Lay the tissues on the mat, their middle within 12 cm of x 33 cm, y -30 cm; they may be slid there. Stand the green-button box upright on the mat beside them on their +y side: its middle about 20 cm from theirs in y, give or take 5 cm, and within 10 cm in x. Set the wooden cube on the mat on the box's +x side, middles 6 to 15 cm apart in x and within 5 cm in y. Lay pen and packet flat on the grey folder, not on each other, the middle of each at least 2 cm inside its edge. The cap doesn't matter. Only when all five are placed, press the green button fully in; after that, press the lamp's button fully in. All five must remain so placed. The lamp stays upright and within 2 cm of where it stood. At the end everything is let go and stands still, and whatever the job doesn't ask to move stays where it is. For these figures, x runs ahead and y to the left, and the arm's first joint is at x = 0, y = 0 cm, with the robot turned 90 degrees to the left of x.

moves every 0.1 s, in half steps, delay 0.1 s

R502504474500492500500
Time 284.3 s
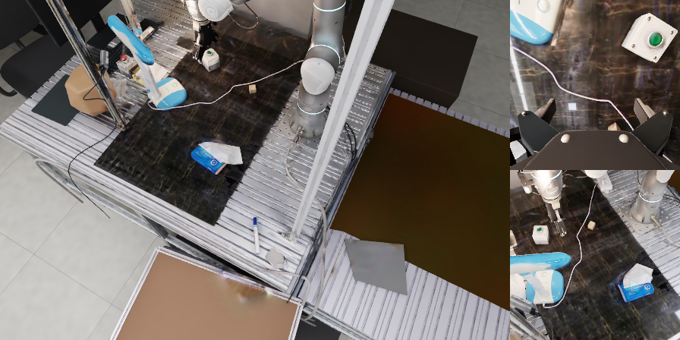C563 R446776527497600500451499413096e546627481

R502506447500484500500
R505512402500470500500
R505514373502460499500
R509518355501456497500
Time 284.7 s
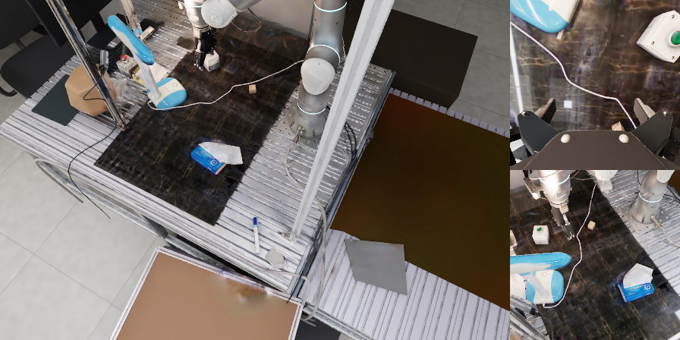C563 R446778516497600500463499407096e548627479

R509518350501454497500
R509518350501454497500
R509518350502454499500
R509518350500454500500
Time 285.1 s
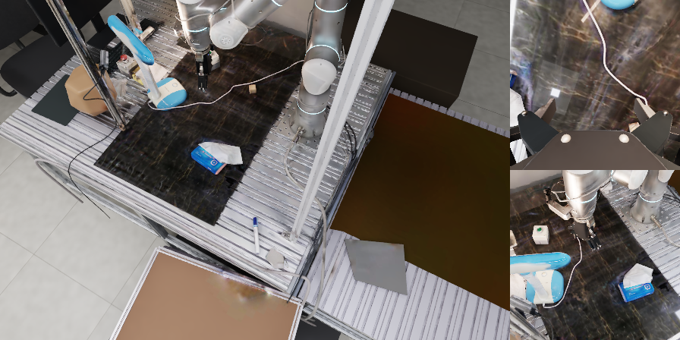C563 R447781489499600500492500400096e551626477

R514518350499452498500
R518518350501454497500
R521520351502454499500
R527522350501452497500
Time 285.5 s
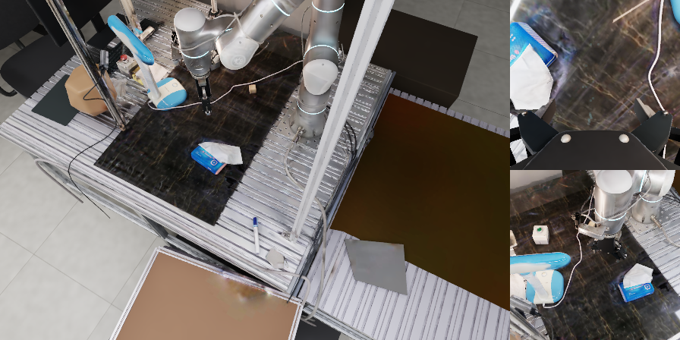C563 R449784462499600500522500402096e550626475

R533522353501452497500
R536522354499452498493
R541520354499450498493
R546520356501450497486
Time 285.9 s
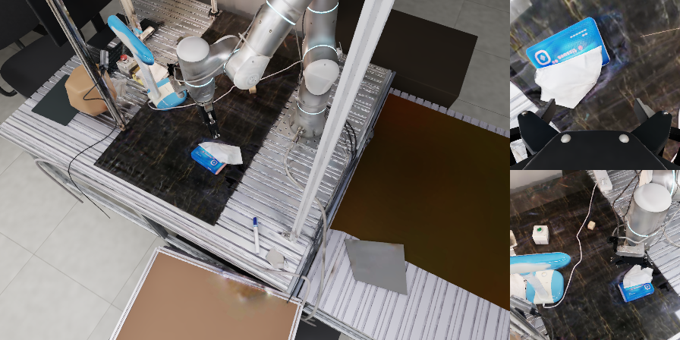C563 R455788432500600500555500416089e544627474

R550520354500450500493
R554520354500450500486
R561522359499450498493
R563520358499450498487
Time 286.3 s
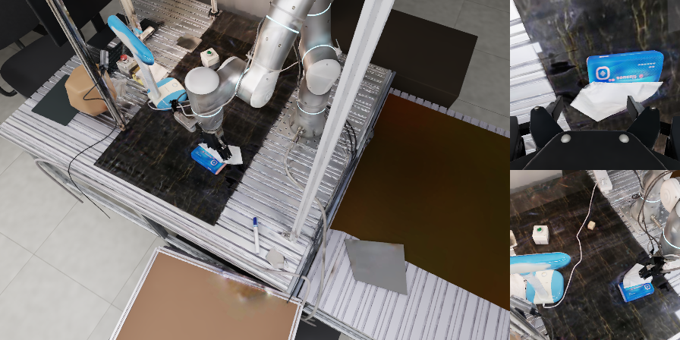C563 R463791405499600500579501439075e535628470

R563520363499452498493
R564520360499450498487
R565520362501452497493
R567520361500452496487
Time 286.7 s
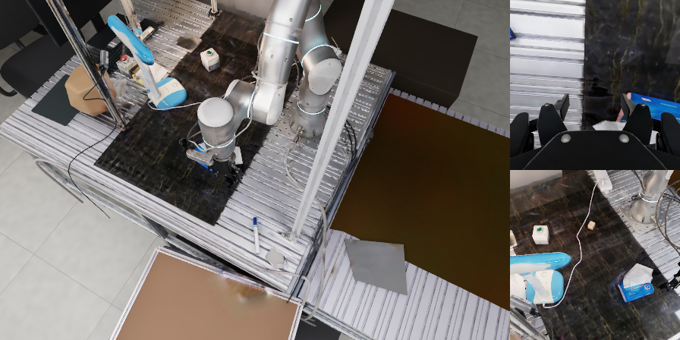C563 R472794383499600501593501464065e526631464

R566520359498452496493
R567522361499452498487
R572526367499452498492
R581530376499468498492
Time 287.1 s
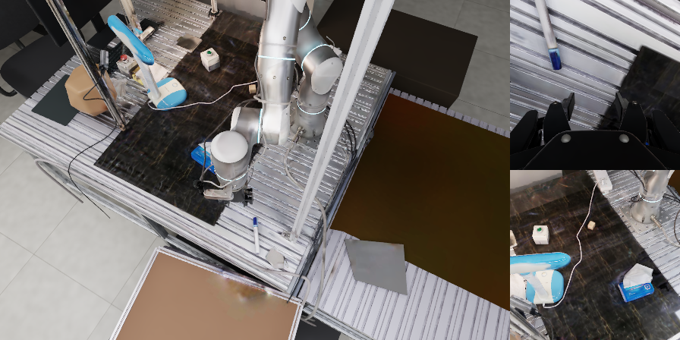C563 R482797358499600500600501496051e515637453

R585534387501484497500
R572532417501492497500
R554526440
R528516472
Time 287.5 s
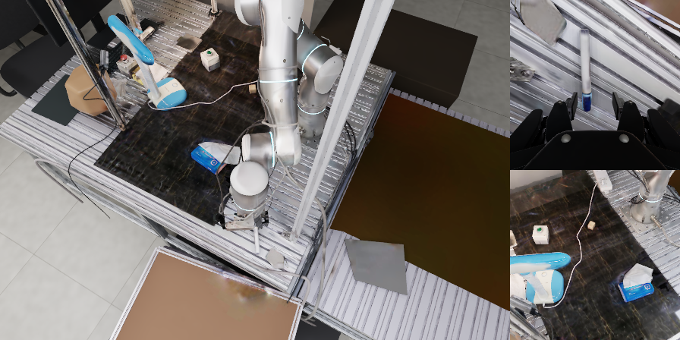C563 R496803339500600500600500506047e509643440

R511508487
R500502496
hold
hold
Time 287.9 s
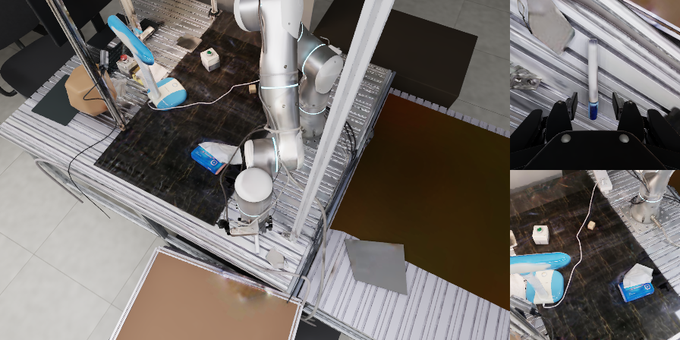C563 R498804336500600500600500507047e508644437

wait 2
R502520499
R504538500
R511556508
R512562510
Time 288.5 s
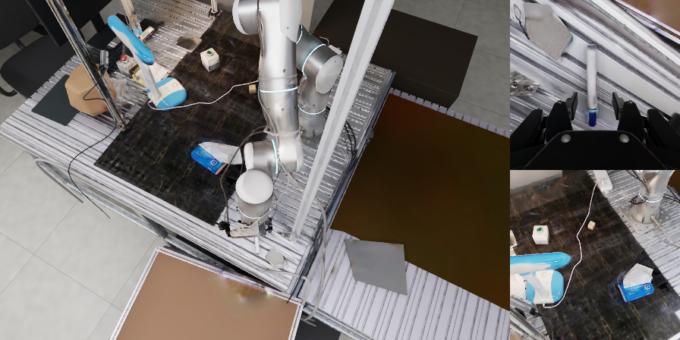C563 R498808335500600499600501507047e507646434

R510552511
R506542511
R502532508
R503528505
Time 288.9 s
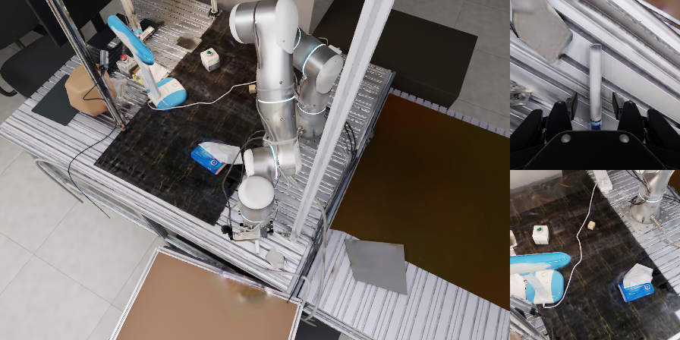C563 R499816335500600499600500507047e505649430

R503518505502500499460
R503508505502498499460
R501502502500498500460
R500500500500500500478
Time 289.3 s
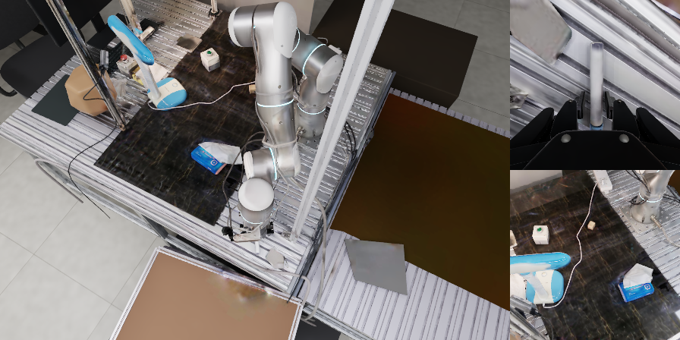C563 R500819336500600500600500508021e505651428

R501500502500500500489
R501500502500500500489
R501500502500500500489
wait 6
R498476501
R496452500
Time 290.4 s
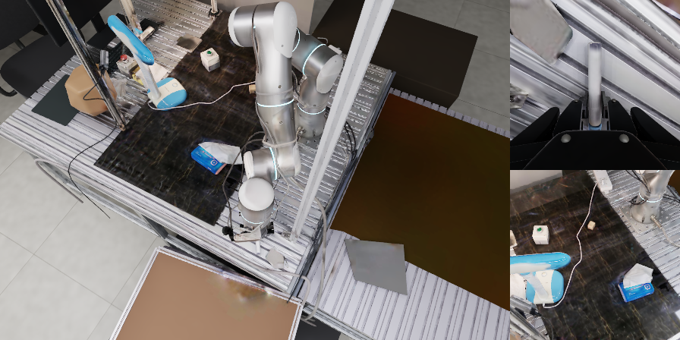C563 R500819336500600500600500508016e505650429

R492434493
R486428487
R489452488
R494476489
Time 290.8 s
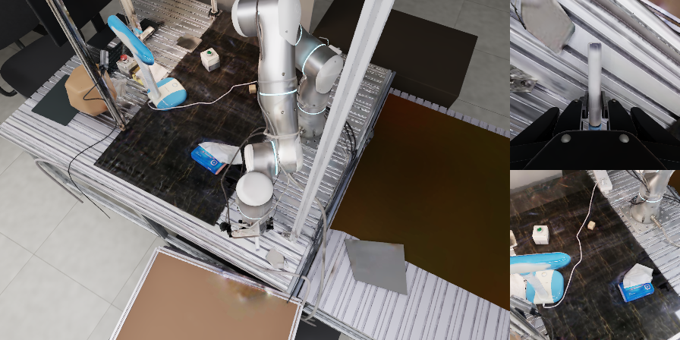C563 R499809337500600501600500508016e507646434

R499494498
hold
hold
R509496525500502500490
R516492548500506500490
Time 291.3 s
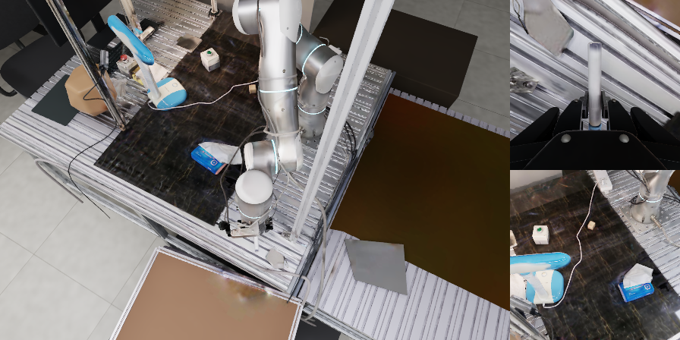C563 R498807337500600500600500507016e508645436

R528488587497508499490
R534484611496510500490
R541484637498512501490
R547484640498512501490
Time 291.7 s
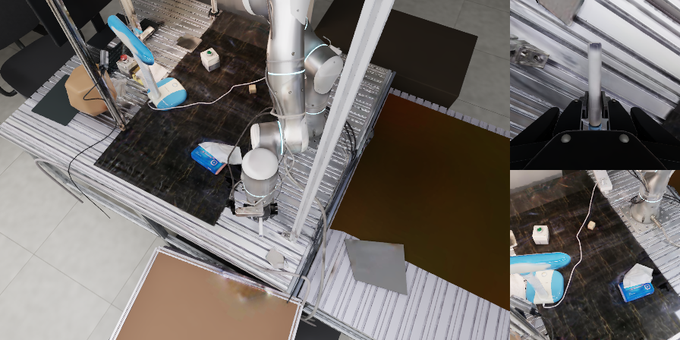C563 R504805352501600497600499501016e516638447

R572484620499512503490
R594486602502512504490
R622490560504506503490
R632494527505504502490
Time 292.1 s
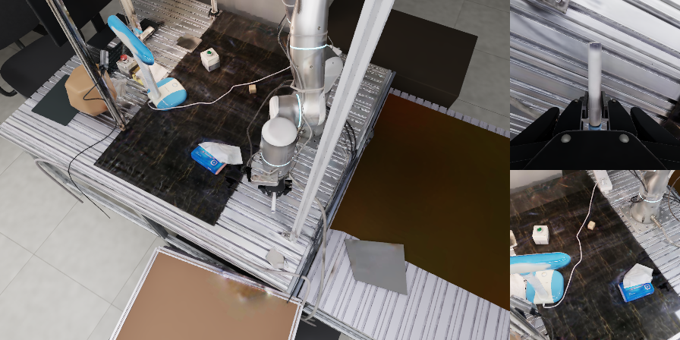C563 R519802373500600497599499489016e530630460

R643496501504500500490
R647496488504500500490
R648498481
R648498472500492500490
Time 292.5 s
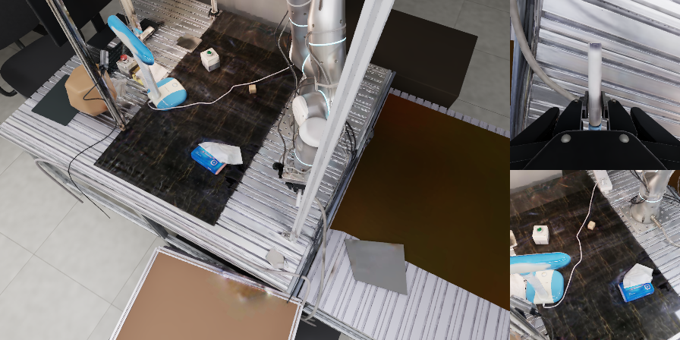C563 R545802374500600500598500481016e536628459

R648500467499494498490
R647502465499494498490
R643506454501494497490
R638510445501494497490
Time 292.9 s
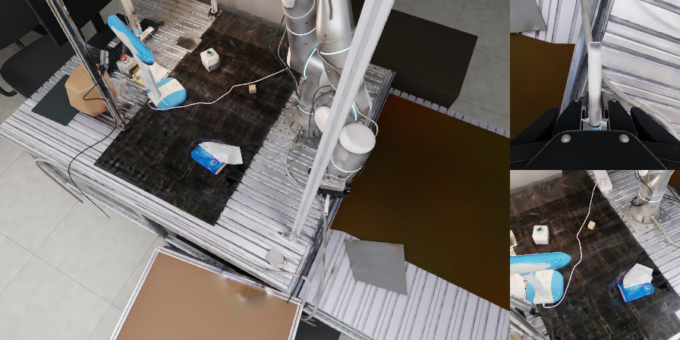C563 R571802368499600500598501480016e535631448

R630516429
R623520421502498499490
R615526410
R611528398
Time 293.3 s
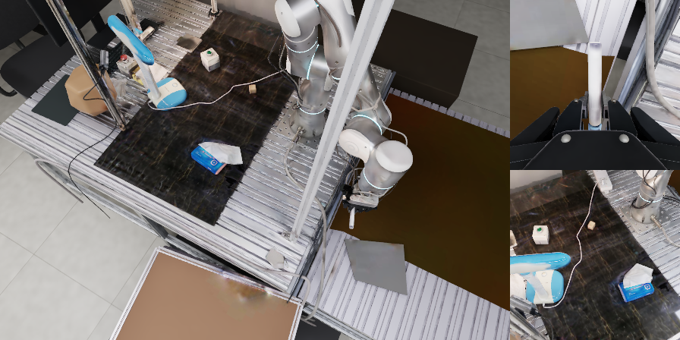C563 R594804354499600500598501480016e535637427

R606530397501500497490
R603530396499504498490
R602532394
R601532397
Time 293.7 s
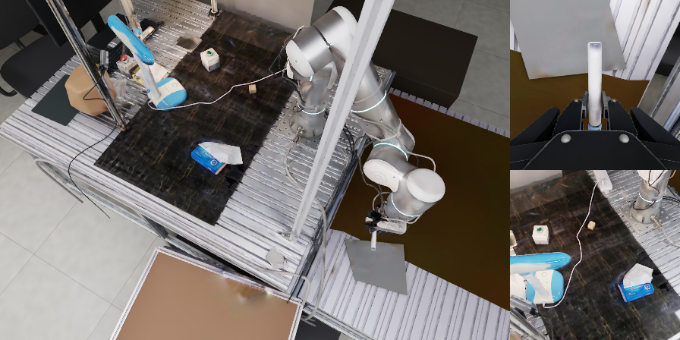C563 R615810333499600500598501479016e543650404

R592548404501502497490
R582560411
R557580436
R539590454
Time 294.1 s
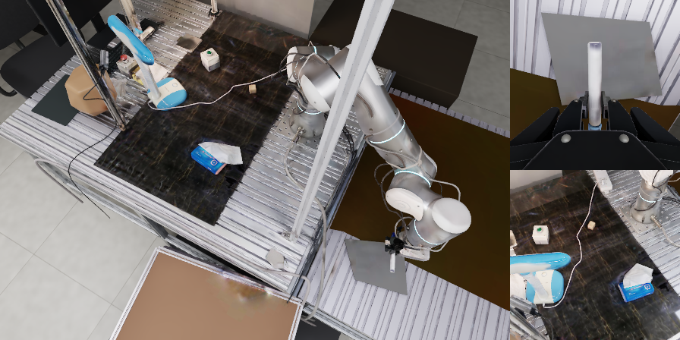C563 R628818317501600500598499478016e552662391

R522598473
R512600480
R505582488
R502560495
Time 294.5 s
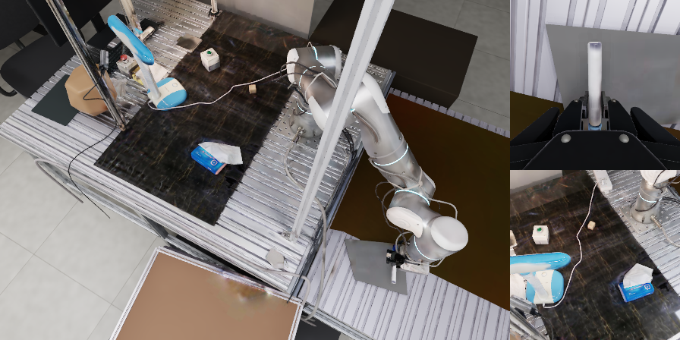C563 R632834311501600500598499478016e558674382

R503540496
R504530498
R502520499
R502510499
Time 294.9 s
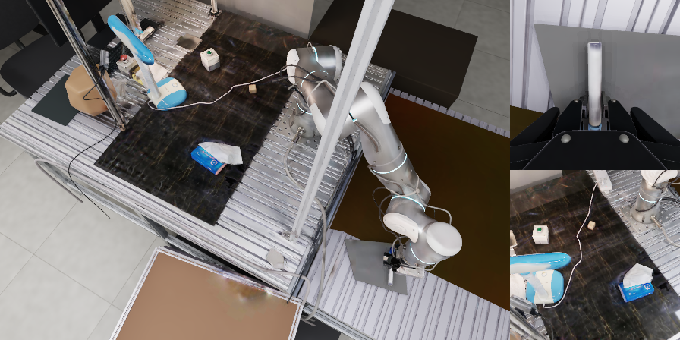C563 R632841311501600501597500478016e560679379

R504502498
R505500497
R505500497
R504500498
R504502500
R504502500
R504502500
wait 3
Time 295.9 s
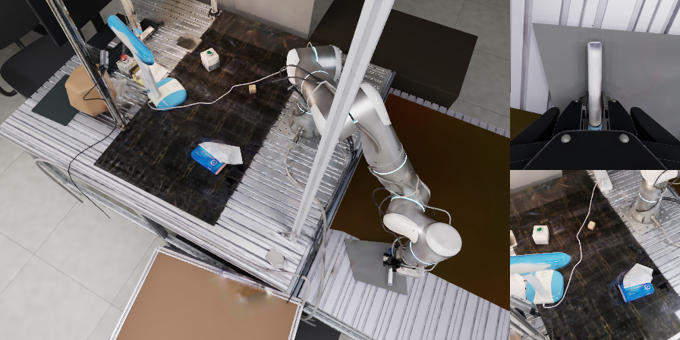C563 R633842311500600501598500478016e561679379

hold
hold
R499500498500502500525
R500500500500502500525
R500500500500500500525
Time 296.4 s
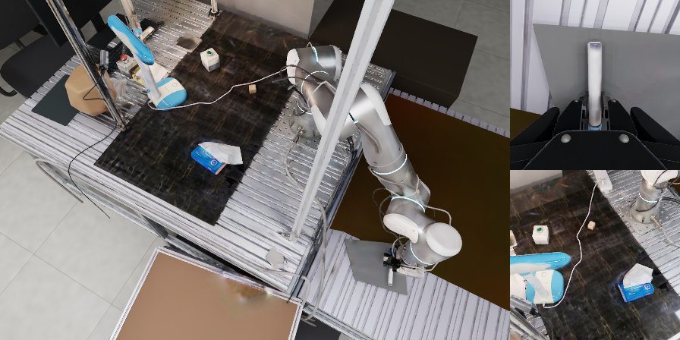C563 R633842311500600500597500477022e561679379

R500500500500500500512
hold
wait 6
R500478500
R500456500
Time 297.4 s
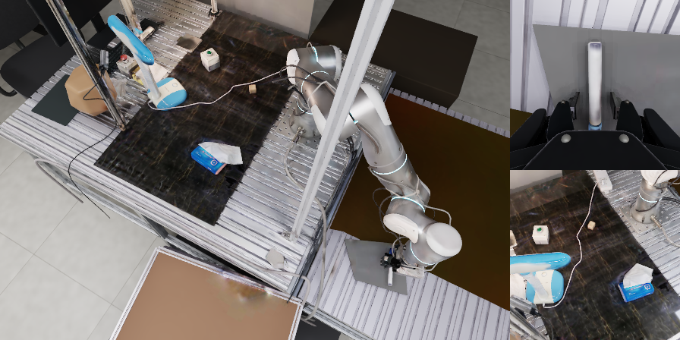C563 R633842311500600500597500477041e561679379

R495426496505492502507
R490408489510486502507
R487392471516478501522
R479384461522470500515
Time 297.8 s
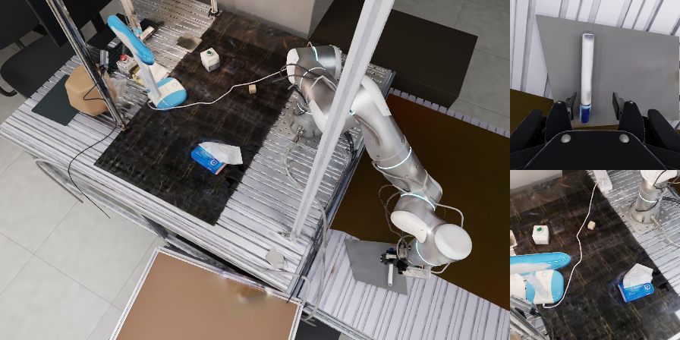C563 R629830313496600509599505487048e559675381

R485384451524472499529
R487392450522474500515
R498418458517480498520
R507440467512486496507
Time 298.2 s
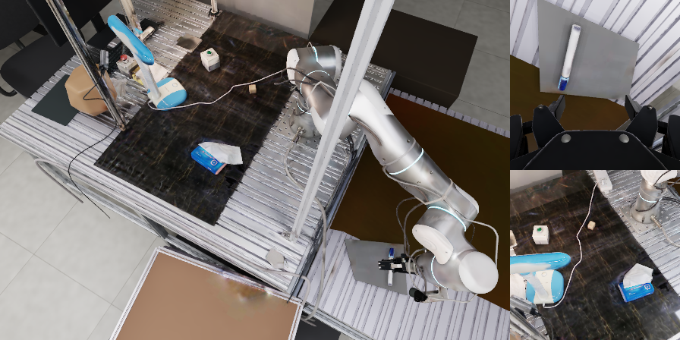C563 R621808308489596527599507514078e561678379

R509472482505494497506
R511492490
R504500503
R503500505
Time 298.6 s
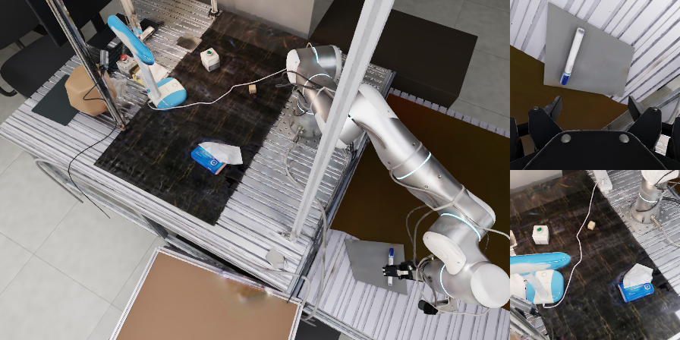C563 R622805305489595528598506517084e564681378

R502500504
hold
R492504502501498502500e502502499
R466512500504494503500e504502500
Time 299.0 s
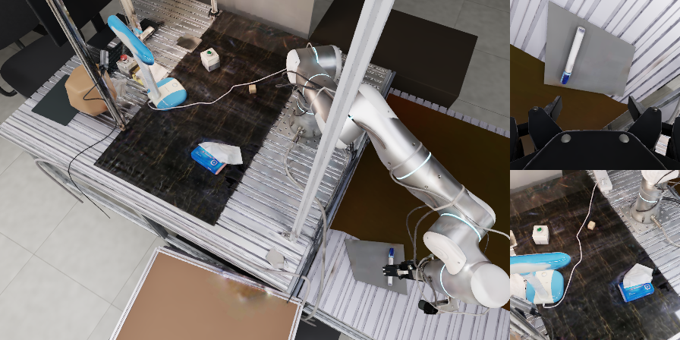C563 R622805305489595529598506517084e564681378

R429524499507490505500e506502499
R385532493508488511500e507502501
R353532487509484513500e507500501
R331528488513484511500e509500500
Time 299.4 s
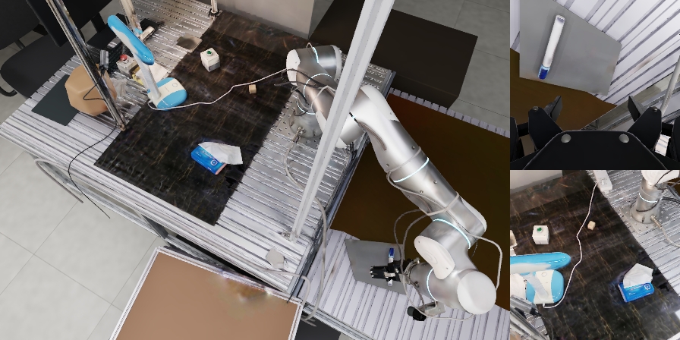C563 R609810306484593533596507528084e565681378

R308520488514484513500e509500500
R291506486514486513500e507500501
R291492490513488511500e505498502
R293478489512490510500e505496502
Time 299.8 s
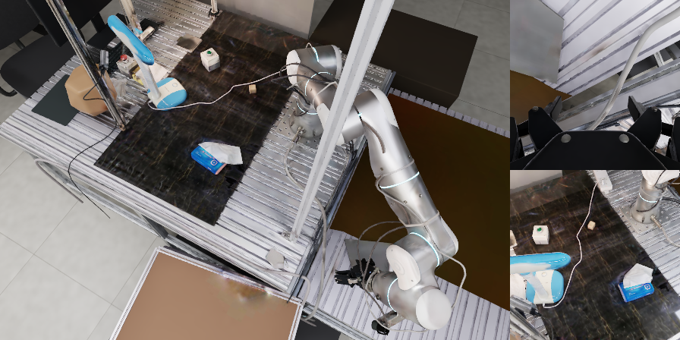C563 R576814307475588541590505543084e566681378

R303466495511490508500e503496501
R317458497508492507500e503496501
R341454503507494505500e501496502
R369456504506496503500e500498500
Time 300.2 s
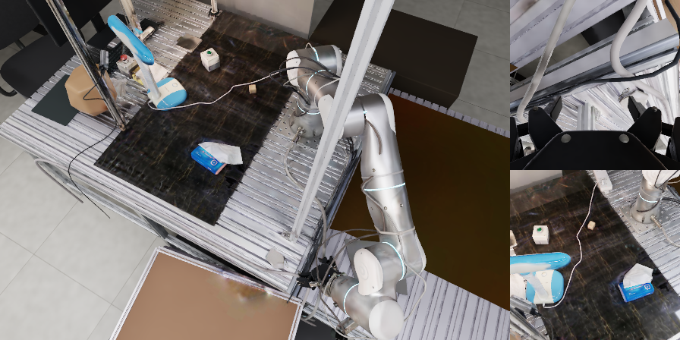C563 R539808308470583547585500553084e567681378

R402462502504498503500e500500500
R437474497e500500500
R471484497e500498500
R493492499
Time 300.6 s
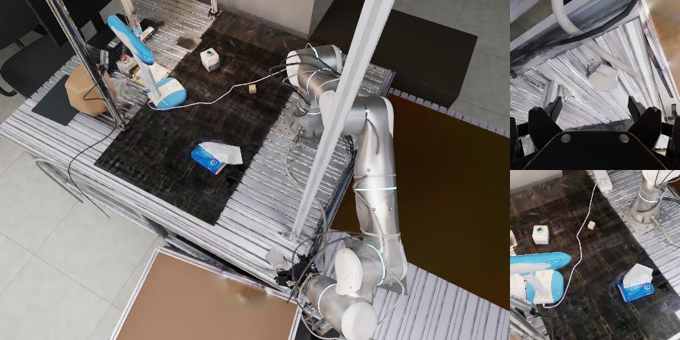C563 R526804308469582548584500554084e567680378

hold
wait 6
R489516510
R479534520
R469546535
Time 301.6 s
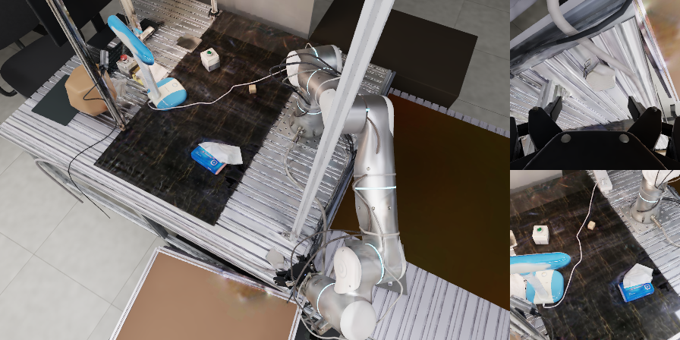C563 R525805308469583547584501555084e567680379

R461550541
R460546539
R462542536
R472534528
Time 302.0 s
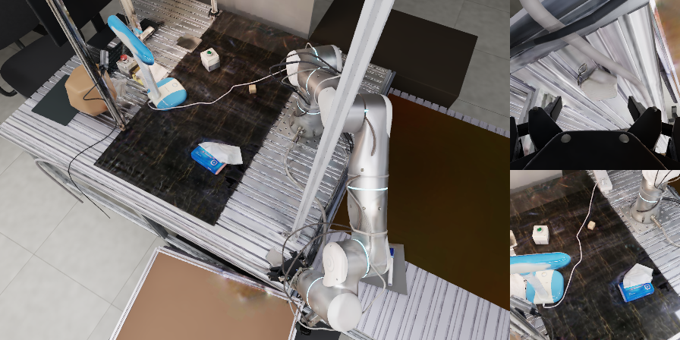C563 R520814314469583547584500555084e565679379

R478526523
R487518514
R490514507
R492510502501500502460
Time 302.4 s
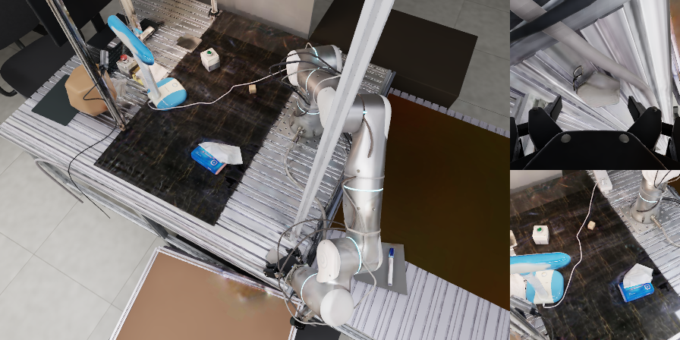C563 R517819317469582548584500554084e565679379

R492506502501500502460
R494502501500500500460
R496500500500500500476
R496502502500502500485
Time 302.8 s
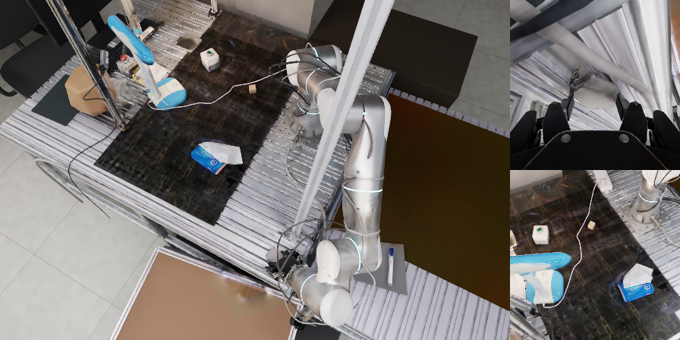C563 R517819317469582548584500555056e565679379

R496502502500502500485
R496502502500502500485
R496502502
hold
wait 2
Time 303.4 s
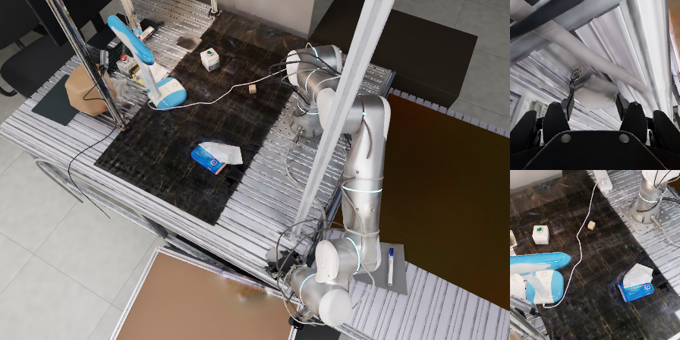C563 R516819317469582548584500554056e564679379

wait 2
R504490498
R506478494
R518462475
R531450456
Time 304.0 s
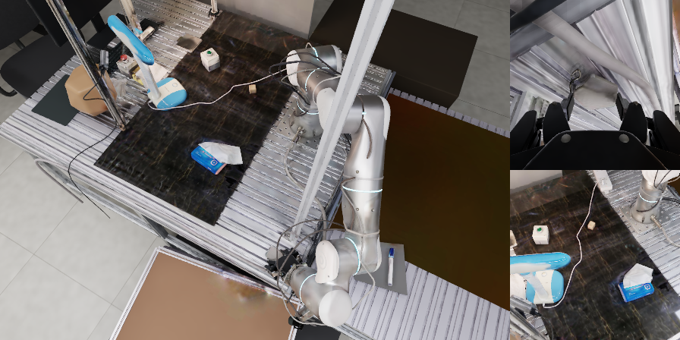C563 R517817318469581549585500553056e564680379

R534454448
R535464454
R524480472
R512492485
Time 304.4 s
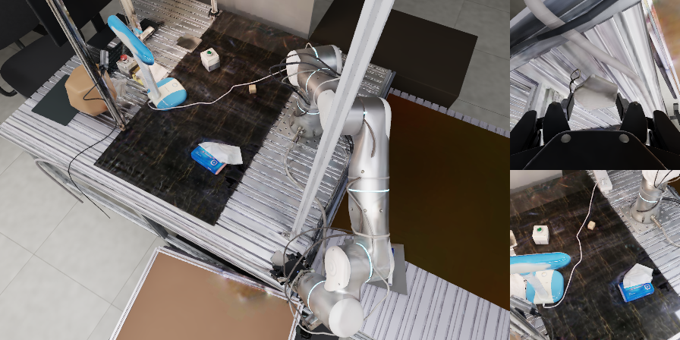C563 R521810311469582549585500553056e565681378

R506498494
R505500497
R505498497
R505498497
R505498497
R505498497
R505498497
R505498497
R505498497
R505498497
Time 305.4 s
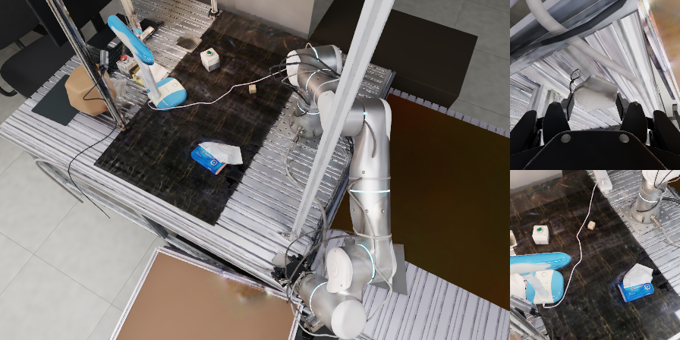C563 R522809310469582548584500554056e566681378

R504498498
hold
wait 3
R525496487500496500490
R550494474500492500490
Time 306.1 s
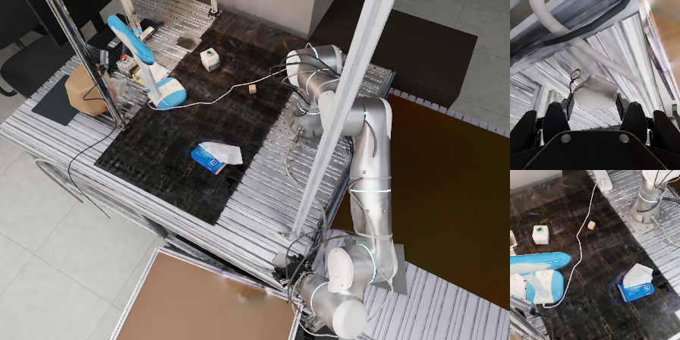C563 R523809310469582548584500554056e567682378

R590494452500486500490
R617494438500482500490
R638498436497480499490
R645500441497478499490
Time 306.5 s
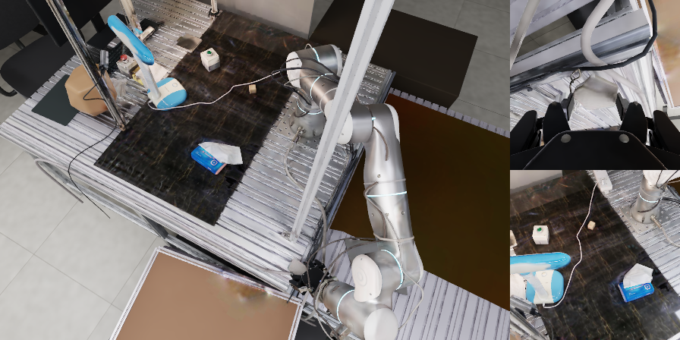C563 R539807302465582546580500561056e573687376

R645506482500482500490
R645516514499488498490
R635522555502492499490
R624524577502494499490
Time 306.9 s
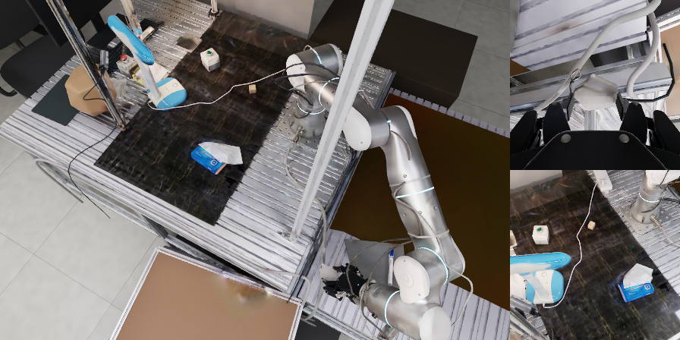C563 R566809300461582542574501567056e585691378

R618522591503494501490
R616520595503494501490e526448536
R612532588504492498490e516466526
R611546586504492495490
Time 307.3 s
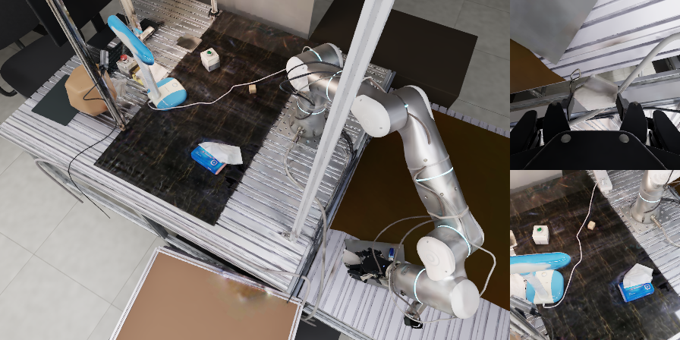C563 R589814315460582540573502569056e593683384

R581568564504494500490
R554584542504496500490
R525596518e496556471
R508600507e484566465
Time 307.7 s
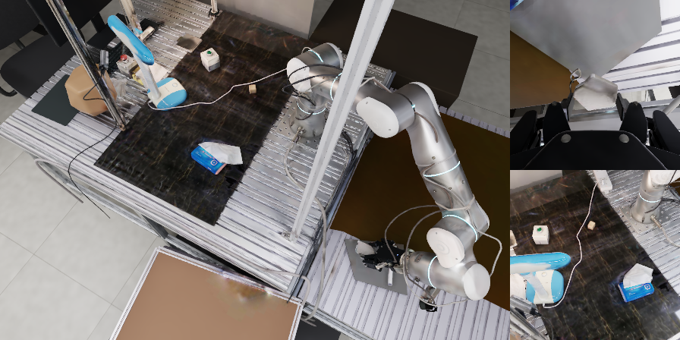C563 R604826324459582540571501571056e597685385

R509580509
R502556508
R499536498
R497528495e480522483
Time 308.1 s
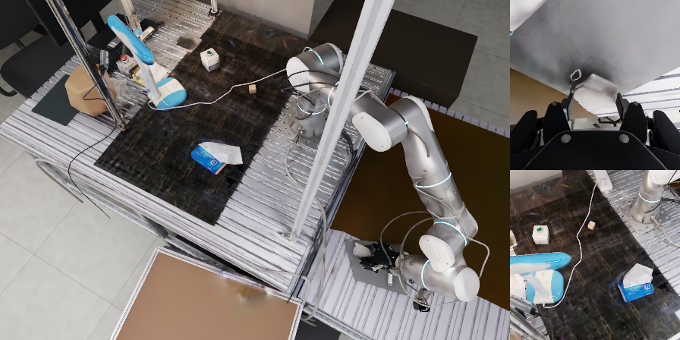C563 R606840326460582541571499571056e596694381

R495518496e477514487
R503512505
R498504501
R496500497
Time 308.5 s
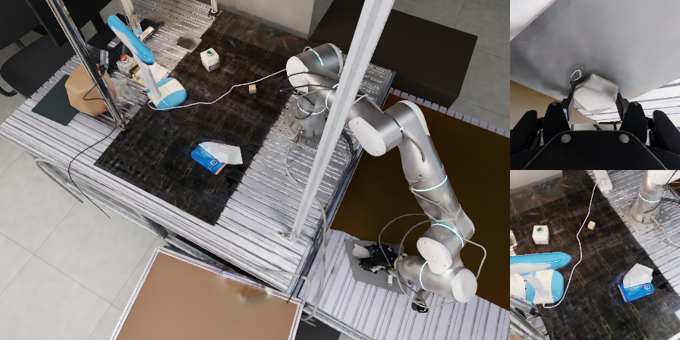C563 R606842326460582541571499571056e594696379

R495500496
R494500497
R494500497
R494500497
R495500496
R495500496
R495500496
R496500497
R496500497
R496500497498500501524
R496500497498500501524
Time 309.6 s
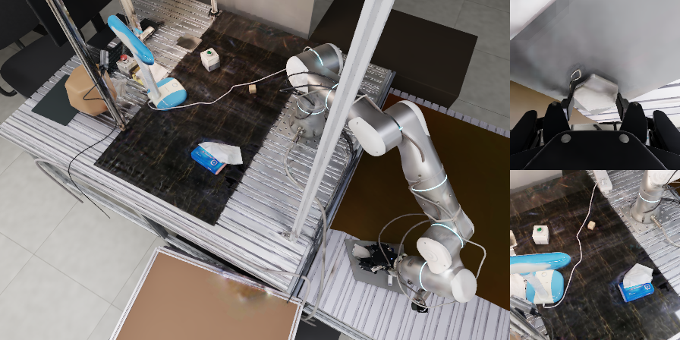C563 R605842326460582541571500571056e594696379

R496498497500500500524
R496500497500500500513
R496500497
hold
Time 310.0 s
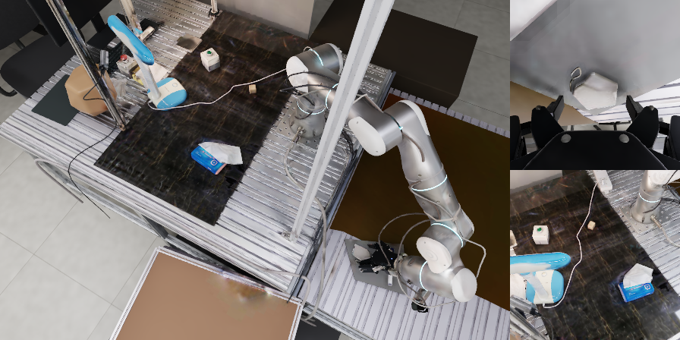C563 R605842325460582541571500571080e593694380

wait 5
R502474499
R504446500
R495424525488518495500
R486414555479536491500
R455402590479544491500e388318570
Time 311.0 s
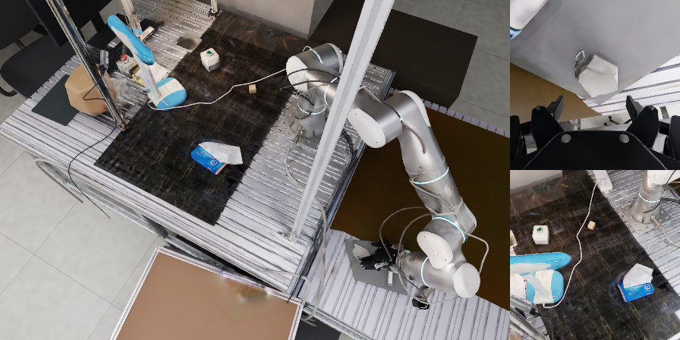C563 R606834328465585539577502563080e589684383

R443404602477546490500e383322596
R442408617480544488500
R439408620479544491500
R436416611477546490500
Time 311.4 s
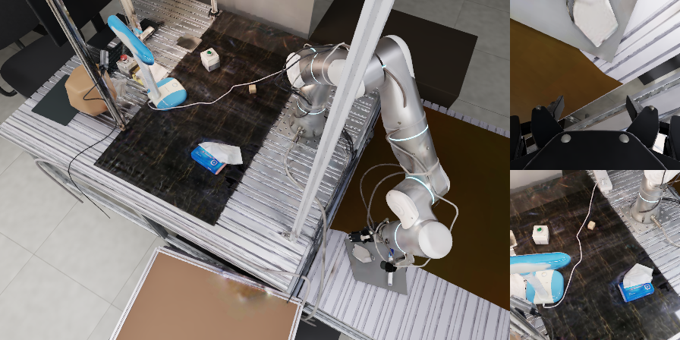C563 R599818344485594532594504533080e570653401

R433420608477546490500
R416436598479548495500
R409450584480548501500
R398466572484550504507
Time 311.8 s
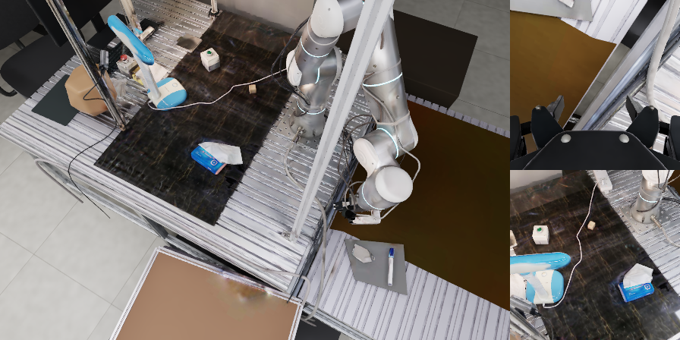C563 R587805361500598518600500497080e557634428

R391478564487552505507
R380486556489554506511
R379492553489554506500
R385494543487556505508
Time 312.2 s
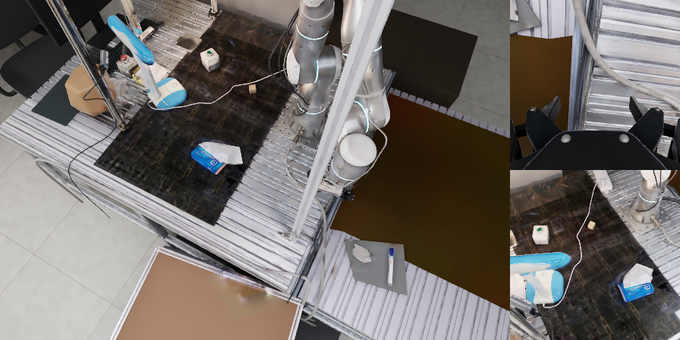C563 R567801372502600508592501461089e552627449

R389496543487556505500
R391496537493552504505
R392494530497550504500
R395490510498554501500
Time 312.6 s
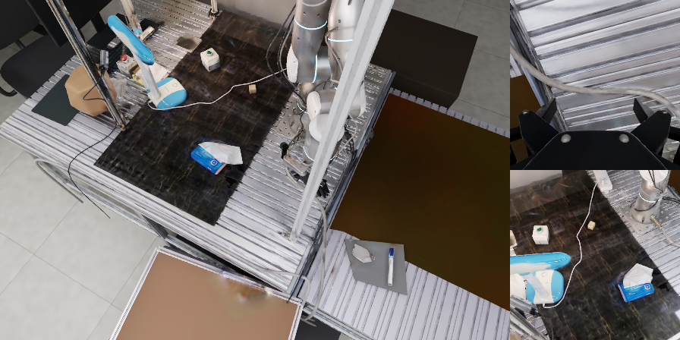C563 R547800378501600501571500429095e550626461

R399490501498556501500
R395492506498560501500
R391492512500558500500
R382494526500558500500
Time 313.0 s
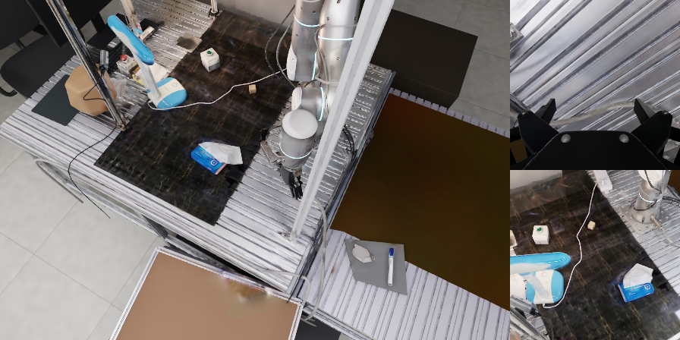C563 R527799380500600500538500408096e549626463

R378494530500558500500
R372498549500554500500
R369498556500552500500
R368498567500548500500
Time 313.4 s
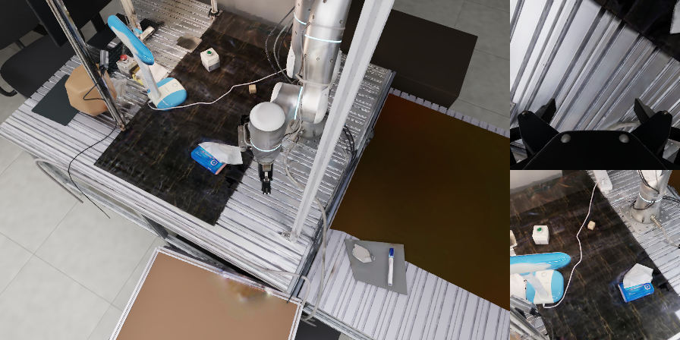C563 R504798386500600500502500400096e547626462

R370498571499544498500
R374500578499540498500
R373500581500540500500
R378500585500538500500
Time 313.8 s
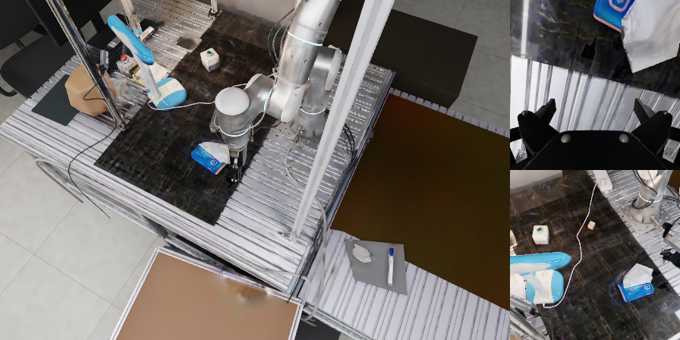C563 R481797400500600500476500403096e544626460

R378502587500536500500
R379502589501536502500
R379502591501536502500e454512477
R383506587500532500500e445516473
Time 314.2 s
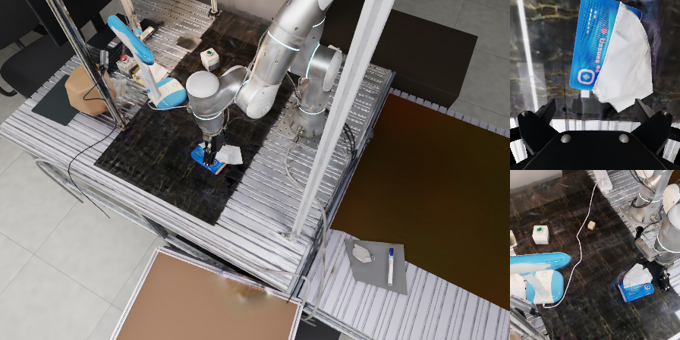C563 R458798415500600500454500411096e538628454

R386510583500530500500
R407512563500518500500
R428516547500508500500
R461512525
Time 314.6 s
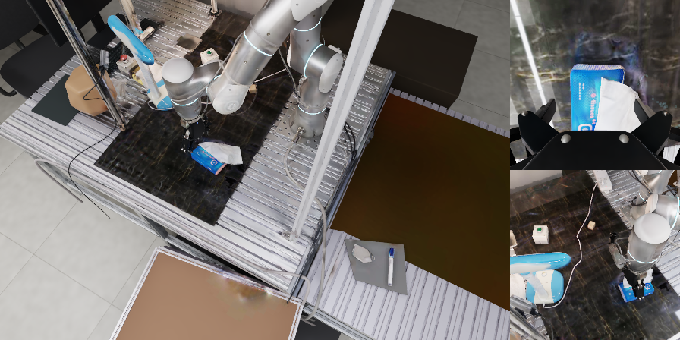C563 R439799429500600499443499418096e529631449

R485506510
hold
hold
hold
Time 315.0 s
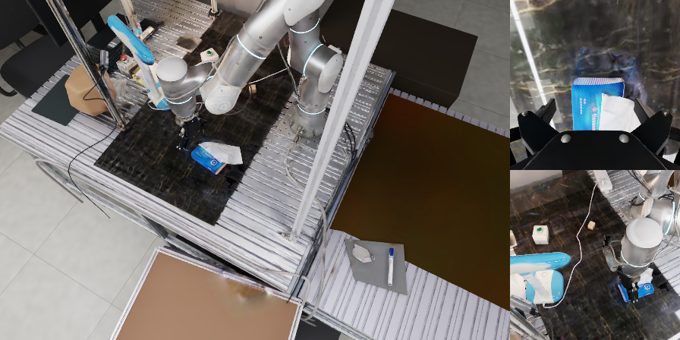C563 R435800431500600500441500419096e525633447

hold
R502522499
R502544499
R504560503
R506564503
R507558505
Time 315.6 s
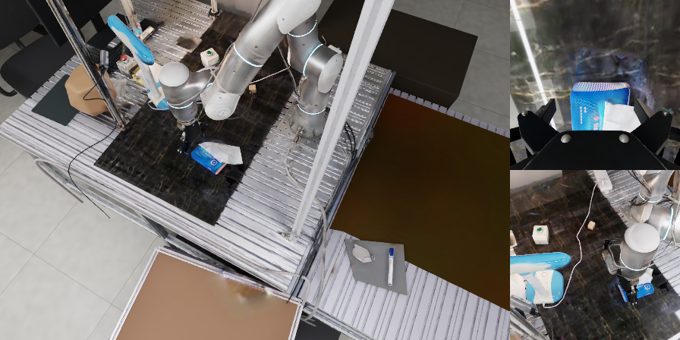C563 R435808431499600499441499419096e521635443

R510550506
R517534507
R523524508
R518524504
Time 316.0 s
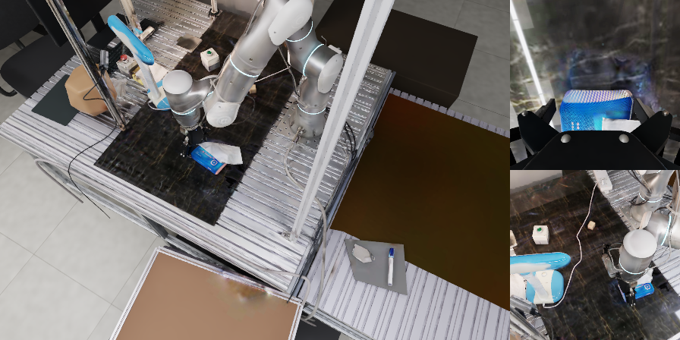C563 R437816432500600499441499419096e516639438

R509530500
R504528498
R502524499
R502512499502500499480
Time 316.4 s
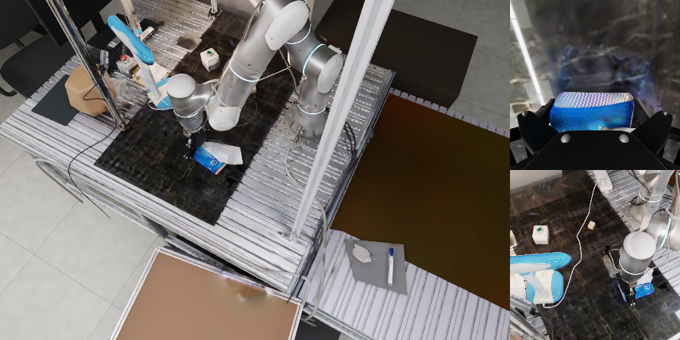C563 R438821432500600499441500419096e513641436

R502506499502500499480
R499502498501498502481
R501502497500498500489
R504502498500500500489
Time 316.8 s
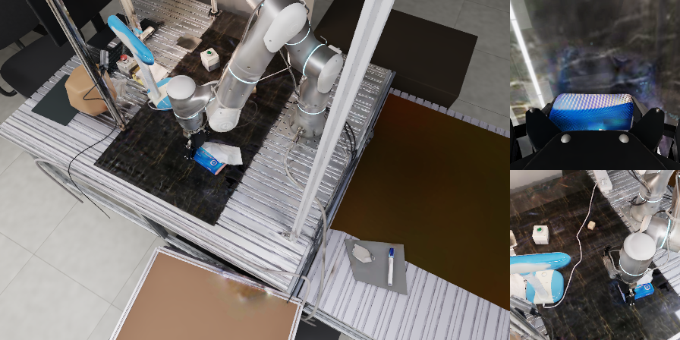C563 R438822432500600500441500419088e513642435

R504502498500500500489
R504502500
R504502500
R504502500
R504502498
R504502500
R504502500
R504492500
R504482500
R504466498
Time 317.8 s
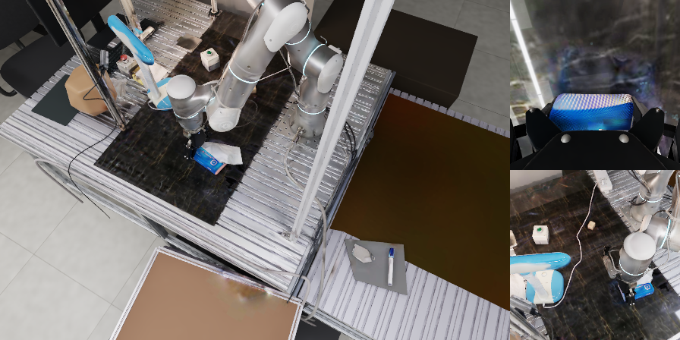C563 R439821432500600500441500419088e514641437

R498452496
R494448494
R493452495
R495470496
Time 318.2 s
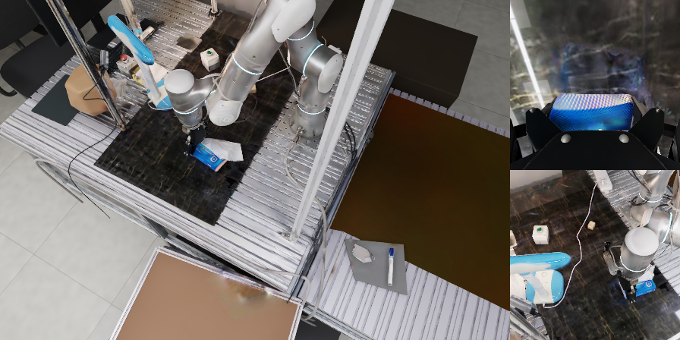C563 R439813432501600500441501419088e518637440

R495486496
R501496497
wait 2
R508484523
R514472544
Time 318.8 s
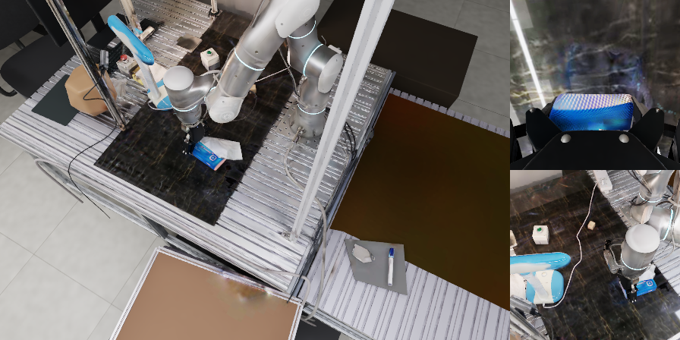C563 R439810433500600500442500419087e522635444

R526462584
R535456613
R544468635
R545480641
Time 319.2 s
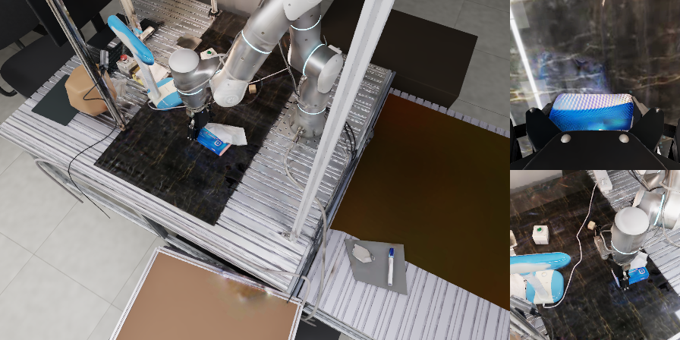C563 R445803451500600500443500418087e529630454

R549492644
R549496644500504500490
R550498646
R549500644498506501490
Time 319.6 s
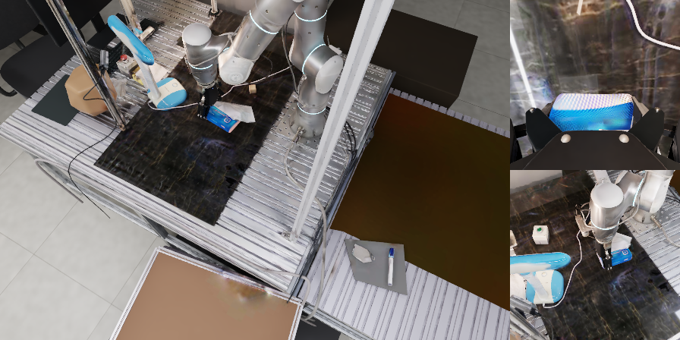C563 R453802475500600500445501417087e535628464

R547500645498508501490
R548500647500508500490
R548498647500508500490
R548498647500508500490
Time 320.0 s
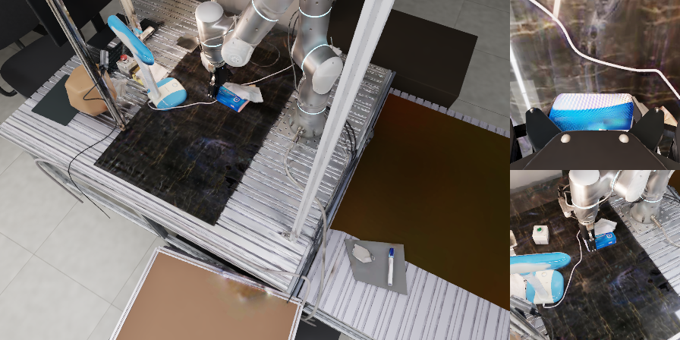C563 R463802505500600500446500416087e536627471

R548498647500510500490
R547500649501510502490
R545500650501508502490
R548500651502508499490
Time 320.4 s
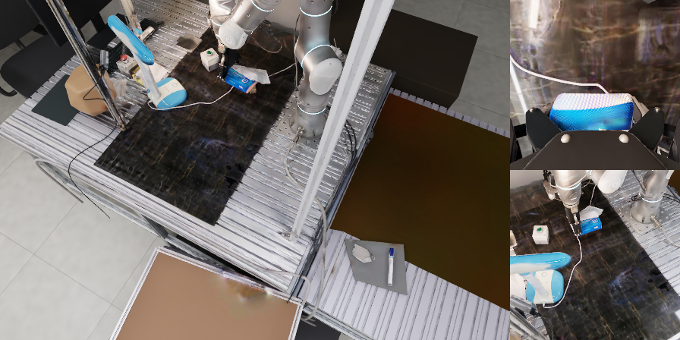C563 R470802528500600499446499416087e533628474

R547498654502508499490
R545496655503508501490
R547496658504508500490
R548498655504508498490
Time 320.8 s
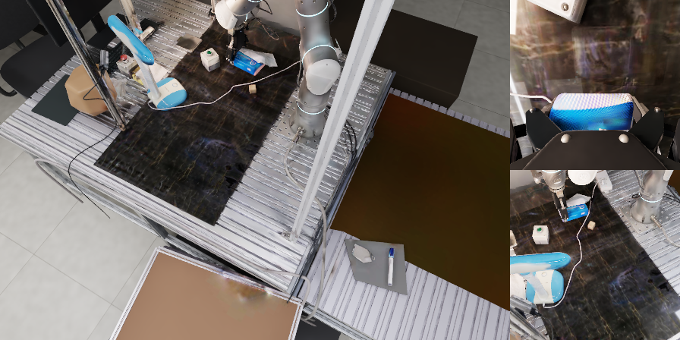C563 R480802558500600499446499416087e521633480

R548508651502508499490
R546518647
R540546619e422560566
R532568590e423566563
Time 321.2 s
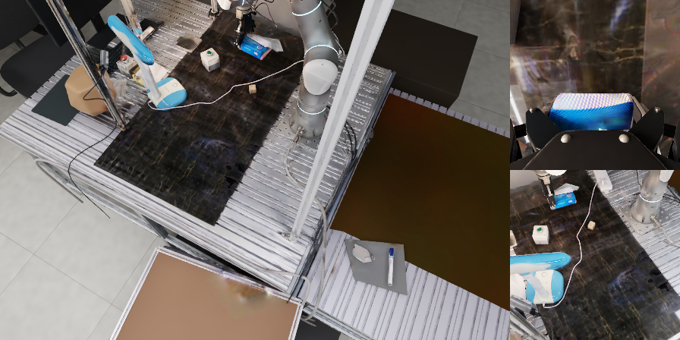C563 R487804580499600499445499417087e511639489

R524578553
R516576535
R510556515
R507538505
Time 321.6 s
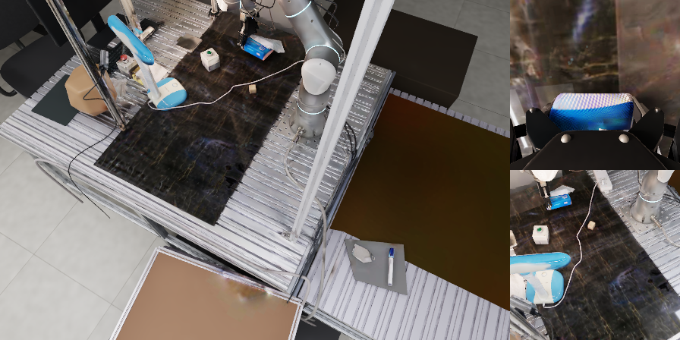C563 R491818590500600500443500418087e500650499

R502518504
R499508503
hold
hold
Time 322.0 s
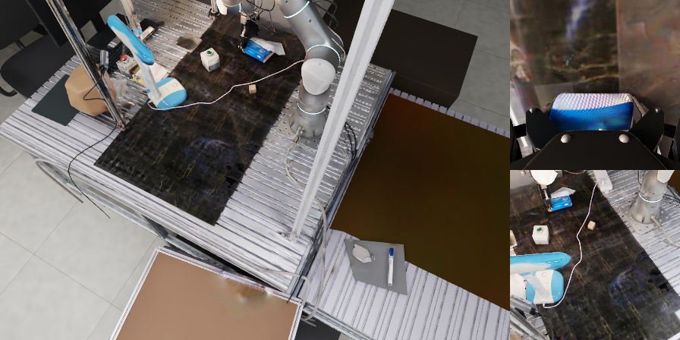C563 R491821590500600500443500418087e498652501

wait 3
R500500500500498500514
R500500500500498500509
R500500500500500500509
hold
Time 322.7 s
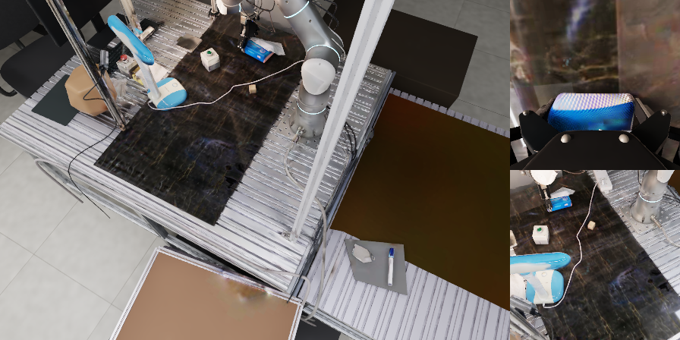C563 R491821591500600500444500417095e498652501

hold
hold
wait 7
R493480499
R486460499
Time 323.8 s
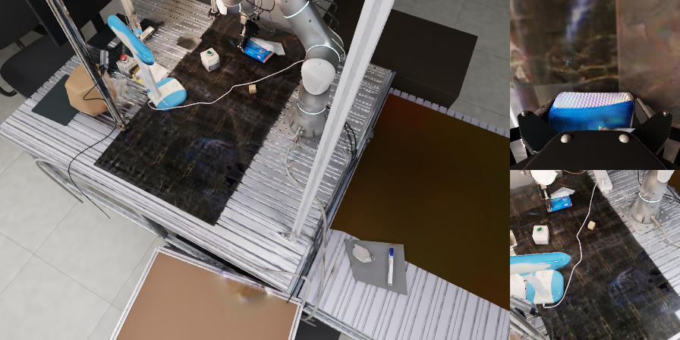C563 R491820591500600500443500418096e499651500

R481424499
R483400498
R459392486502506504500
R436396468502512504500
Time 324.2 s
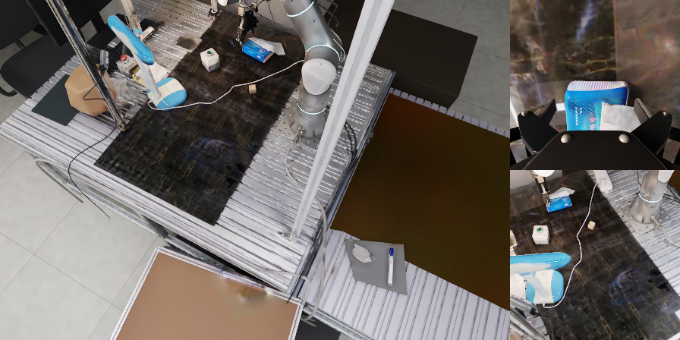C563 R489807590501600499442500419096e504645494

R400434440502514504500
R378468424502520504500
R375492410498518501500
R375496410500516500500
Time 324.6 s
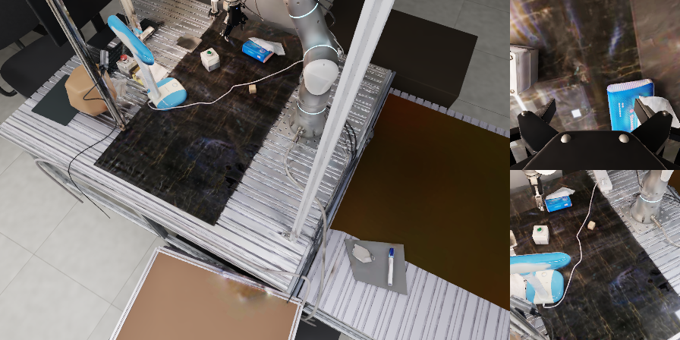C563 R468795577500600500427500432096e508640482

R377496418500518500500e462514441
R381498416500516500500e458518443
R406496441502512499500
R428496454502506499500
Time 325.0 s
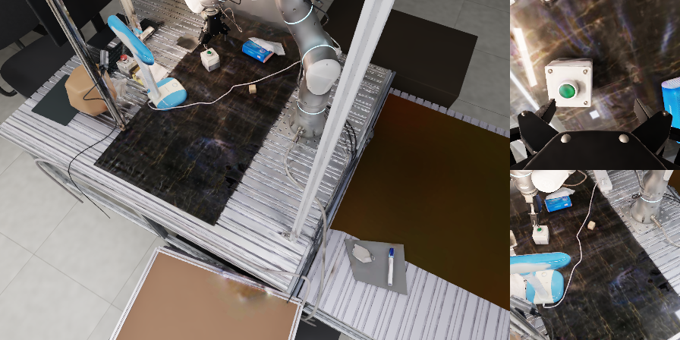C563 R447795563500600500418500443096e503641474

R466498478
R488500490
hold
hold
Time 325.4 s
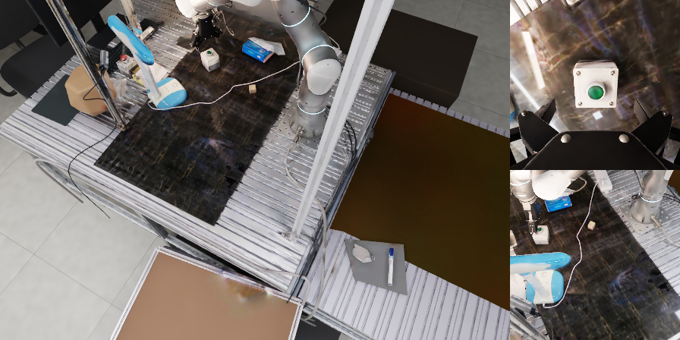C563 R442794560500600501417500444096e501642471

R500502496
R500502496
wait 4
R500524500
R500546500
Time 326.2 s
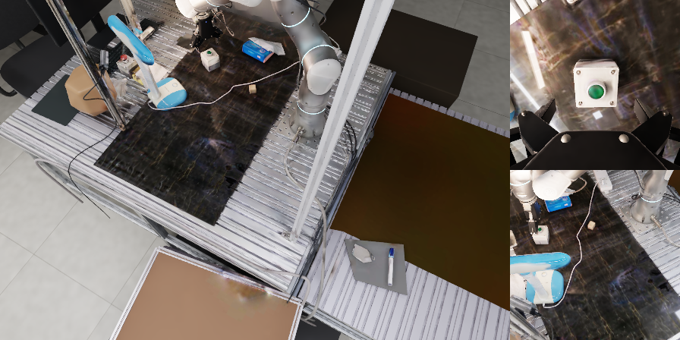C563 R442795560500600500417500444096e500643471

R505566502
R505572502
R506560503
R505546502
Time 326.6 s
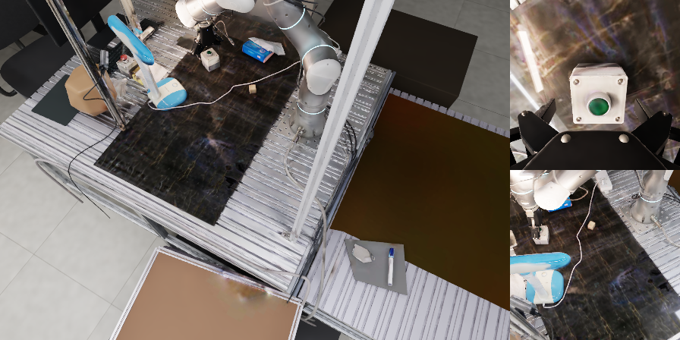C563 R442806559499600500417500445096e494648472

R500522504499500498460
R500508504499500498460
R497500506501500502461
R499500503501500502478
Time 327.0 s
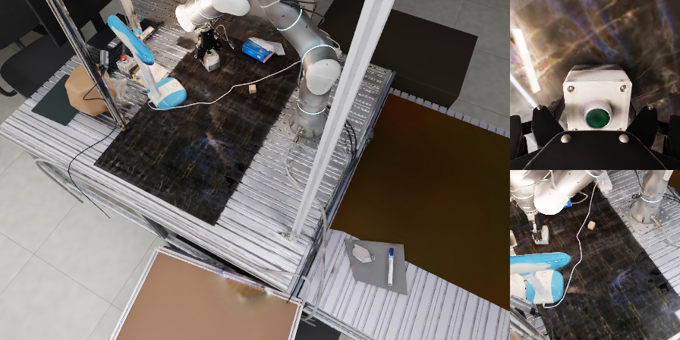C563 R442811559500600500417500445074e491651473

R501500502500500500487
R500500500500500500487
R500500500500500500487
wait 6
R500488500
R500474500
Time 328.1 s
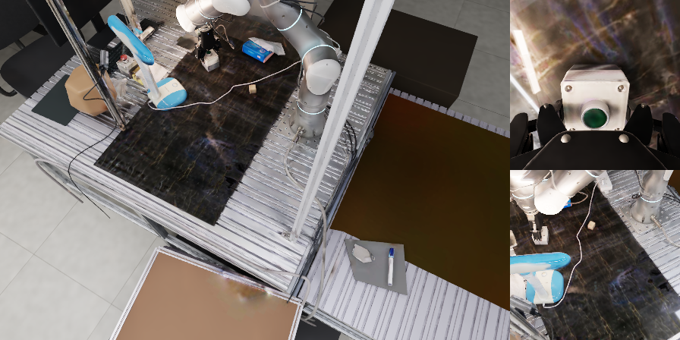C563 R443810560500600500417500445069e491650472

R498462501
R495456503
R495470503
R495486503
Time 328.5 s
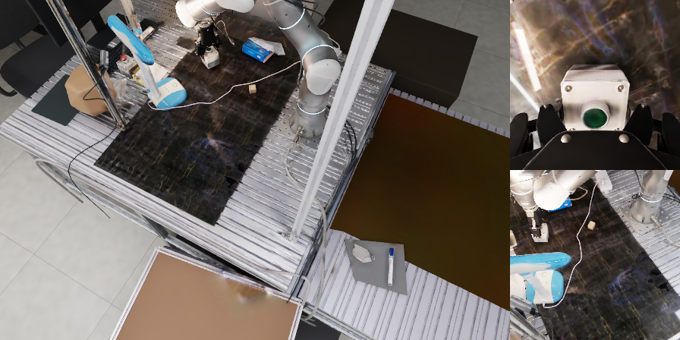C563 R443805560501600500417500445069e494648472

R498496501
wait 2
R520494491
R541490483
R576488469
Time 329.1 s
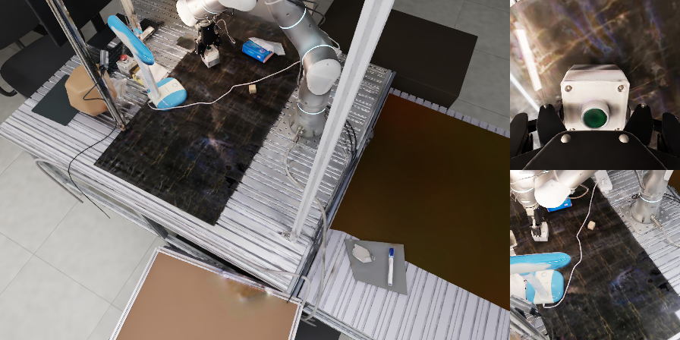C563 R445803559500600500417500445069e497645471

R598488459
R615494448
R620498444
R604514448
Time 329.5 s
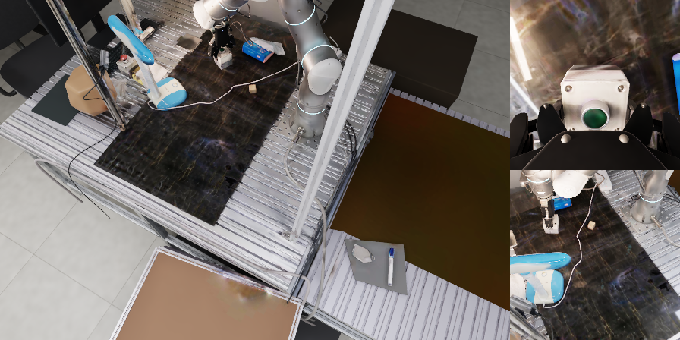C563 R463801553500600502417501444069e509637469

R587528454
R558538469
R539542479
R521534493
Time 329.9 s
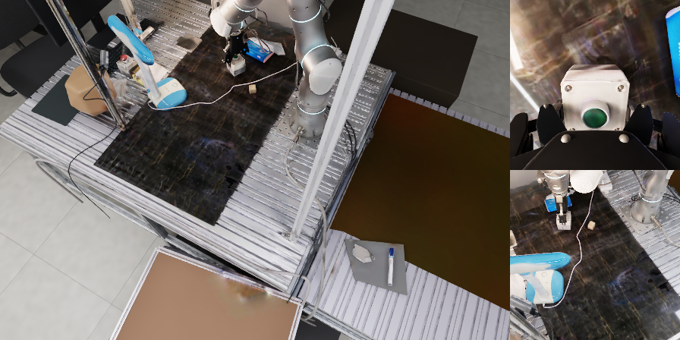C563 R476806546499600500417499444069e516634469

R513528500
R504516503e474514493
R502506504e483508493
R500500504
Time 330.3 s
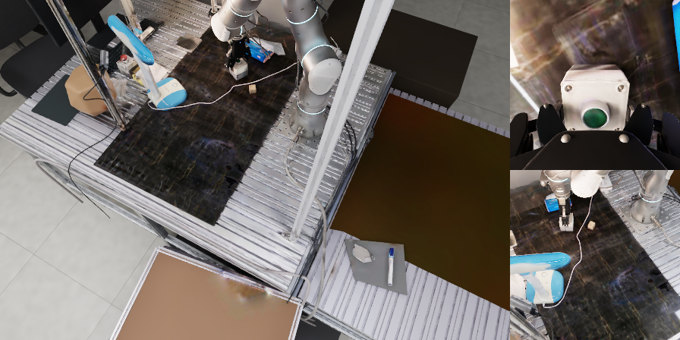C563 R479810545500600500417500445069e511636469

hold
hold
hold
R498500501500500500525
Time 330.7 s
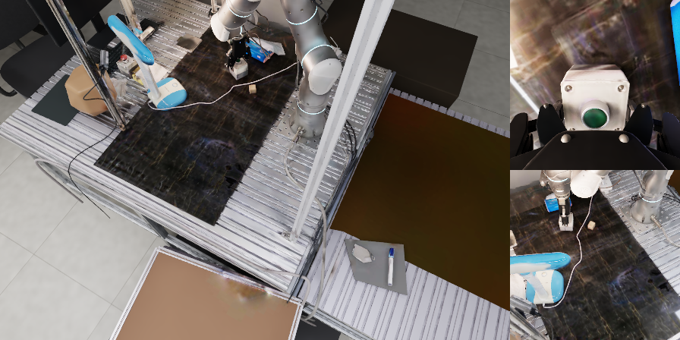C563 R479810545500600500417500445069e511636468

R498500501500500500525
R498500501500500500525
R500500500500500500513
hold
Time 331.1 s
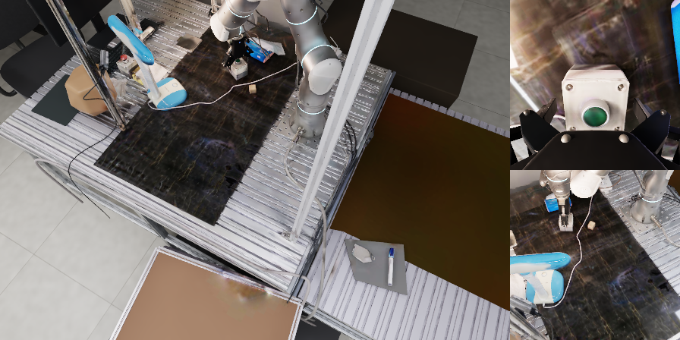C563 R478810546500600500417500445094e511636468

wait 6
R500474500
R500448500
R503434485494508501500
R512436467487516500500
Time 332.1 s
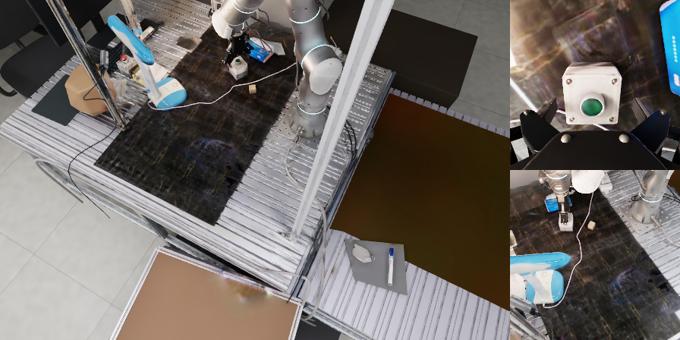C563 R480803545503600500416502446094e520632469

R524460447477528499500
R532486429469540496500
R536500436469544492500
R532504449472544490500
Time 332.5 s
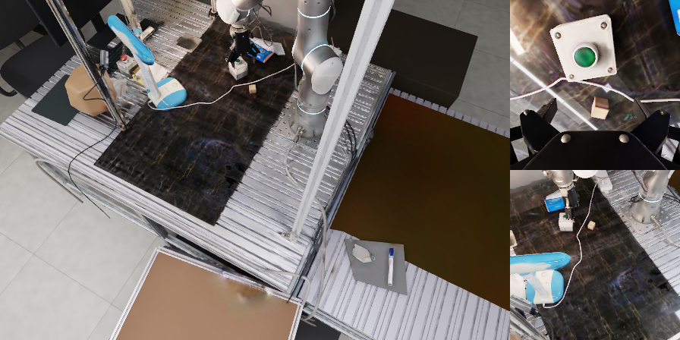C563 R487799532505598481406498466094e531628473

R533512469485530492483
R534518475494516494483
R531526465495510496468e484504491
R528530463495506498483e472508485
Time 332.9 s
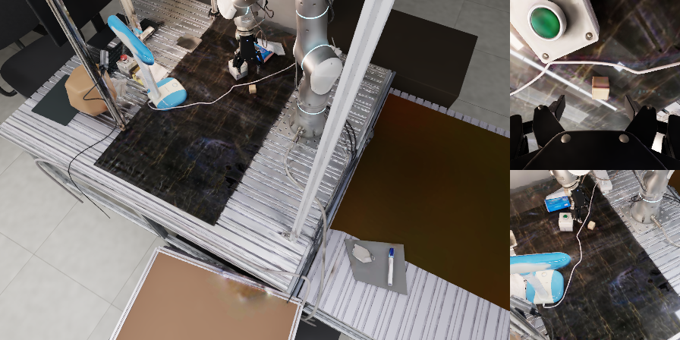C563 R492801523504595469401499484077e527629473

R520520483498504496484
R512508498
hold
hold
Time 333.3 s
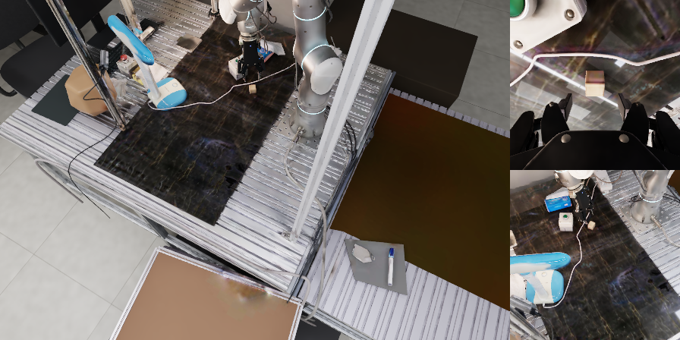C563 R495804520505594468401500486060e523630471

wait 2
R501518493
R502536487
R510550488
R511554490
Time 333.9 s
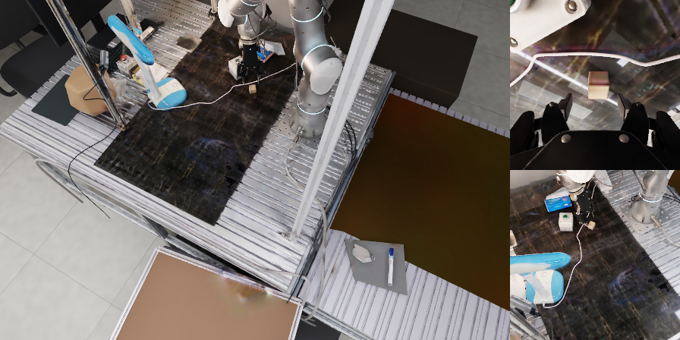C563 R494809518503594467401499487060e518632469

R512544493
R513534495
R506518499502498499460
R505506502502498499460
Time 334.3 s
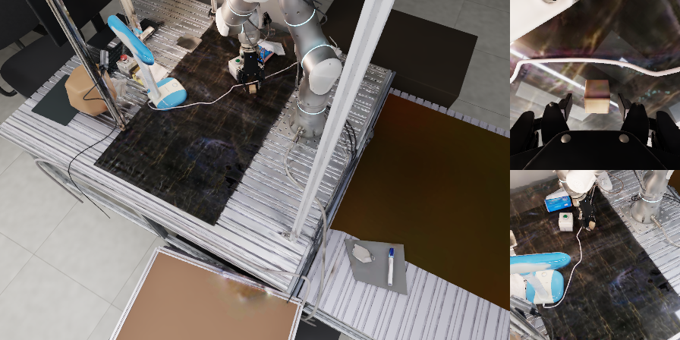C563 R495816516504594467401500486060e508637468

R503502501500500500460
R503500501500500500477
R503500501500500500487
R503500501500500500487
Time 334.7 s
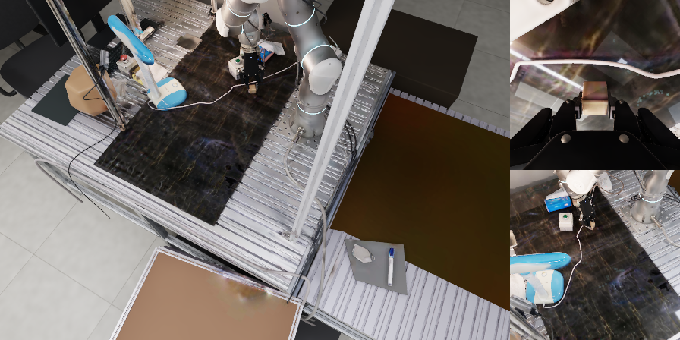C563 R496817516504595468401500486031e507638468

R503500501500500500487
R503500501e494504494
R503500501e494504494
R501502502
hold
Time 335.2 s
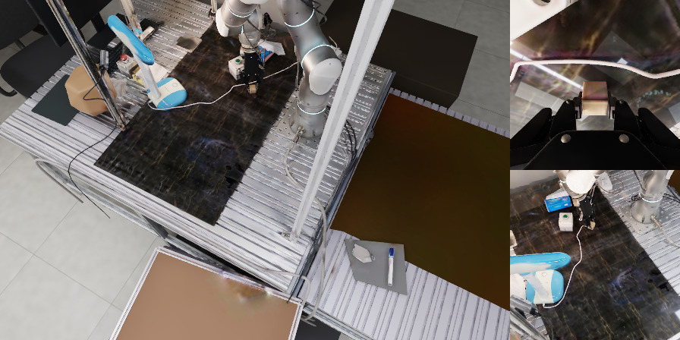C563 R496817516504594467401500486031e507638467

hold
hold
R500488500
R500474500
R496464497
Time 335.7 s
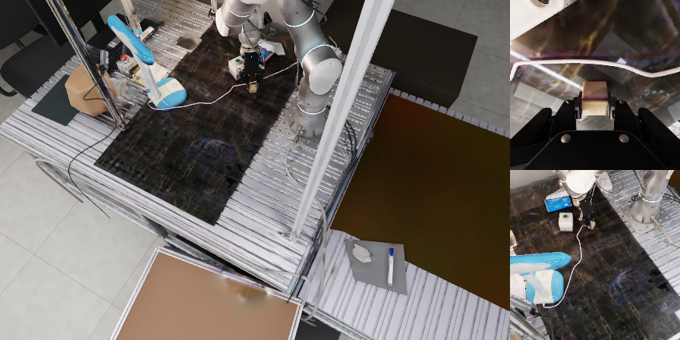C563 R496815516505595468401501486031e508637467

R495462496
R494476494
R494490492
R500498496
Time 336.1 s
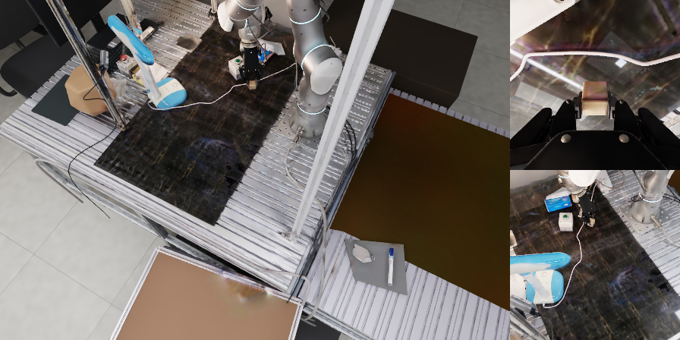C563 R496810516504595468401500486031e517633468

hold
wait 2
R494472497497490499490
R487446493496480497490
R460412492495464503490
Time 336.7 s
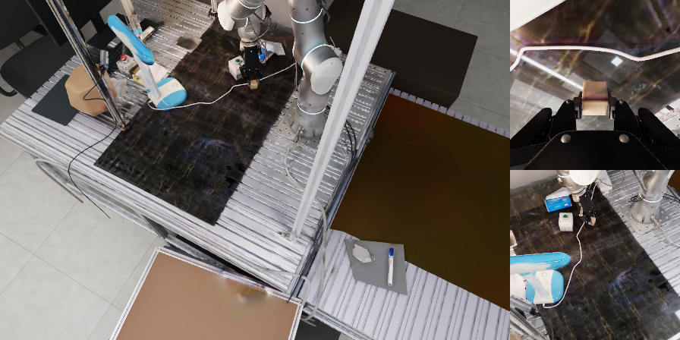C563 R497805516510594467402503480031e524630470

R444390489488452504490
R421410505492492506490e587482549
R414438543507534505490
R431466570512550501490
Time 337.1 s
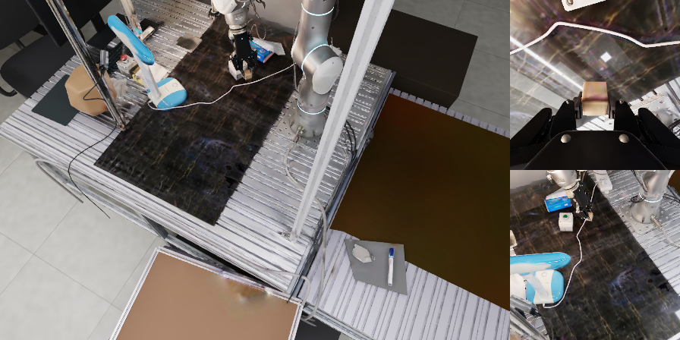C563 R489790517514593466405504470031e537627475

R436482579511552499490e377526434
R441494594512554493490e339542422
R440494613518556491490e353550440
R431498627512512498490
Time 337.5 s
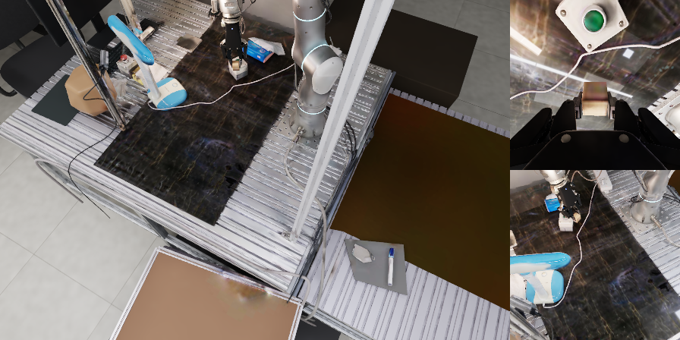C563 R475787528502594466400506508031e522631470

R425502628503472505490
R423508624501466506490
R427512615501470506490
R451542578501482502490
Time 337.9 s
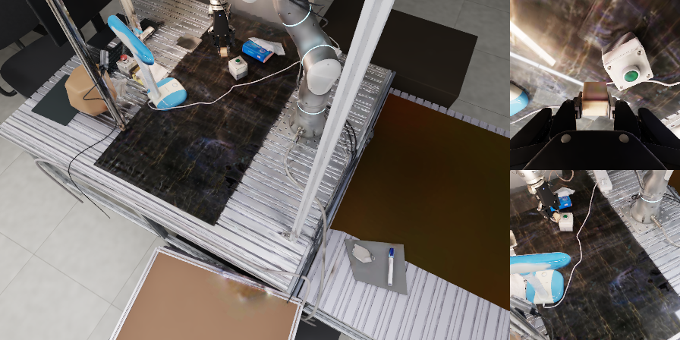C563 R461787548503594467400501493031e500643474

R468572551503490501490
R491602518
R503614505
R511604499
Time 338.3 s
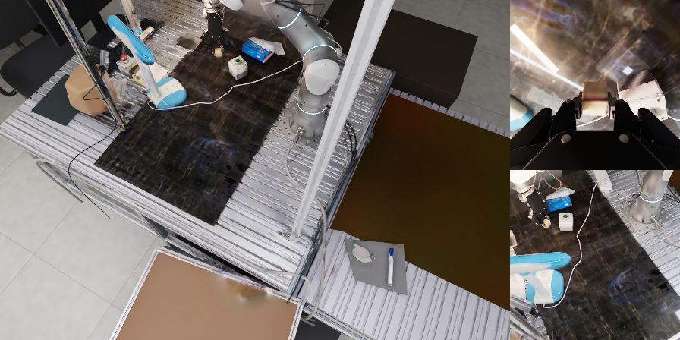C563 R454803557503595469401498486031e487655482

R512590498
R509562500
R507540501
R502518504
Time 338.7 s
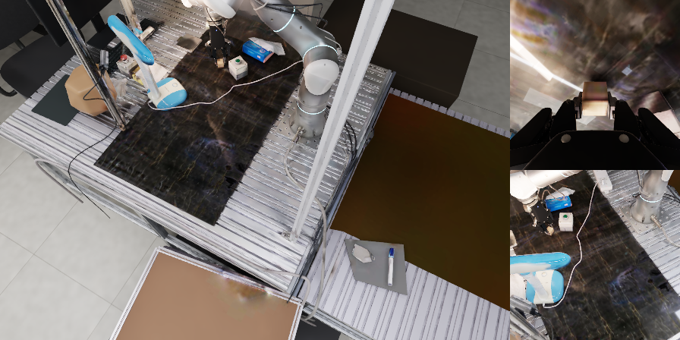C563 R456815556504595468401500486031e481662484

R499508503
R497502504
hold
hold
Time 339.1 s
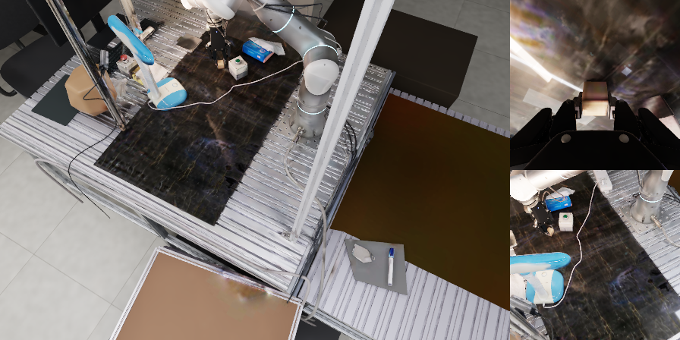C563 R456816556505595468401500486031e481663484

R499500503500500500524
R500500500500500500524
R500500500500500500524
R500502500500500500512
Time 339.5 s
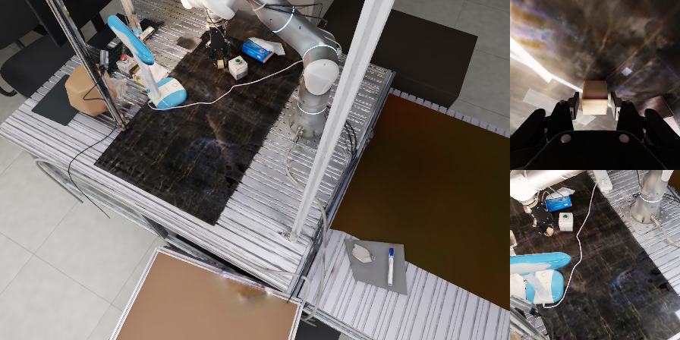C563 R455816556504595468401500486049e481663485

hold
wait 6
R499474507
R499448516
R499432516497480499489
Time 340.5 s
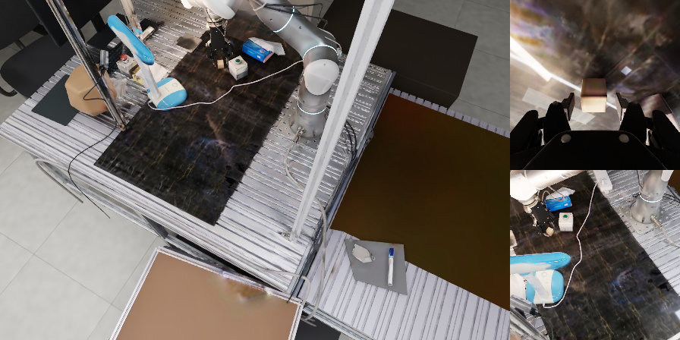C563 R456814556505594467401501486055e481663485

R502432508494460497488
R499436498491452496476
R497440490491446496486
R505448488491446496474
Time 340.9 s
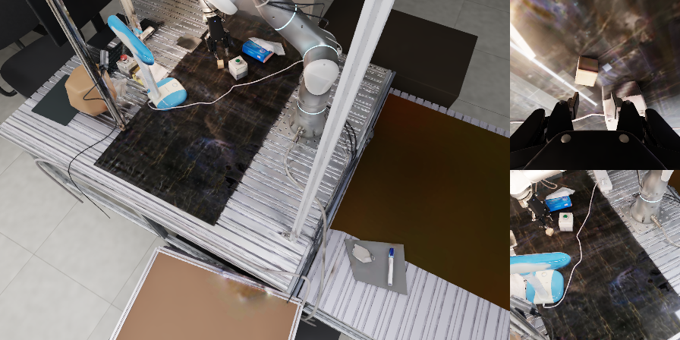C563 R459802557519592466409502458036e484660486

R509456484491446496487
R523466474492446493479
R534472466492446493490
R544486459490452494484
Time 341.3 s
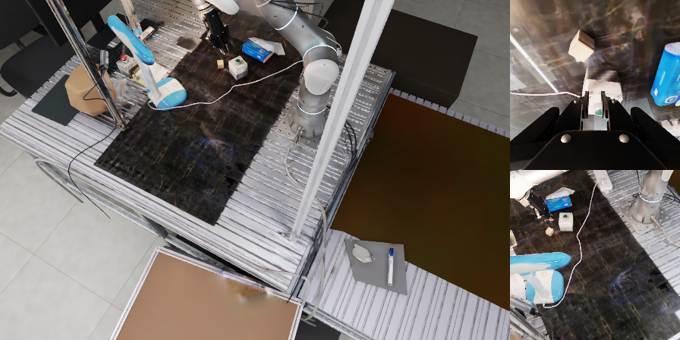C563 R465794556535589471434502425012e485658483

R551496460491458496493
R534500471495478496494
R513500477
R502498495
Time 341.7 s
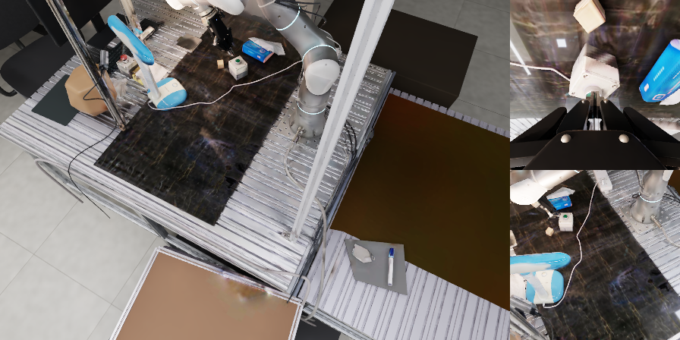C563 R472793550544587476453500412001e488654478

hold
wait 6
R523502488
R543504475
R546510471
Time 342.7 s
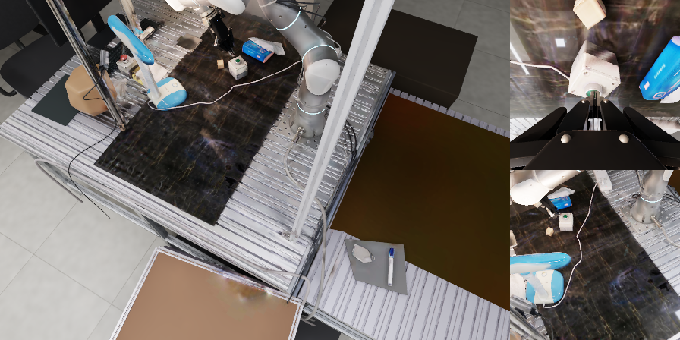C563 R474793549544587477453501412001e489653477

R537514476
R520516487
R508516494
R499514498
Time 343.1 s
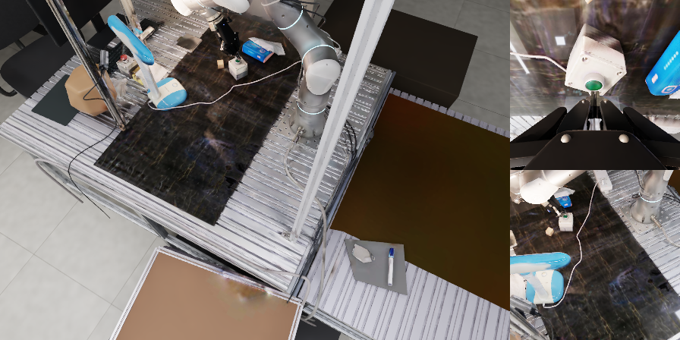C563 R480795546544587477452501412001e491650474

R499514498
R499512498
R499512498
R500512500
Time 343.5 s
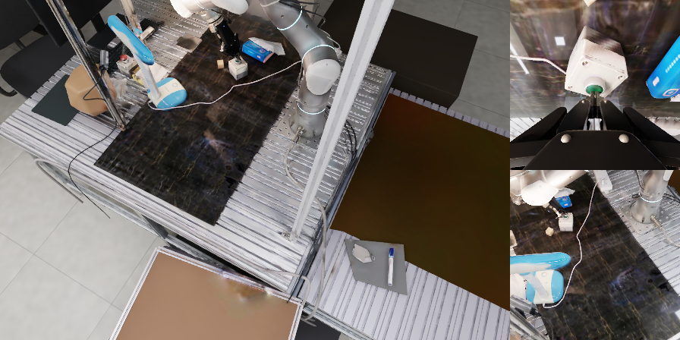C563 R480797545544587477453501412001e490651474

R500512500
R500510500
R500508500
R500506500
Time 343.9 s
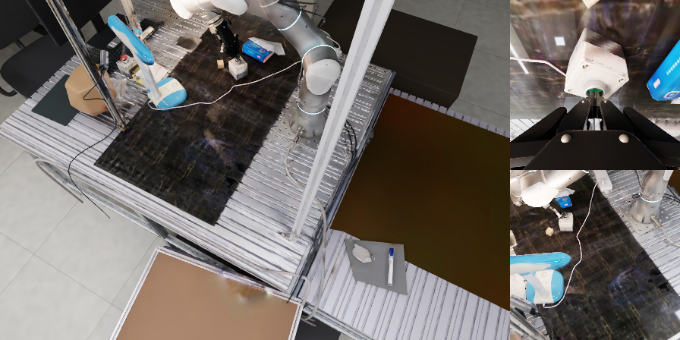C563 R480798545544587477453501412001e490651474

R500506500
R500506500
R500506500
R500506500
R500506500
R500506500
R500506500
R500506500
R500506500
R500506500
R495482498
R489458497498504501500
R450462490499526503500
R411476486502546504500
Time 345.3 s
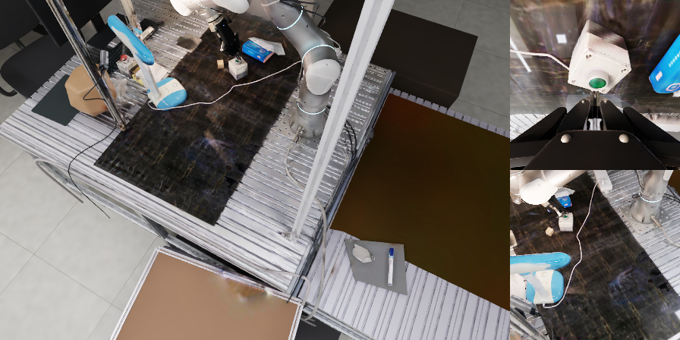C563 R479794543544586473448500415001e491651475

R396490492502550504500
R392494493504552503500
R392496493503554501500
R393496491501552502500
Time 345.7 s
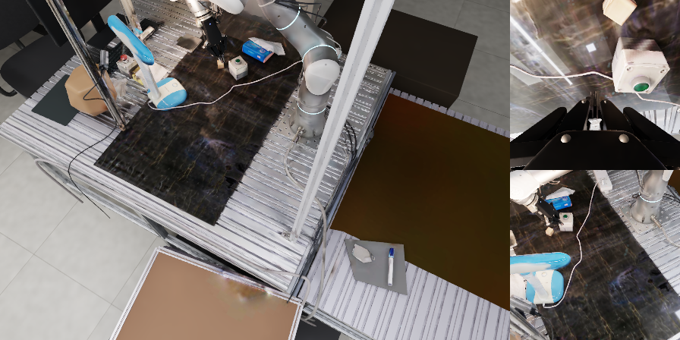C563 R459791536530586459419500441001e487654479

R396496492501552502500
R399496488501554502500
R399498485501554502500
R400500483501552502500
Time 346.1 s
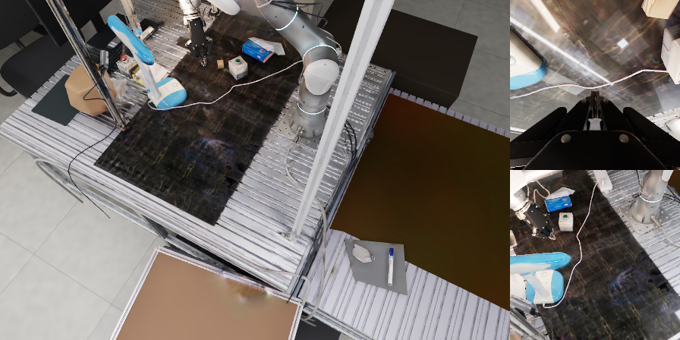C563 R437790532511586450402501479001e485657481

R407510479501552502500
R411520472501552502500
R417542462500528500500
R416558456
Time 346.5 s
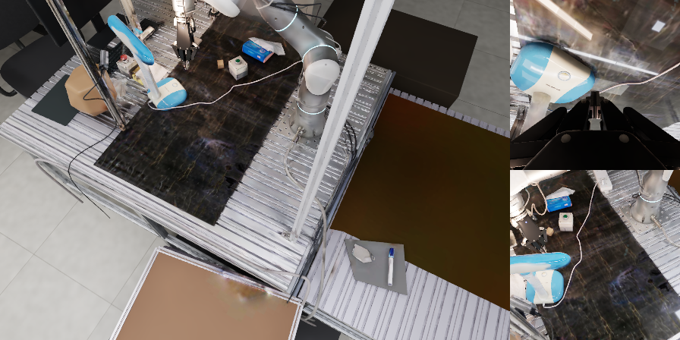C563 R417793528491586450401500517001e484658479

R428562461
R446558467
R474534484
R493516495
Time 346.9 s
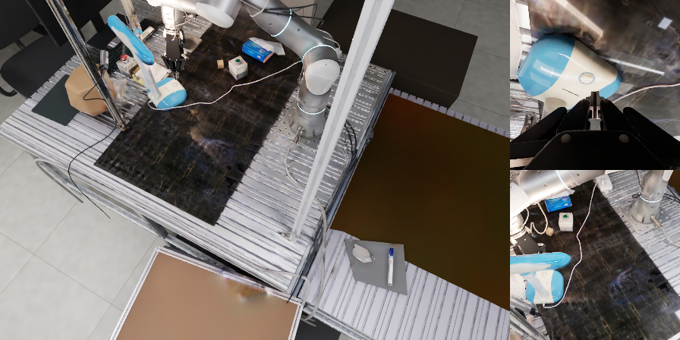C563 R405802521491586450402500518001e478665477

R496504500
R496502500
R496502500
R496502500
R496502500
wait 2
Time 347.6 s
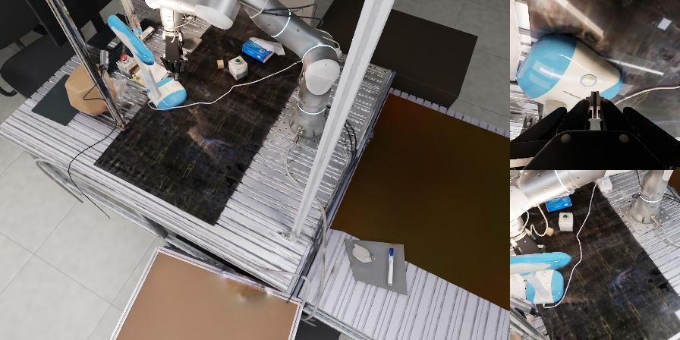C563 R404803521492586451402500517001e477666477

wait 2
R492514493
R485528488
R491530487
R497526490
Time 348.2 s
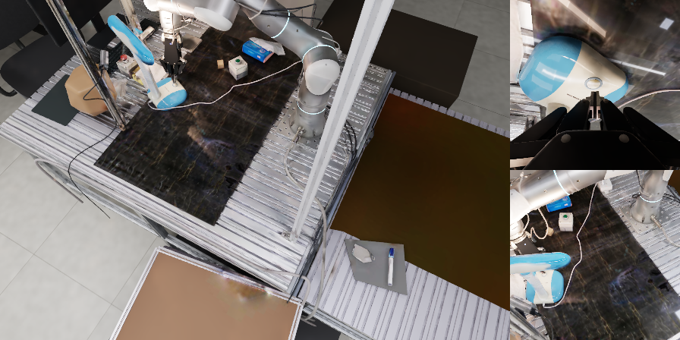C563 R402807519491586450402500518001e476668477

R498518496
R500512500
R500510500
R501508502
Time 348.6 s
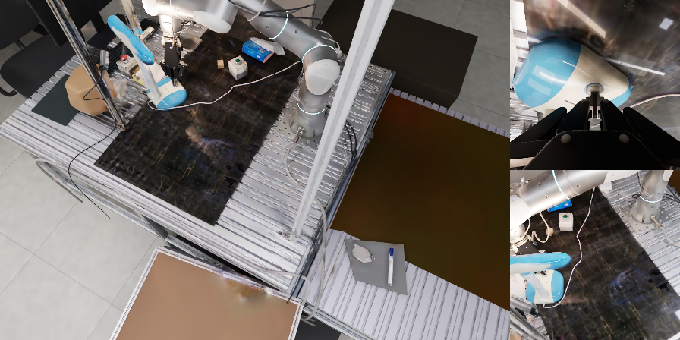C563 R402810519492586450402500518001e475670477

R503510501
R503510501
R503510501
R503508501
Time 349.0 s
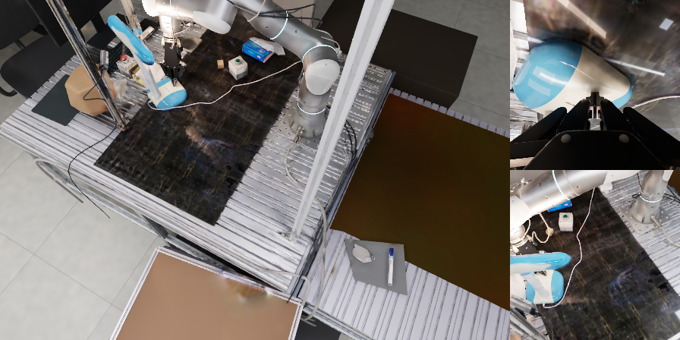C563 R402810519491586451402500517000e475669477

R503508501
R503508501
R503508501
R503508501
R503508501
R503508501
R503508501
R503508501
R504508500
R504508500
R504508500
R508484503
R512460505
R521442509504500500514
R524436515508500503511
R534444514512502501528
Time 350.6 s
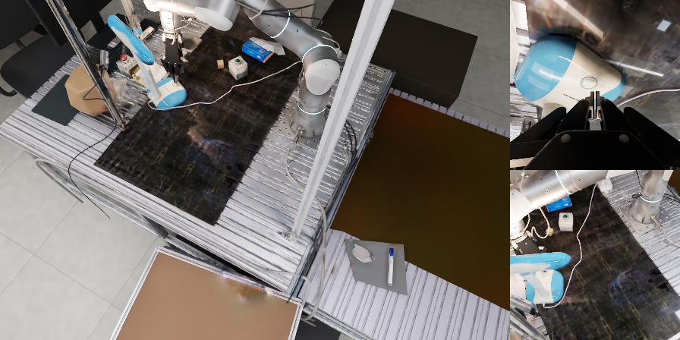C563 R405804520492587452402500517008e478665475

R544452515512500498515
R549454511511500499534
R547454511511500499520
R551454511512500498534
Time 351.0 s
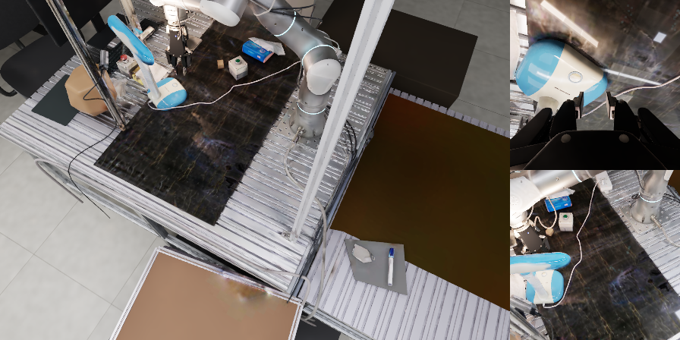C563 R414794525493592461402500517045e485655469

R548454513513500500520
R548456509511500499534
R549456508511502499520
R546460510511500499531
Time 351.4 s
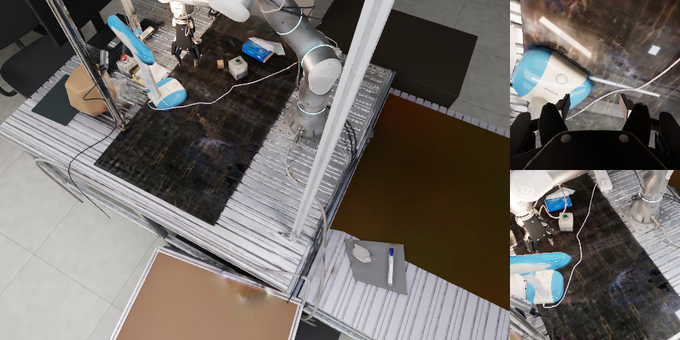C563 R422787528495595469402500518073e493649464

R543462504509500500516
R525478500504500500513
R509490495
R504498498
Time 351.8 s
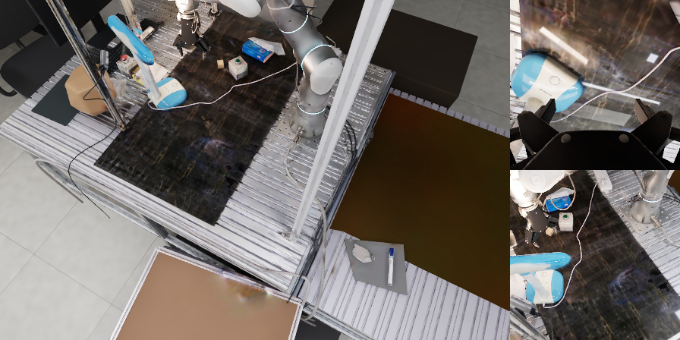C563 R428782530495597474402499518096e500643461

R504498498
hold
R504498500
R504498500
R504500500
hold
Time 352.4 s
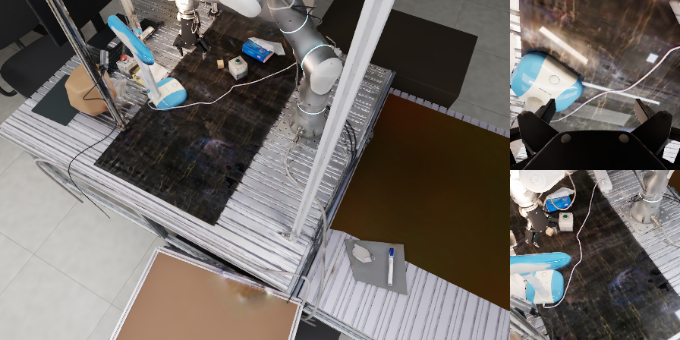C563 R429782530495597474402500518096e500643461

hold
hold
hold
hold
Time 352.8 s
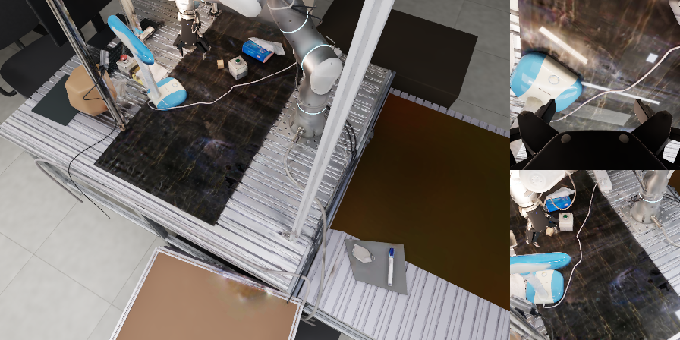C563 R429782529495597474402500518096e500643461

hold
hold
hold
hold
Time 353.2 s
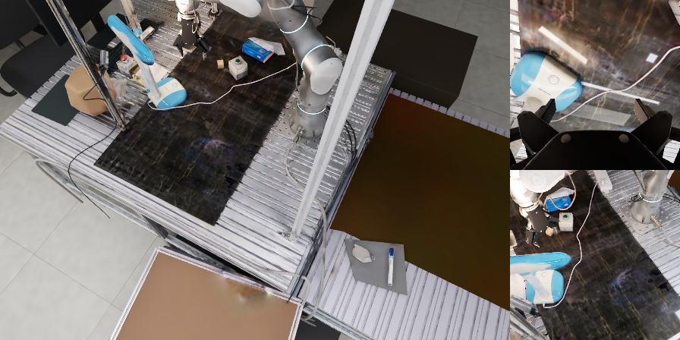C563 R429782529495596474402500518096e500643461

hold
hold
hold
hold
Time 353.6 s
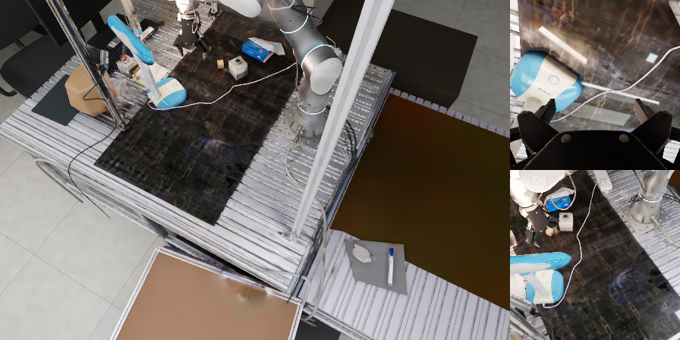C563 R429782529495597474402500518096e500643461

done
